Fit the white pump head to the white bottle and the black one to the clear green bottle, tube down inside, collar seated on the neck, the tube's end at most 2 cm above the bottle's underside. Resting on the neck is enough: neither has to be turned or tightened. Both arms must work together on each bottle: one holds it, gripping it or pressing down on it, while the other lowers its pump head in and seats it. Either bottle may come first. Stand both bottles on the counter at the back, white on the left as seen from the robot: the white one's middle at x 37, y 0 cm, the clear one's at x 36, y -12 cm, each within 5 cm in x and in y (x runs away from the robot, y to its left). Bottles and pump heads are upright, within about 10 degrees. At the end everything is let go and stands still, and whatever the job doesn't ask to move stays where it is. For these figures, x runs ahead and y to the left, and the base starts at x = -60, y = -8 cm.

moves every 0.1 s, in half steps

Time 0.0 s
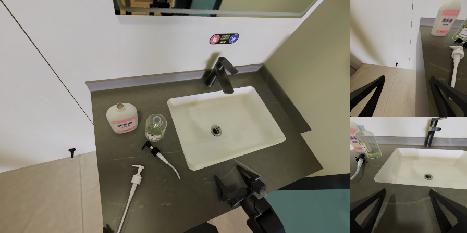C561 R572628267465535587593501537100e626640164 L463630222463539584591498542099e501639112

R501492494490500498461 L510484507503510499500
R498480490482500497461 L520466513506518501500
R496458485481498498475 L525444517511526505500
R494442489479498498495 L531424524515532504500
R495438487477500497500 L530426526515534504500
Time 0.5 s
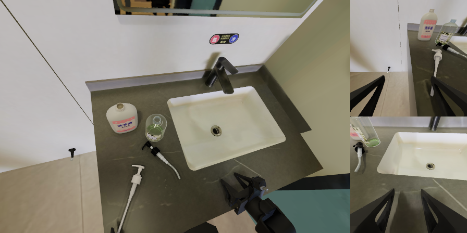C561 R573628262467556576592503538059e625640167 L469623225478535591597494525099e496638112

R492438488477500497500 L536434527515536504500
R491442485475498498500 L535456524514534504500
R493444486475498498500 L537468525514534504500
R493444486476498496500 L537482525512534503500
R510452487480488476500e727184831 L535492526510534502500
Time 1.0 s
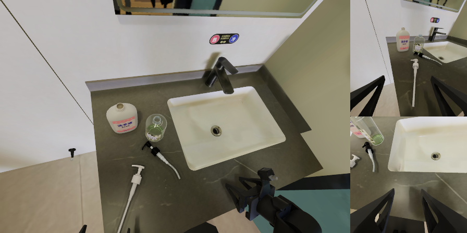C561 R571617257466574558593515534060e637629196 L480611231509521597599494492099e484635114

R516462474467492475500e628178773 L532496527508534501500
R527474462457498473500e564206704 L532494527509534499500
R540482463456504470500e528252643 L529496528510534502500
R540476473464504472500e505312589 L532498527510534502500
R501480477475498483500 L530498526508532501500
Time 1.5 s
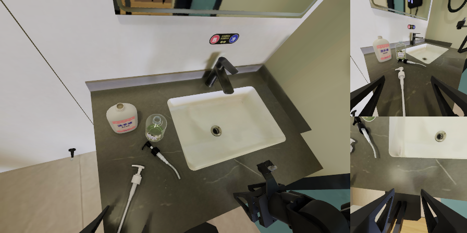C561 R572610249477594527594513533060e650575238 L492608237543510590590497457099e473630122

R476504459469498491500 L530496526506532501500
R466510457468496493500 L525498524506528501500
R460500467470496494500 L517500522506522501500
R465504470469498491500 L506504511500512500500
R466504472473500491500 L498506506
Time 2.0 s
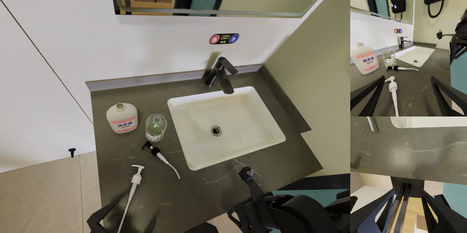C561 R566613237484599494594517530060e641569244 L498606241560505580580500440099e468626131

R476502485485500496500 L496504500
R479502489488500497500
R480504485485502496500
R476502485486500496500
R478500491488498497500
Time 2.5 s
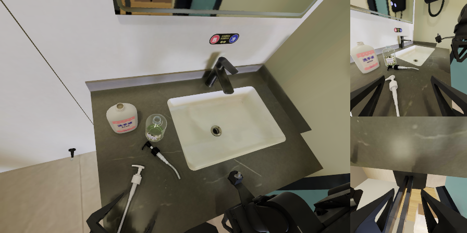C561 R562614232487597481594518528060e636568246 L498607241560506580580500440099e467626130

R486498496494500498500e485480509
R487498499494500498500e485478509
R485494500496500498500
R485500494493502497500
R483502488491498496500
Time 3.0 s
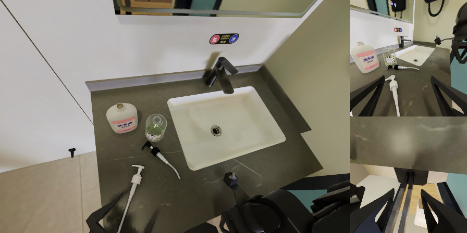C561 R560614229490595472595518527060e633566247 L498607241560506580580500440099e467625131

R488502493494500498500
R491502501
R493500501e494484504
R493500501e493484506
R493494510
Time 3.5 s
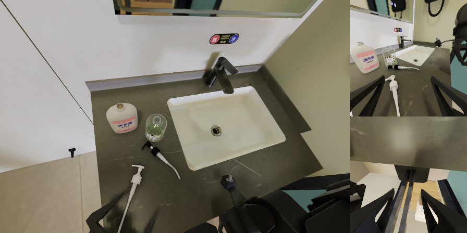C561 R560615228490594468595518526060e632566247 L498607241560506580580500440099e467625131

R496496509
R496498505
R496500505
hold
hold
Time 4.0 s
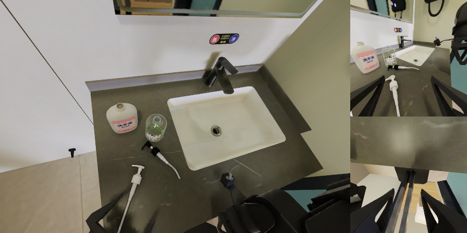C561 R559615229490595470595518526060e632565248 L498607241560506580580500440099e467625131

hold
hold
hold
B502504498
B504509494
B506513492
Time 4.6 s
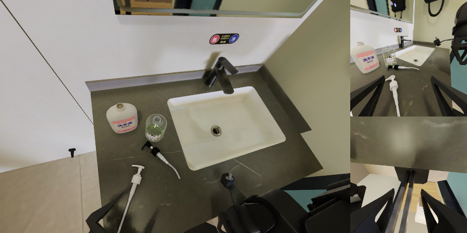C561 R559614229490595470595518526060e631565247 L497607242560506580580500440099e466625131

B508517491
B509518490
B510519490
B510519490
B510519490
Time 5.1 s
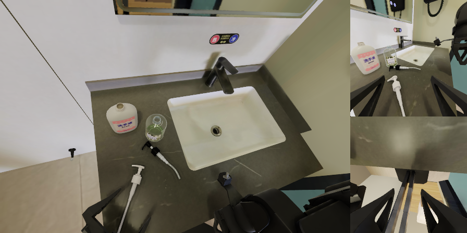C561 R556614229490595470595518524060e629565246 L495607244562506578578500438099e461625134

B510519490
B510519490
B510519490
B510518490
B510518490
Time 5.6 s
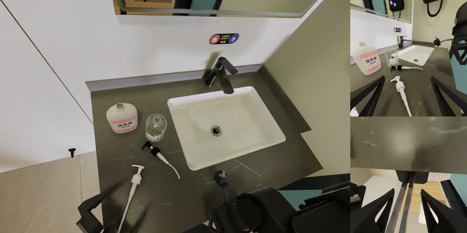C561 R553614230489595471596518521060e626565245 L492607246564506577577500436099e456625137

B510518490
B510519490
B509519490
B509519490
B509519490
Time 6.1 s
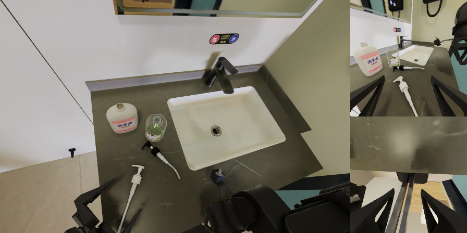C561 R550614231488595471597518519060e623565244 L489607249566506575575500434099e450625141

B510519490
B510519490
B510519489
B510519489
B510519490
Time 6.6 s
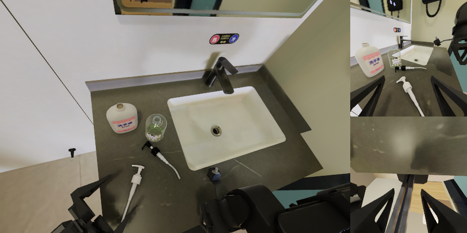C561 R547614232487595471597518516060e621565243 L487607251568506573573500432099e444625144

B510519490
B510519490
B509519490
B509519490
B509519490
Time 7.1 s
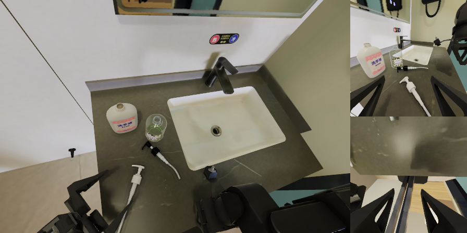C561 R543614233487595472597518514060e618565242 L484607254570506571571500430099e439625148

B510519490
B510519490
B510519490
B510519490
B509519490
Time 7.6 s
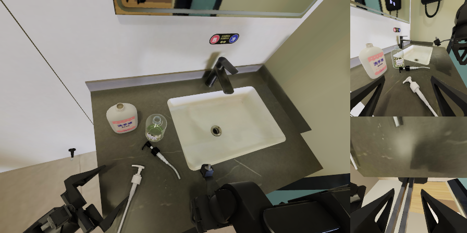C561 R541614234486595472598518511060e615565241 L482607256572506570570500428099e434625152

B509519490
B509519490
B510519490
B510519490
B510519490
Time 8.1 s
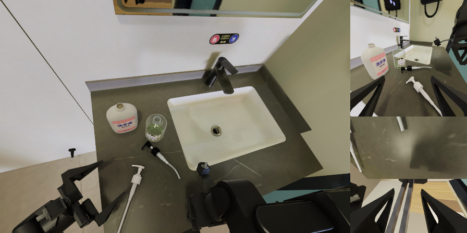C561 R537614235485595472598518508060e612565240 L479607259573506568568500426099e428625156

B510519490
B509519490
B509519490
B509519490
B509519489
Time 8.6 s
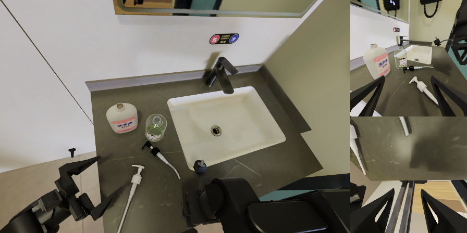C561 R534614236484595473598518506060e609565240 L477607262575506566566500425099e423625160

B510519489
B510519490
B510519490
B510519490
B509519490
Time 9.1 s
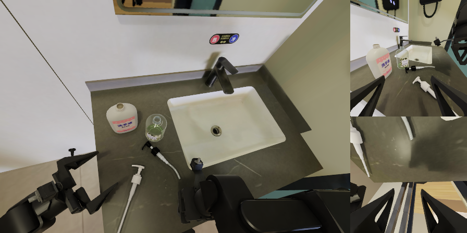C561 R531614238484595473598518503060e606565239 L474607265577506564564500423099e418625164

B509519490
B509519490
B509519490
B510519490
B510519490
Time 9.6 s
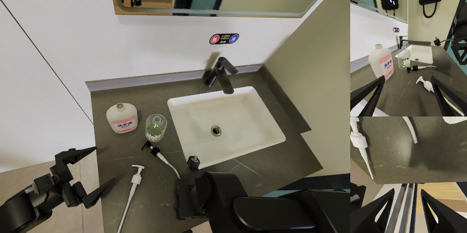C561 R528614239483595473598518501060e603565239 L472607267578506562562500421099e414625168

B510519490
B509519490
B509519490
B509519490
B509519490
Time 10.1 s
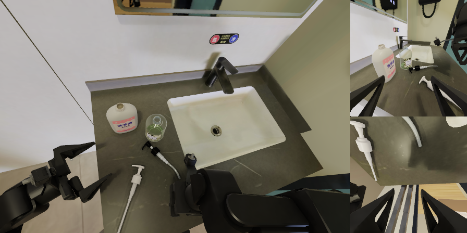C561 R525614241482595474598518498060e600565238 L470607271580506560560500420099e409625173

B510519490
B510519490
B510519490
B509519490
B509519490
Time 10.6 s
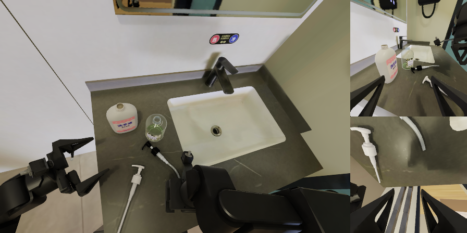C561 R522614242482595474598518496060e597565238 L468607274582506557557500418099e404625178

B509519490
B509519490
B509519489
B509519490
B509519490
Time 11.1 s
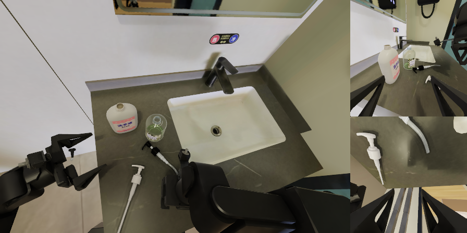C561 R520614244481595475598518493060e594565238 L466607277583506555555500417099e400625183

B509519490
B509519490
B510519489
B510519489
B510519490
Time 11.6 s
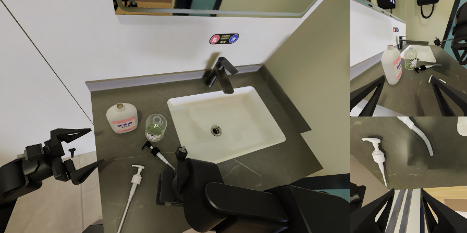C561 R517614246480595475598518490060e591565237 L464607280585506553553500415099e395625188

B509519490
B509520490
B509520490
B509520490
B509519490
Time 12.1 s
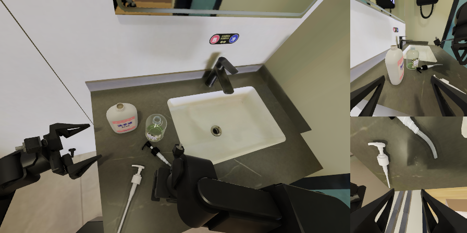C561 R514614248480595476598518488060e588565237 L462607283586506551551500414099e391625193

B509519490
B509519490
B509519490
B509519490
B509519490
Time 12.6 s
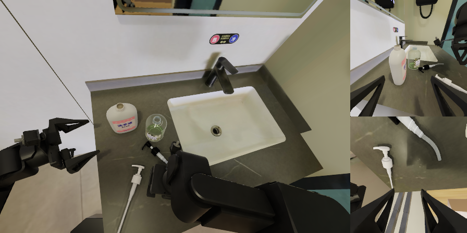C561 R511614250479595477597518485060e585565237 L460607286587506549549500413099e387625198

B509519490
B509519490
B509519490
B509519490
B509519490
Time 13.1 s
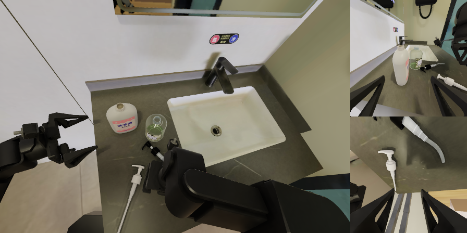C561 R509614251478595477597518483060e582565237 L459607290588506546546500411099e383625203

B509519490
B509520490
B509520490
B509520490
B509519490
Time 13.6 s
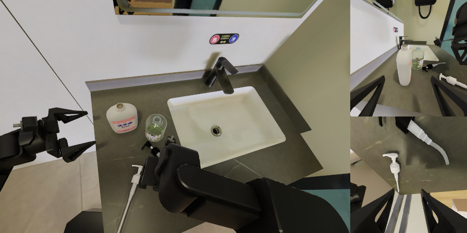C561 R506614254478595478596518480060e579565237 L457607293590506544544500410099e379625209

B509519490
B509519490
B509519490
B509519490
B507515493
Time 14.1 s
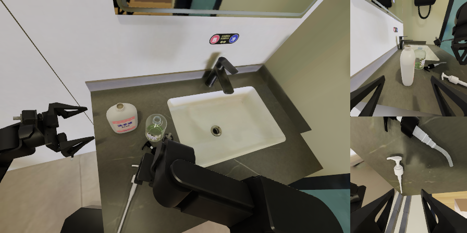C561 R503614256477595478596518478060e576565238 L456607296591506542542500409099e376625214

B505510496
B503506498
hold
hold
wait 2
R501486506506492499500 L523502508
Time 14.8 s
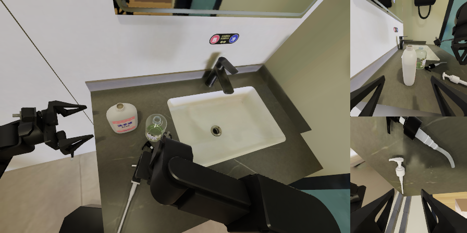C561 R502614257477595479596518478060e575564238 L455607298591506541541500409099e375626216

R499472514512486501500 L546506518
R502458522520482500500 L569510523500502498500
R506458520522480500500 L581510522500506496500
R507466513518484498500e512440495 L562512520
R512464515518484498500e515432490 L560512522
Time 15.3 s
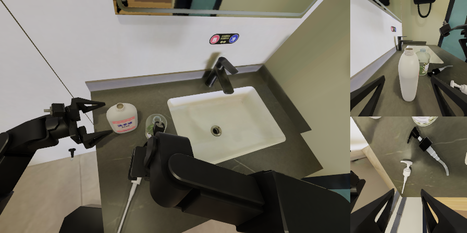C561 R500607261478597488598521495060e575555240 L467609303592505540540501408099e383626222

R520452524524480498500 L567512524
R518466516518490498500 L558508514
R517468512518488498500 L543502510500504498500
R512458519522478498500 L536506515
R517444528528478499500e519438472 L527506511
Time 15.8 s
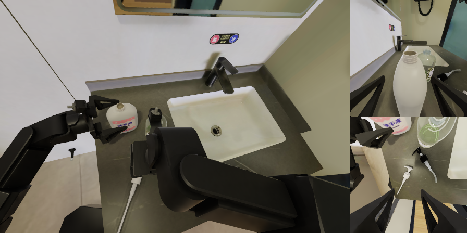C561 R501595267479598504596520520060e578543237 L478610308592505539539501408099e391626228

R515446531528478499500e519442470 L520500500
R520462540524480498500 L510502497
R520474556526480499500 L506502497
R523490570522486500500 L506502497
R528496580520490500500 L506502497
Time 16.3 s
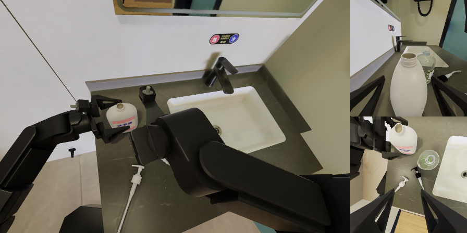C561 R500588277476595519588513545060e580536234 L479610308592505539539501408099e393626229

R525500566514494499500 L506502497
R525502566516494500500 L506502497
R519504568518488500500 L504502500
R522506562514492499500
R521520552510496499500
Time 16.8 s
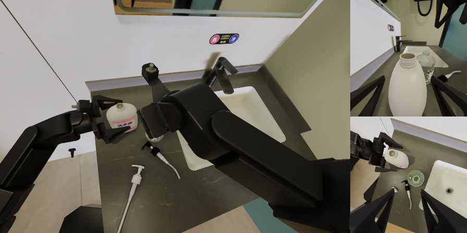C561 R503585295472590533581504559060e579536234 L480610308592505539539501408099e393626229

R516528541506496499500
R515532531504498500500
R511526525504498500500
R505526514
R505528508
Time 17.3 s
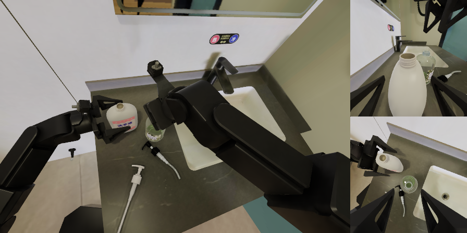C561 R505589301471588536579501561060e579538235 L480610308592505539539500408099e393626229

R500530504500498500500
R500528502
R502528502
R502526502
R502522500
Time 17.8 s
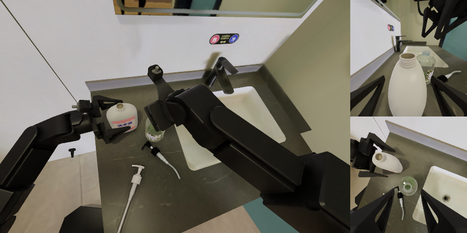C561 R505592302470588537579501561060e579540235 L480610308592505539539500408099e393626229

R500518498e500518502
R500512498
R496510498
R498504500
R498504500
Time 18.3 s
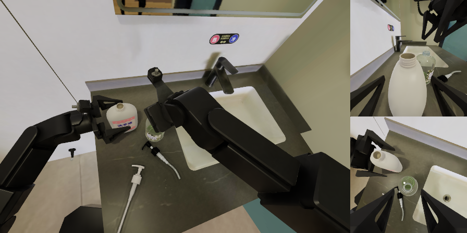C561 R505594302470588536579501562060e579542235 L480610308592505539539500408099e393626229

R498506500
hold
hold
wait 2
R497500486494502499500
R493500473488506499500
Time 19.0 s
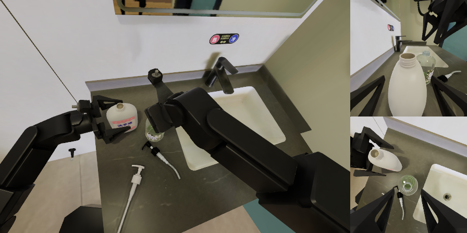C561 R506595301472590534580502559060e579542236 L480610308592505539539500408099e393626229

R483496453482510502500
R474494438478508500500
R469492435480506500500
R469492437480510500500
R471486437480512500500
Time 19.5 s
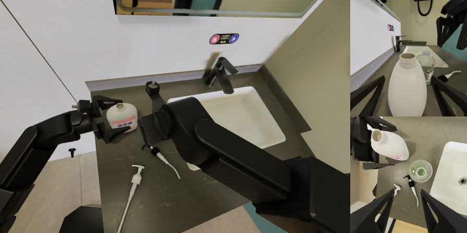C561 R503598288477596518589513545060e577542237 L480610308592505539539500408099e393626229

R471484437480510500500
R471484437480512498500
R476486438480514498500
R474494442480514498500
R478504446480518498500
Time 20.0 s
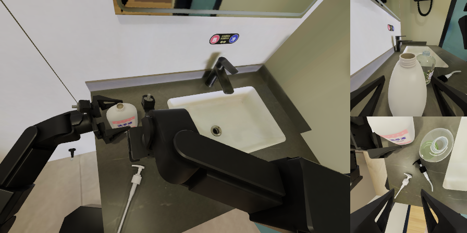C561 R499597275480598503595519527060e574541240 L480610308592505539539500408099e393626229

R479522450478520498500
R481536452478520500500e482522518
R483554451474522499500e482542518
R490554457476524496500
R484556459476524500500
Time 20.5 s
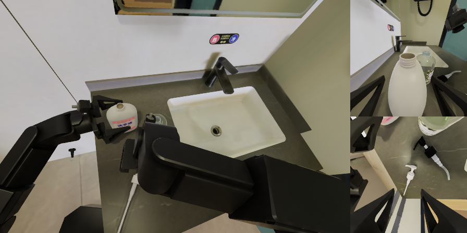C561 R495607264481597486598519497060e569550245 L480610308592505539539500408099e393626229

R486554461476526500500
R490532477486516501500
R491530489492508503495
R497530494494510501495
R499536488492512501500
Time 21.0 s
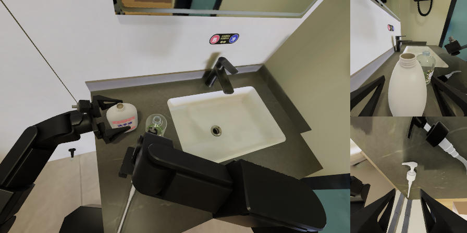C561 R494616260478596480597518483055e568562245 L480610308592505539539501408099e393626229

R497530488494508501500
R497520494
R498516500498502500500
R500516500
R500516500500504500500
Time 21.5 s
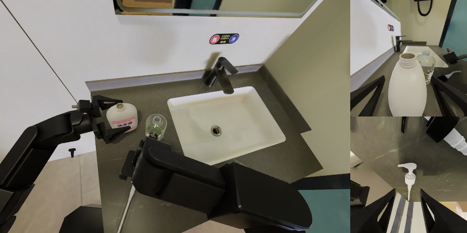C561 R493622258477595477596518478055e567569244 L480610308592505539539501408099e393626229

R500516500e498524496
R500516500
R497512494
R500504496
hold
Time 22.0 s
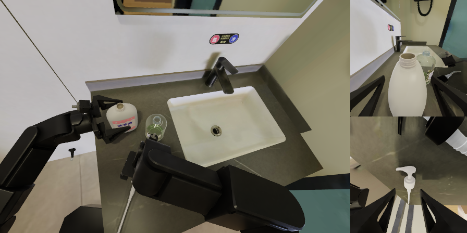C561 R493625259477595478596518477055e567573243 L480610308592505539539501408099e393626229

hold
hold
R496522496 L500500498500504500466
R493544495 L498500498500506500466
R495548492498502498495 L496502500500504500460
R502534496498502498495 L496502500498502500469
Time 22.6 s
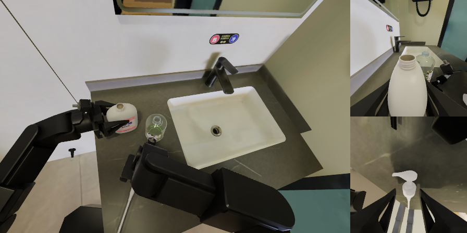C561 R492631258476595478595518476051e566577242 L480610308593505537537501407052e393625230

R502514502500500498494 L498502498498502500482
R504508502 L496498498500502500483
R504506500500500498495 L496498498500502500483
R502504500 L496498498
R502502500500500500465 L487490509500496500490
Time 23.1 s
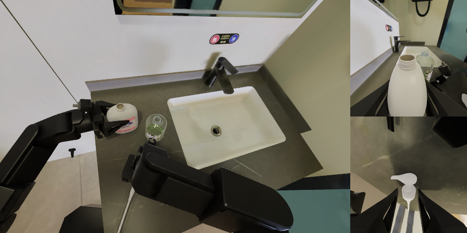C561 R492632258476595478595518476036e566578242 L481610307593505536536500407052e393625230

R502500500500500500467 L480480520500490500490
R502500500500500498481 L464478542502482500490
R502498500500500498483 L452482557502476498490
R502498500502500500483 L451482553502476498490
R502498502502500500483 L451482553502476500490
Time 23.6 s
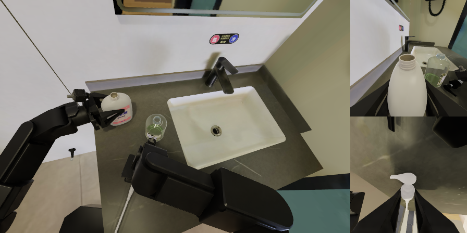C561 R492632258476595478595518476028e566578242 L475609316587506548549499413052e393625230

L450488559504474500490
R502496500 L448486564504474498490
R500480500502494500490 L448486564502474498490
R500464502502490500490 L446490564502472498490
R502464504502490500490 L459490548502480498490
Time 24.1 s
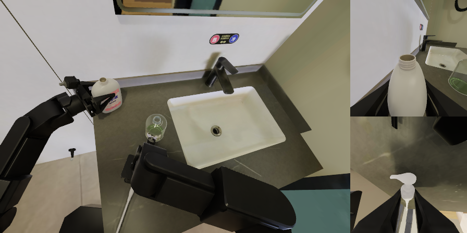C561 R492631257478595477596517478028e566576243 L463610331574507567568500426052e393624232

R499448514510488503490 L475494531502488498490
R497438510513484505490 L484502524502490498490
R494428519523480508490 L489506515502494498490
R491432527529478511490 L493510509
R495438527529478511490 L494510503
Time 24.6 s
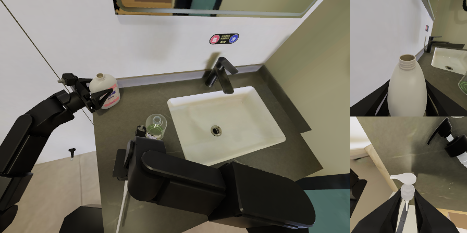C561 R488616262474596488596526500028e567565245 L460610335569504572572501431052e394624233

R501436534531482511490 L494508503
R500432536533484513490 L494508501
R497434534531486513490 L494508501
R497434534531486513490 L494508503
R498432536533486513490 L494508501
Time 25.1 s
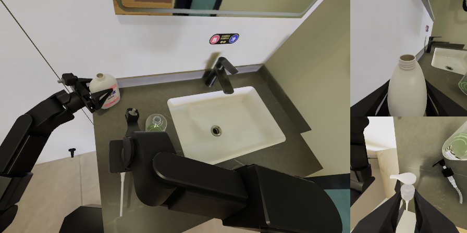C561 R484604269464593506592534521028e570559244 L460610335569504572572501431052e394624233

R500432536533486513490 L494508503
R499432534531486513490 L494506503
R500432536531490513490 L496504502
R498432540534490515490 L498504500
R494434545531490513490
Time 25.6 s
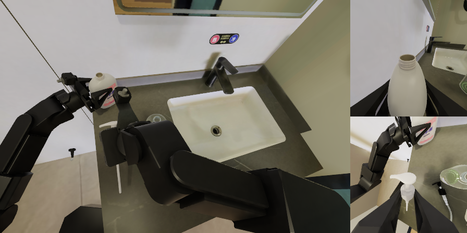C561 R479588278449582526581536547028e574556241 L459610336569504573573501431052e394624233

R496438555527492511490
R501454548519498508490
R499458552519500508490
R486452556523494510490
R490454557519498508490
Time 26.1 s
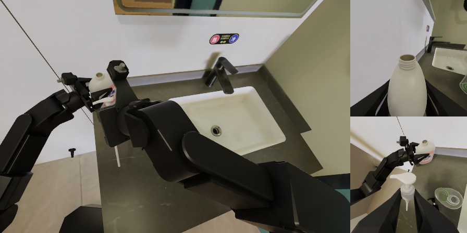C561 R476579289441572537575532558028e574555241 L459610336569504573573501431052e394624233

R482450558519496508490
R474446559523492510490e478506518
R482450556521494510490e480508516
R481456554517494510490
R480460560521494510490
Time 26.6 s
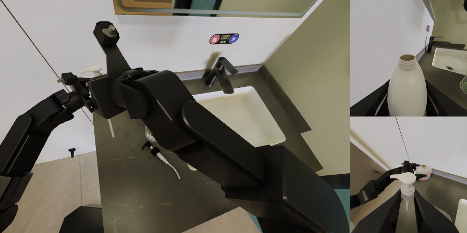C561 R470568302432559544567524570028e570555244 L459610336569504573573501431052e394624233

R480458556519496510490
R482458556517496508490
R480454560521494508490
R484454558519496508490
R484448558519496510490e470498519
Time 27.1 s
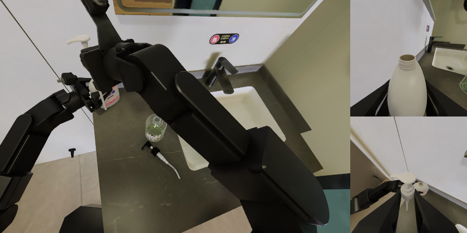C561 R464560314425546548560515579028e563555249 L459610336569504573573501431052e394624233

R482446562523494510490e466500522
R482454556517496510490
R482472558515498509490
R484472560517498506490
R486474556513500507490
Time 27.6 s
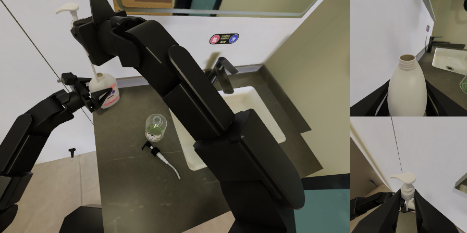C561 R458553326420532550554506584028e555555254 L459610336569504573573501431052e394624233

R494478537508500503490
R497492528506500501490
R497496528508502501490
R490500525
R490502519504500502490
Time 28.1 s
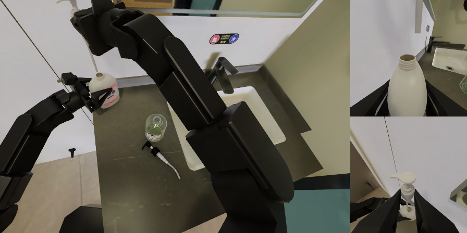C561 R457553332419528551554503584028e551555256 L459610336569504573573501431052e394624233

R494502517
R499506512
R499510508
R496512504
R496512502502500500490
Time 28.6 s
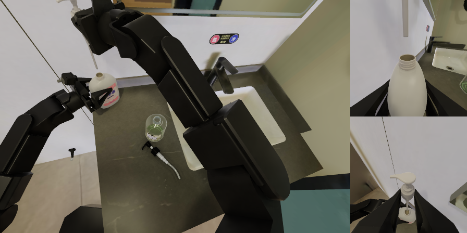C561 R456553335419526552555501584028e549555256 L459610336569504573573501431052e394624233

R498506502e496512500
R498508500
R496504498
hold
R500496500
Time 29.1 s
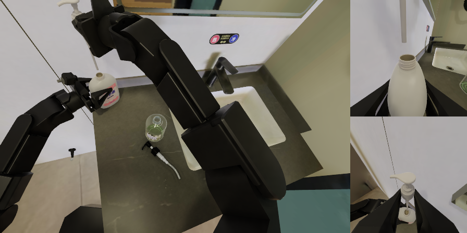C561 R456555335419526553555500584028e549556256 L459610336569504573573501431052e394624233

R500496500
hold
hold
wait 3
R508508495
R513516491
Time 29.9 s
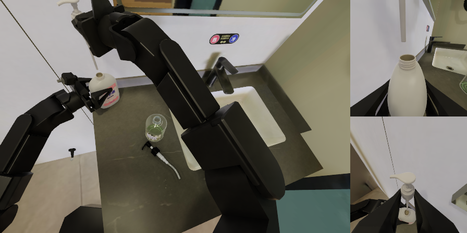C561 R455555335419526552554501584028e549557256 L459610336569504573573501431052e394624233

R515522492
R509520493
R516518500
R516520500
R518520500
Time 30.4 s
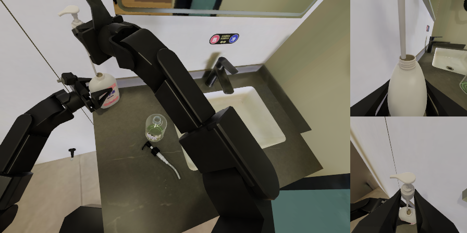C561 R454559334418525551554502584027e549560256 L459610336569504573573501431052e394624233

R518518500
R518518500
R518522502
R518528500
R518534502
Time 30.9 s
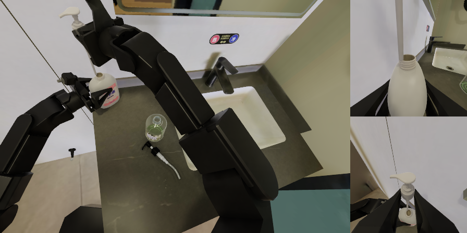C561 R454560334418523552553501585028e549561256 L459610336569504573573501431052e394624233

R518544502
R518556502496504496490
R518578500495502494490
R516602498493502493490
R519630504489504491490e503560488
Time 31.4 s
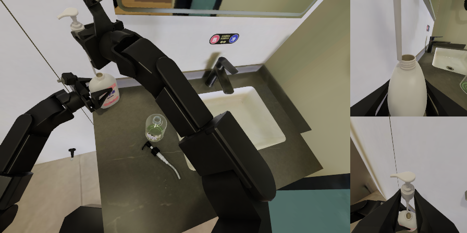C561 R454560333416517552553499585028e549563256 L459610336568505573573501431052e394624233

R516654502487504487490e501568486
R517652506482506486490
R519650508478506480490
R521650506476506480490
R521650508476508480490
R521650508476506480490
R521650506476506480490
R521650508476506480490
R521650506476506480490
R521648508476508480490
R521648508476506480490
R521650506476506480490
R521650508476506480490
R521650506476506480490
R500500500500500500490 B500500500
hold
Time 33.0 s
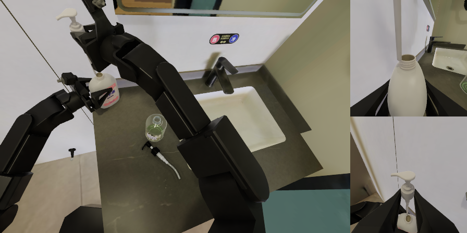C561 R453560332415511552552497586028e549566255 L459610336568504573573501431052e394624233

R506500503
R508502503
R509486505491506489490
R509470505482510480490
R508462501486506481490
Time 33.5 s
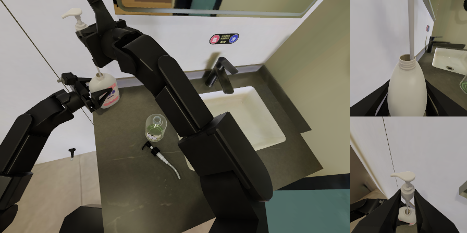C561 R456561334419523554556501583028e549564255 L459610336569504573573501431052e394624233

R506444497497500492490
R508458501
R510480503
R511498505
R511504505
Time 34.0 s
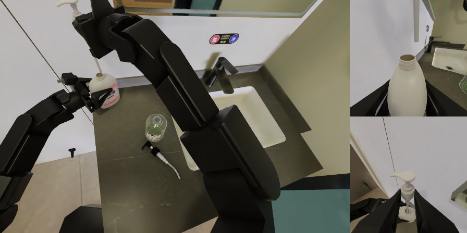C561 R456555334420527553555500583028e549559256 L459610336569504572572501431052e394624233

R510510503
R510510503
R510510503
R510510501
R510510501
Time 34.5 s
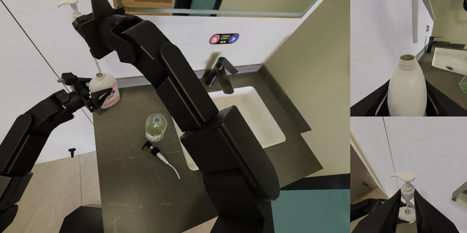C561 R456555334419526553555501583028e549560256 L459610336569504572572501431052e394624233

R508506501
R506504501
R508506501
R506504499
R506500501
R506500501
R506500501
R506500501
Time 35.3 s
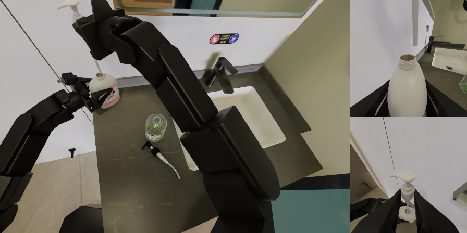C561 R456556334420527553555501583028e549560256 L459610336569504572572501431052e394624233

R506500501
hold
hold
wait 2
R494496497504500504490
R489492495509500509490
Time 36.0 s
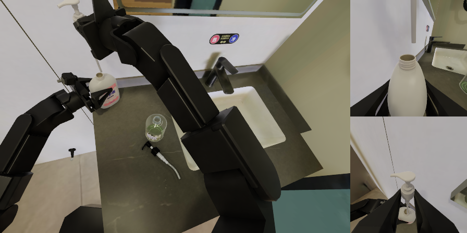C561 R456555334419524554556499583028e550560256 L459610336569504572572501431052e394624233

R491504495505498508490
R496518496
R500514500
R500506500
hold
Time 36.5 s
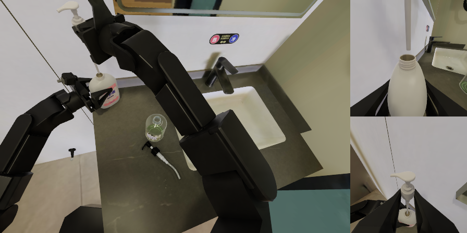C561 R455557334419522554555500583028e550562256 L459610336569504572572501431052e394624233

hold
hold
hold
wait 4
R502506500
R506510501
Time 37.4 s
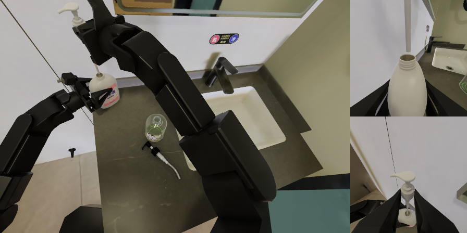C561 R455558334419521554555500583028e550563255 L459610336569504572572501431052e394624233

R506514501
R506514501
R504514502
R502514500
R502514500
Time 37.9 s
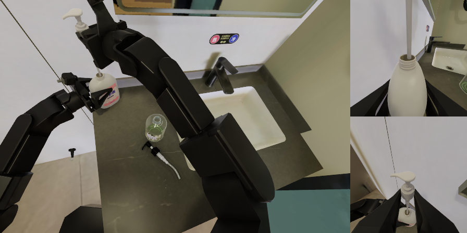C561 R456561334419521554555500583028e550564255 L459610336569504572572501431052e394624233

R502514500
R502516500
R502518500
R502526500
R502534500
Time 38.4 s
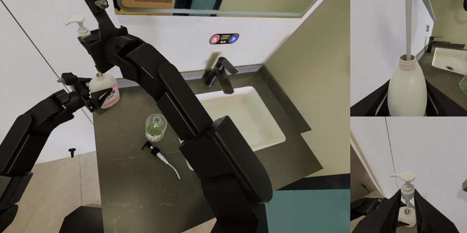C561 R456564334418520554555500583028e550567254 L459610336569504572572501431052e394624233

R504552500
R504564500
R504578502
R502576502e495544490
R505564506e493536493
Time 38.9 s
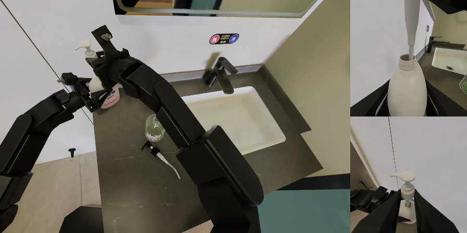C561 R456580332418522554555498584028e550573253 L459610336569504572572501431052e394624233

R501548506
R497532506
R495536507
R496538504
R496538504
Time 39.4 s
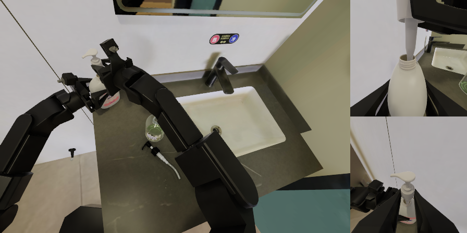C561 R457585333418519555555499583028e550577252 L459610336569504572572501431052e394624233

R496534504
R496534504
R496534504
R496536504
R496538504
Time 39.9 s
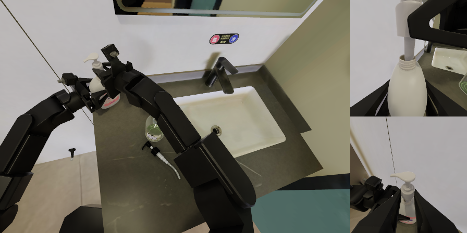C561 R457588333418519555555499583028e550579251 L460610336569504572572501431052e394624233

R498534504
R498524504
R496518504
R496516504
R496516502
R496516502
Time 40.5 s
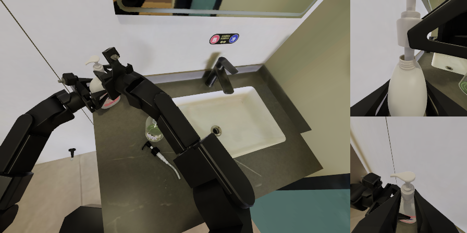C561 R457590333418519554555499583028e549579251 L460610336569504572572501431052e394624233

R496516502
R496512502
R496504500
hold
R496498498
R496498498
R496498500
R498496500
R498496498
R498496498
R498496498
R498496498
R498498498
R496500498
R496504498
R498510498
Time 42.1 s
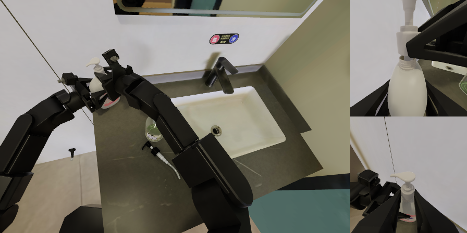C561 R457593334419521555556499583028e549580251 L460610336569504572572501431052e394624233

R498516498
R498520496
R498520498
R500524500
R500528500
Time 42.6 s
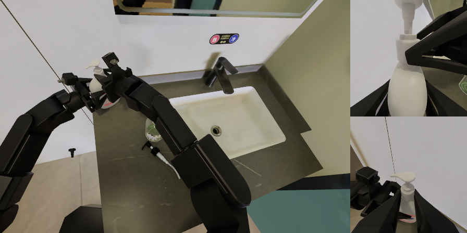C561 R456594334419520555556499583028e548581251 L460610336569504572572501431052e394624233

R502524500
R502514500
R502508500
R502508500
R502508500
R502508500
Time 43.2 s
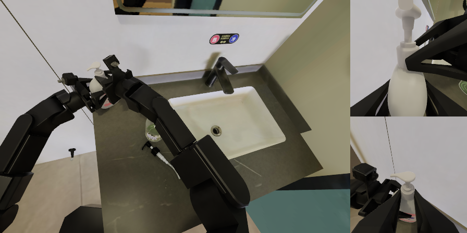C561 R456596334419520555556499583028e548582251 L460610336569504572572501431052e394624233

R502508500
R502508500
R502506500
R502506500
R502506500
R500506500
R500506500
R502506500
R502506500
R502506500
R502506500
R500502500500500500524
R502498500500502500524
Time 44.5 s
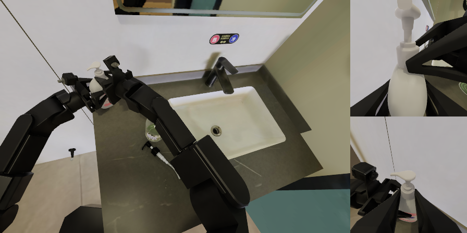C561 R456598333419521555556500583039e548582251 L459610336569504572572501431052e394624233

R502496500500502500519 L500500500500500500520
R498472502504498504500 L500500500500500500520
R498468502506498503500 L500500500500500500516
R498468504506500503500
R498468504506500503500
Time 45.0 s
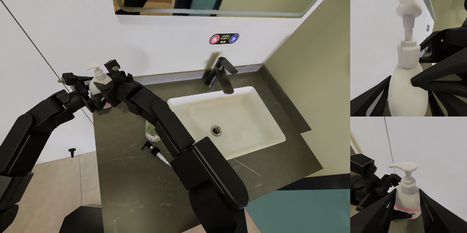C561 R457600333419523555556500583050e549583250 L459610336569505573573500431069e394624233

R496468502504498504500
R498470502
R517472490502500502506
R536468476502500500506
R553468464500498496500
R571476467495500488500
R561482468492498481500
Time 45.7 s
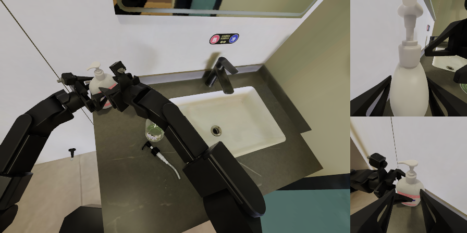C561 R464598326420531552554499584055e557581247 L459610336568505573573500432069e394624232

R547486467489494475500
R541480472489492471500 L484500481500500500531
R544482474489494471500 L466500465500500500531
R544490476489494471500e525468493 L454502444500502498518
R540496474489494473500e521472494 L446500441
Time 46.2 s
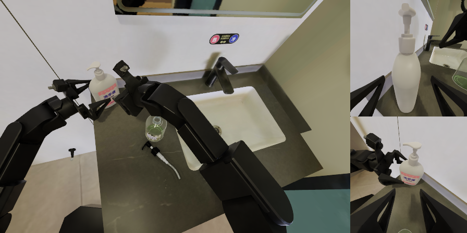C561 R475599319430558542549496587055e564573245 L454612329569506572572499431099e390627226

R527488485494498484500 L461492456
R531482485494496482500 L489492449504508500500
R538492478489496475500 L506496435504516500500
R533492485494498481500 L503500447502510502500
R529490485494496484500 L517508452500510502500
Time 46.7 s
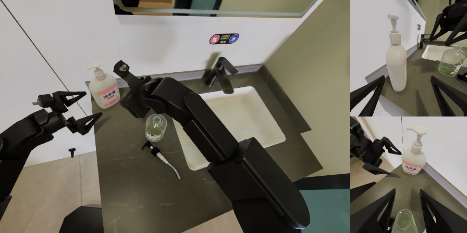C561 R481598314440572535545495589055e566567245 L452613316574506567567500426099e385630217

R532496481490496479500 L539500446502516500500
R533494485492498479500 L545502443502516500500
R533490485492496481500 L557508450500512500500
R532494481490496481500 L566508457500508500500
R535494484492498481500 L576502458502508498500
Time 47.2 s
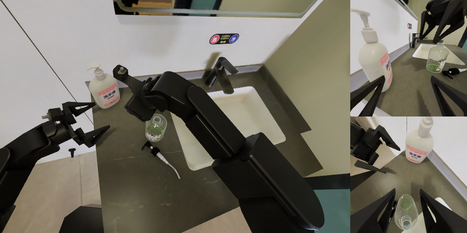C561 R487599310454585525541495591055e567561246 L462615306579506561561501421099e387632213

R534492482492498481500 L580500460500506498500
R532492483492496479500 L577504464
R532492483492496479500 L583498464
R521492490495498488500 L558498472
R521494490495498488500 L554498477
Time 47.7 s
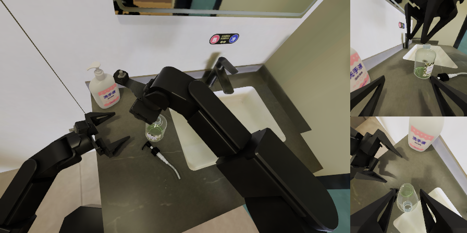C561 R492599306467593518538495593055e567556246 L477616300580505560560500420099e397636210

R530496483492498483500e504448500 L562502478
R532494483492498481500e500434500 L581502470
R543490484491496473500 L590502477500506496500
R540496480487496475500 L580504496
R530500483490498481500 L563510506
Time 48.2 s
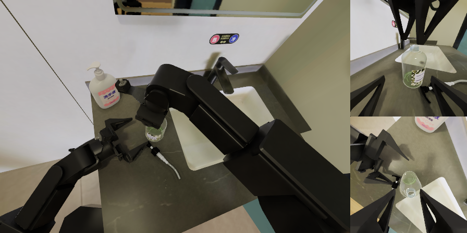C561 R500600300487599507533498594055e566546247 L493617297580505560560500420099e409637210

R523496486492498483500e490444501 L554504515e520488538
R521494488492498485500e486434501 L544500522e510484543
R525488493496498482500 L540502520
R515494490495498488500 L530504517
R511500491495498492500e486462501 L527504511
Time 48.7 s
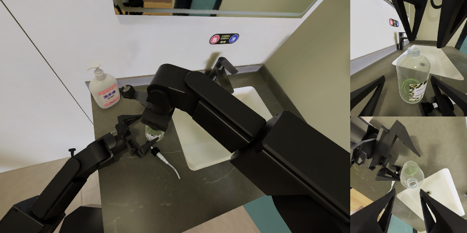C561 R506601297499600500532500595055e564537247 L501618301580505560560500420099e412635217

R507496493495498494500e482450502 L527500507e503488528
R512488497499496488500 L523498510e495486531
R499494494497496492500 L523498506
R499500492495496492500 L511504511
R501496492495498492500e470452505 L511506511
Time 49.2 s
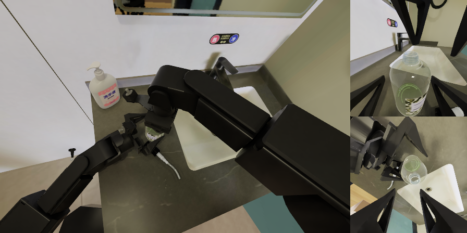C561 R509601296505600497531501595055e562531247 L505618303580505559560500420099e414633221

R497494494497498494500e466442503 L513502509
R502486502501496492500 L511500505e492490519
R492494501 L508498501e492492517
R492500499 L508498497
R492500499 L496502502
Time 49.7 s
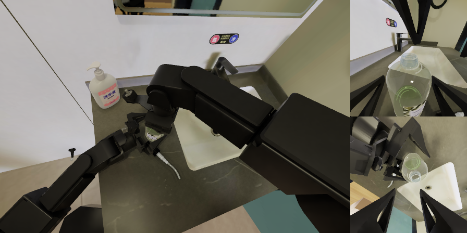C561 R510600295509600497530501595055e559525248 L507617304581505559559499419099e414632223

R492498499
R494498501
hold
hold
hold
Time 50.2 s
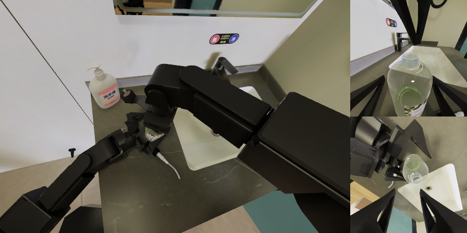C561 R509600295508600496530501595055e558525248 L507617304581505559559500419099e413632223

hold
hold
L502500500500500500477
L504500498500500500477
Re488476499 L504500498500500500463
Re484474500 L504500498500500500477
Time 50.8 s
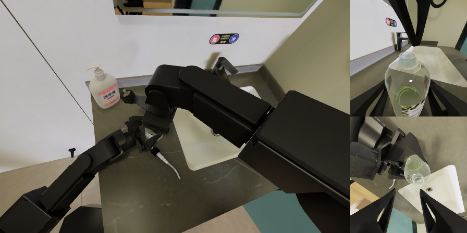C561 R508600295508600496530502595055e557523248 L507618304581505559559500419069e413632224

R506496501 L504498498500500500482e491494511
R500500500 L504496498500500500483e487494513
L502496496502502502483
L498494500
R502502498 L486488501500496498490
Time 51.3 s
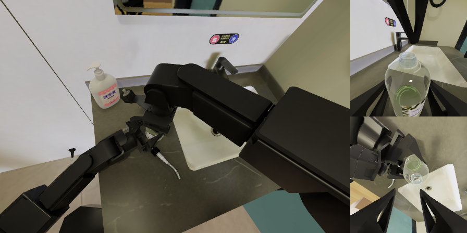C561 R509600295509600496529501596055e556522248 L508618304581506559559500419069e411631225

L474480503
L446478505500490498490e461502494
L427478509502486498490
L436486502504490498490
R502508496500506496506 L438494502500490496490
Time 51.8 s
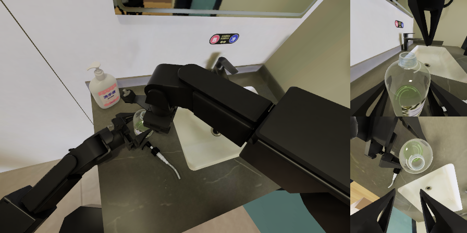C561 R509600295509600496530501595055e556521248 L497615305577506564564502423069e404631224

R501520488497512494506e490498505 L430492507500486496490
R496526480495510494500 L419488514502484496490
R491532475493510491500 L421492516500482496490
R487538473491514489500 L424494520500482496490
R487544469491512489500 L427492517502482498490
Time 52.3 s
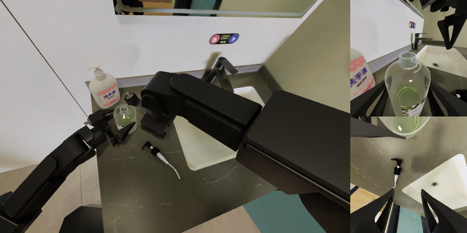C561 R510605293515599493545500589060e554522249 L479615310567506574574501432069e396632219

R488556463489518487500 L426494522500482498490
R489566455486522485500 L434492521502482496490
R488554463489510491500 L453492515502488496490
R487542467489506493500e491534515 L478494502
R491538475491512493500e493534513 L490494499
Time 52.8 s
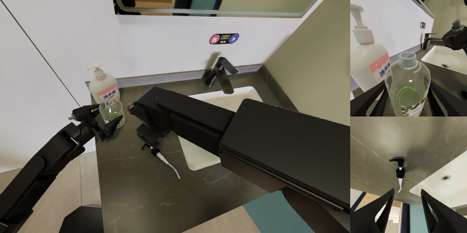C561 R510614288522596484559499581060e551526252 L469615313560506579580501439069e392632217

R485544473491510495500 L494494499
R486534477493506495500 L494494499
R486520481 L494494499
R490522483494502499500 L494494499
R492526483494502499500 L494496497
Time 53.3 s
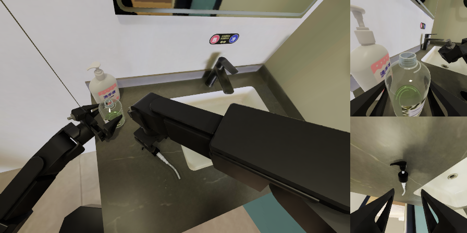C561 R509619285524595480565499576060e549529254 L468615313560505580580500439069e392632217

R492530483494502499500 L496498498
R492528485494502497500
R493526487496502496500
R493526487
R495520488
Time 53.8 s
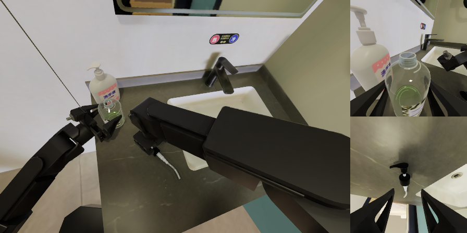C561 R509623284525594478567499574060e548532255 L468614313560505580580500440069e392632216

R495514490
R495512492
R493512493
R495512492
R495512492
R495508492
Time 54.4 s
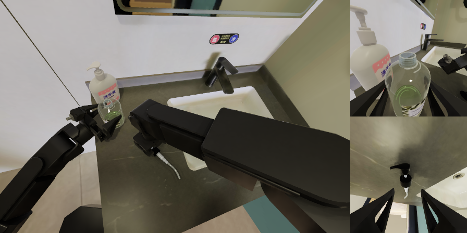C561 R508624283525594477567500574060e548533255 L468614313560505580580500440069e392632216

R496504496
hold
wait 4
R498522496
R497544494
R501548494498500498496
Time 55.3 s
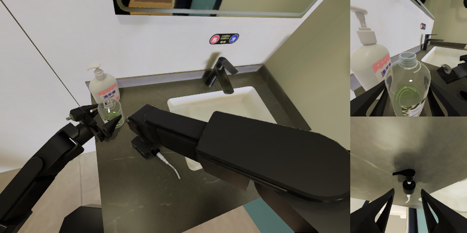C561 R507630281525594476566502575060e547536256 L468614313560505580580500440069e392632216

R504534500e504536504
R507512513502502500494e508520499
R503502510
R509492513
R509492513
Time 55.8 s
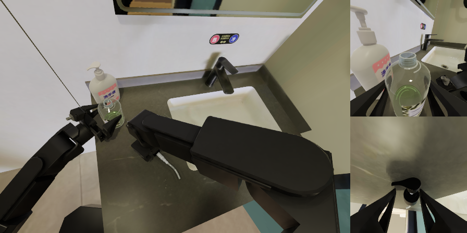C561 R507634280526593476566501576053e546540257 L468614313560505580580500440069e392632216

R507492513
R507492513
R505492510
R503496506
R502496504502500500460
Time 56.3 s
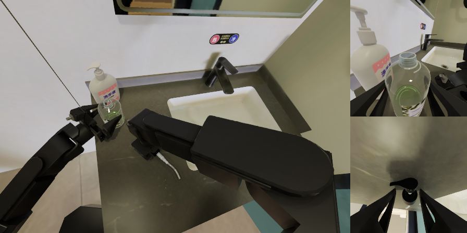C561 R507634281526594476566501575046e546540257 L468614313560505580580500440069e392632216

R502496502502500500460
R502496500500500500473
R502494500500500500483
R502494500500500500483
R502494502500500500483
R502474502
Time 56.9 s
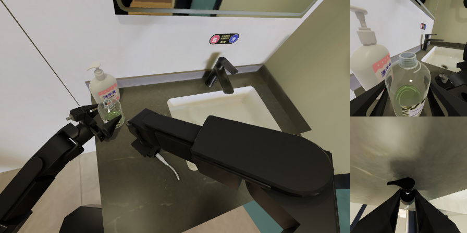C561 R507633281526593476566501575029e547540257 L468614313560505580580500440069e392632216

R502454504502500502490
R499434512509500509490
R499428514512498515490
R498434516514496523490
R494440523519496528490
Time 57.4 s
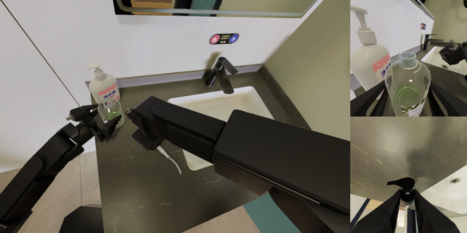C561 R506619285514598484565503576029e553532253 L468614313560505580580500440069e393632217

R494442523521496530490 L520500520500494500490
R496442524521496530490 L538500542500490500490
R496448520519496526490 L562500554498490500490
R498454520516496522490 L570500557498490500490
R498460516516496519490 L567506550498492500490
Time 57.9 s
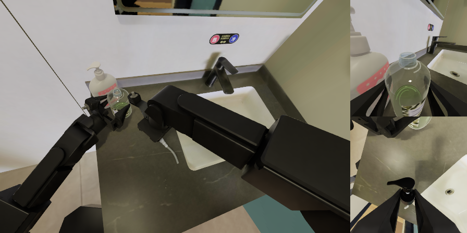C561 R504609291492600498562507579029e563529246 L473613323552503585586500448069e402631223

R500460518516496519490 L563514550496492502490
R500458516516496519490 L563514552496490502490
R500458520516498519490 L568508554498490502490
R498452522518496522490 L571510551498492502490
R497450526518496524490 L569516551496492502490e558456559
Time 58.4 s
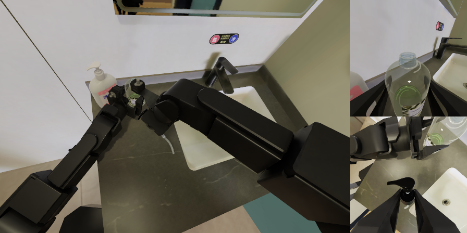C561 R501599296470595511556508582029e570529241 L486613338541503591591499460069e418625234

R504460522514500517490 L556518539496494502490e539460550
R504458536516500519490 L545522524497500506490
R497448549521498526490e519518488 L534530515
R500444562521500528490e515524492 L527530505
R500454560519500528490 L520524500
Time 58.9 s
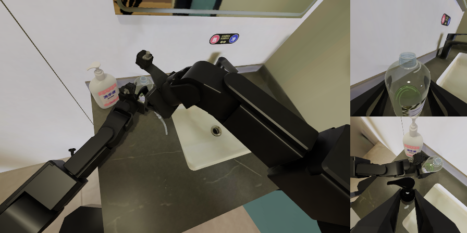C561 R498585305451584524551506586029e574530238 L492617344538505592592500462069e424620241

R506478544512504517490 L518512496
R500474544512502517490 L518508496e496486517
R491462549516496522490 L518506496e494484519
R499474546512500517490 L518504496503504508490
R491476547510500517490 L502508502
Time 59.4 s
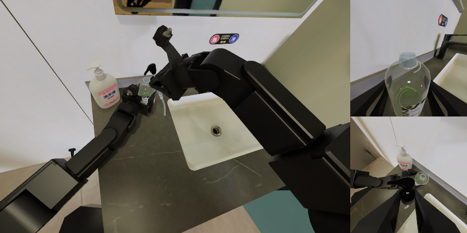C561 R499575317436569534551505586029e574533239 L495617343539504592592498461069e423618243

R475468549514496523490 L502506502
R480474542512498517490 L502506500
R486474544512498517490e480524522 L502504500e489488515
R483468552516496522490e473528527 Le487488515
R483478546510498519490 L502504500
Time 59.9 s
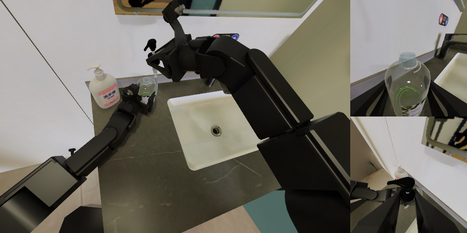C561 R496566327424551539547502588029e571537242 L494617343539504592592499461069e422617245

R483490548507498513490 L502504498
R481490550510498515490 L502502498
R481498554507500513490
R487506531503500506490 L504500498e491490513
R491514529502502504490 L504500498e489488513
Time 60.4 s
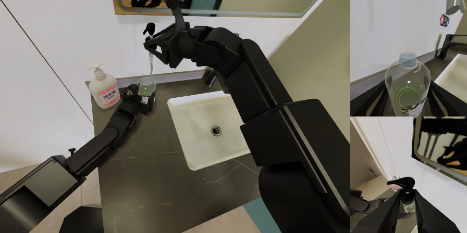C561 R494562338418539542545501589029e562540249 L495617343538504592592499462069e422616245

R490518523 L502504498
R484522524500500504490 L496498502
R482520520 L496498500
R485516516500498502490
R487518511
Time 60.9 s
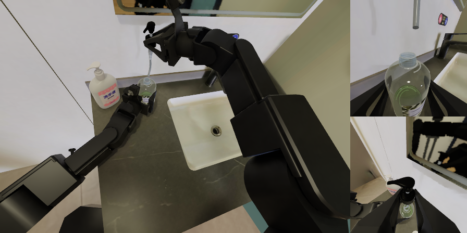C561 R493564342417535542545500589029e557541252 L495618343539504592592500461069e421615246

R489522507 Le489488513
R488526503 Le489488513
R486524501
R484516500e492516505
R484512498e494514505
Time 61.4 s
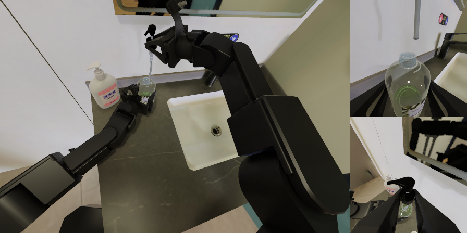C561 R494567343417535543546500589029e556543253 L494618343539504592592500461069e419614247

R482508498
R484510498
R484508498
R484508498 L504502500
R488508497
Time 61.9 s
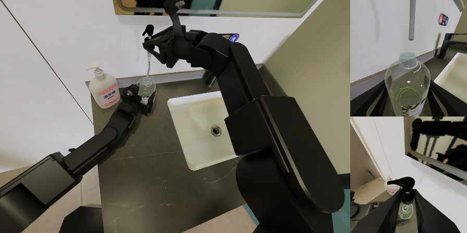C561 R492567343416535542545500589029e555544253 L494618343539504592592500461069e419614248

R494506499
hold
hold
hold
R502502504
R507504507
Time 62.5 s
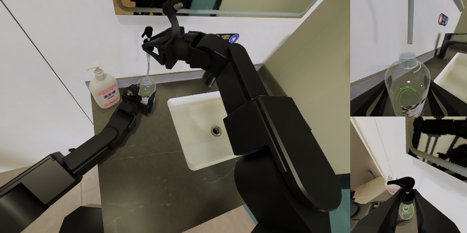C561 R492569343416536541544500590029e555544254 L494618343539504592592500461069e419614248

R509510507
R507516505
R504522502
R504524502
R504520500
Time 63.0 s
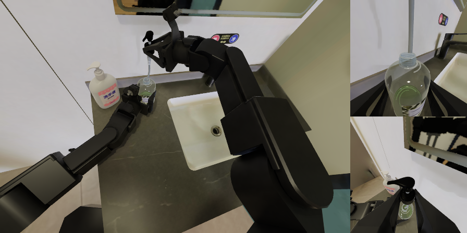C561 R492572344416535542544500590029e554546254 L494618343539504592592500461069e419614248

R502516498
R502516496
R502516496
R501518494
R503518494
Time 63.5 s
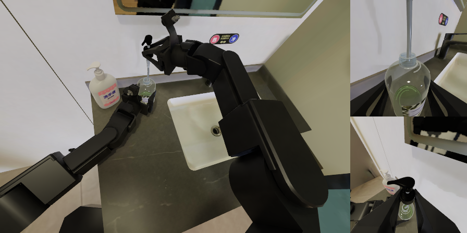C561 R491575343416535541544500590029e554548254 L494618343539504592592500461069e419614248

R503526490
R501530488
R505542487
R509550487
R513560491
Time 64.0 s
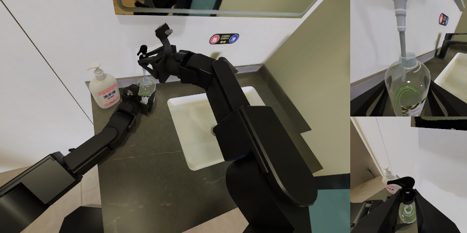C561 R489583342415534541543500590029e554552254 L494618343539504592592500461069e419614248

R516560496e504536496
R516548500e502528498
R513532505498504504490
R508526503
R504526504
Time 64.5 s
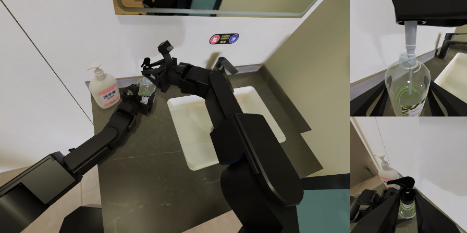C561 R491593342416535542545500590029e554557254 L494618343539504592592500461069e419614248

R498528500
R500524500
R502518500
R502516500
R502518500
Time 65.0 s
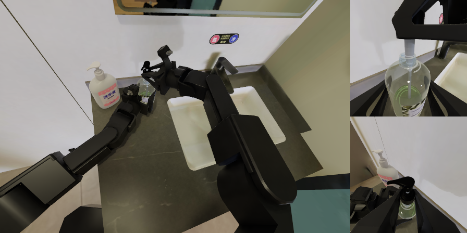C561 R491596342416534542545500589029e553559254 L494618343539504592592500461069e419614248

R500524498
R500522500
R500516500
R502508500
R502506500
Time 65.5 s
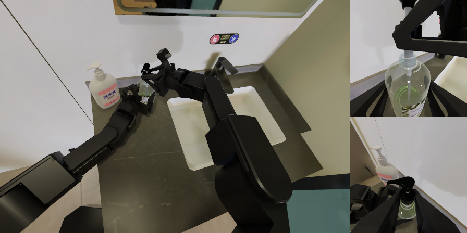C561 R491598342416535542545500589029e552560255 L494618343539504592592500461069e419614248

R502506498
R502506498
R502504498
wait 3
R502506500
R502510502
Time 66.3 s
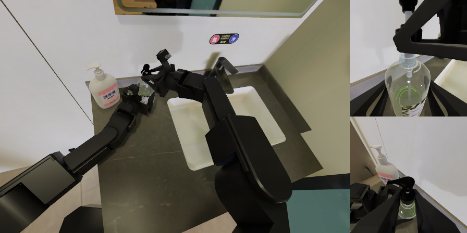C561 R491599342416535542545500590029e552560255 L494618343539504592592500461069e419614248

R502514502
R500516502
R498516502
R500520500
R500524500
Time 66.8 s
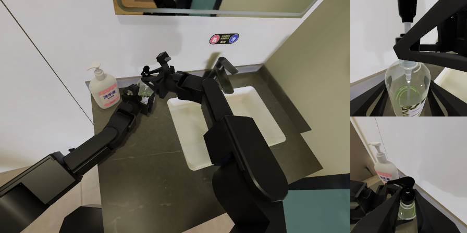C561 R491601342416534542545500589029e551561255 L494618343539504592592500461069e419614248

R502522500
R502512500
R500504500
hold
hold
R500500500500500500522
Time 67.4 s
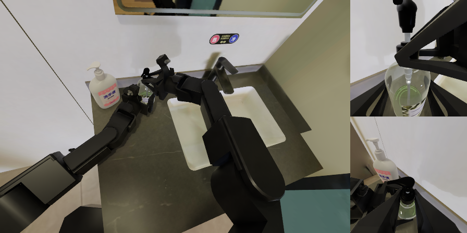C561 R491603342416535542545500589031e551561255 L494618343539504592592500461069e419614248

R500498500500500500522
R500498500500500500518 L500500500500500500520
L500500500500500500520
L500500500500500500516
hold
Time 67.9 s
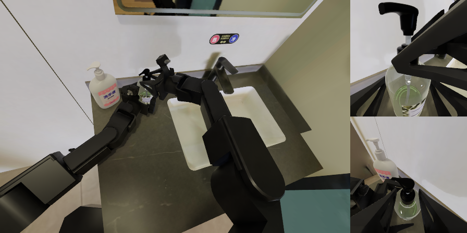C561 R491603342416535542545501589050e551561255 L494618343539504592592500461087e419614248

hold
hold
hold
R517492492 L492500481500500500513
R535488484 L484500461500500500513
R554476475 L478496438502502498508
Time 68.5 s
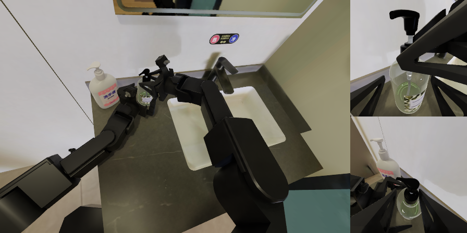C561 R492603339415535540543501590050e553561254 L492618340538506592593499462098e417616245

R580470472 L475496428
R562474480 L485490447
R544466482 L491480453
R534460481 L489478453e468512483
R536458480 L485474453e466510483
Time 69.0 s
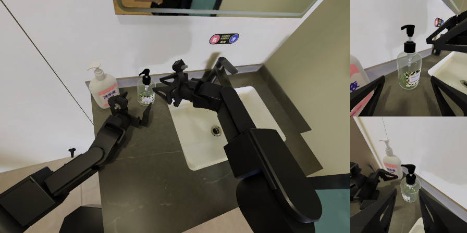C561 R504600333416536540544502590050e564560248 L487616328538505592593499462099e409622239

R545462489 L488488457
R530466497 L495494472
R518464496e521496486 L500490476
R518466496e520496484 L494488479
R524470496 L494490477
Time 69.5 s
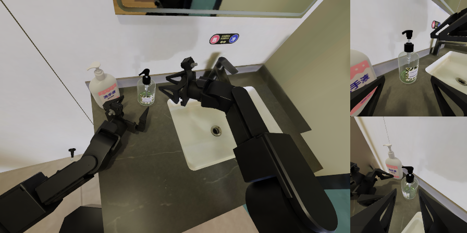C561 R507595332416535540544501590050e568559245 L486614323538505592592498462099e406623236

R530480495 L494494481
R525480493 L496494480
R523480494 L494494481
R521478494 L494494481
R520480496 L494496484
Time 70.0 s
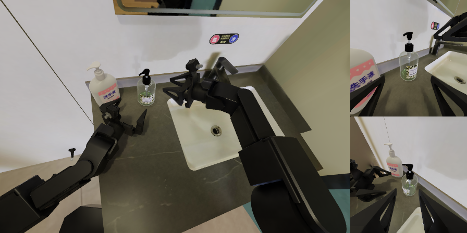C561 R511594330416536540544502590050e571558243 L484613320538505592592498462099e404624235

R516480498 L499496488
R512482501 L499500492
R510482501 L499500494
R510482501 L499502494
R510482501 L499502494
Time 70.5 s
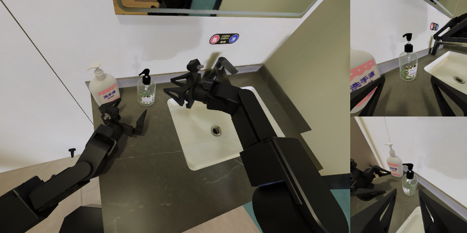C561 R512594330416536540544502590050e572558242 L484613319539505592592499461099e403625234

R510482503 L500502496
R506486503
R502494502
hold
hold
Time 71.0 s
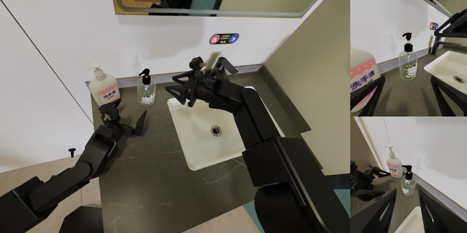C561 R513592330416535541544501590050e572557242 L484613318539505592592499461099e403625234

hold
hold
hold
hold
hold
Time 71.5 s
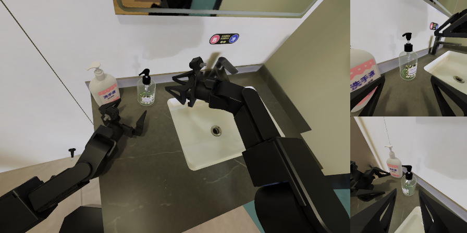C561 R512592330416535541544501590050e572557242 L484613318539505592592499461099e403625234

hold
hold
hold
hold
hold
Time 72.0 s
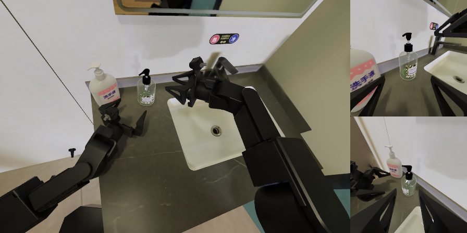C561 R512592330416535541544501590050e572557242 L484613318539505592592499461099e403625234

done
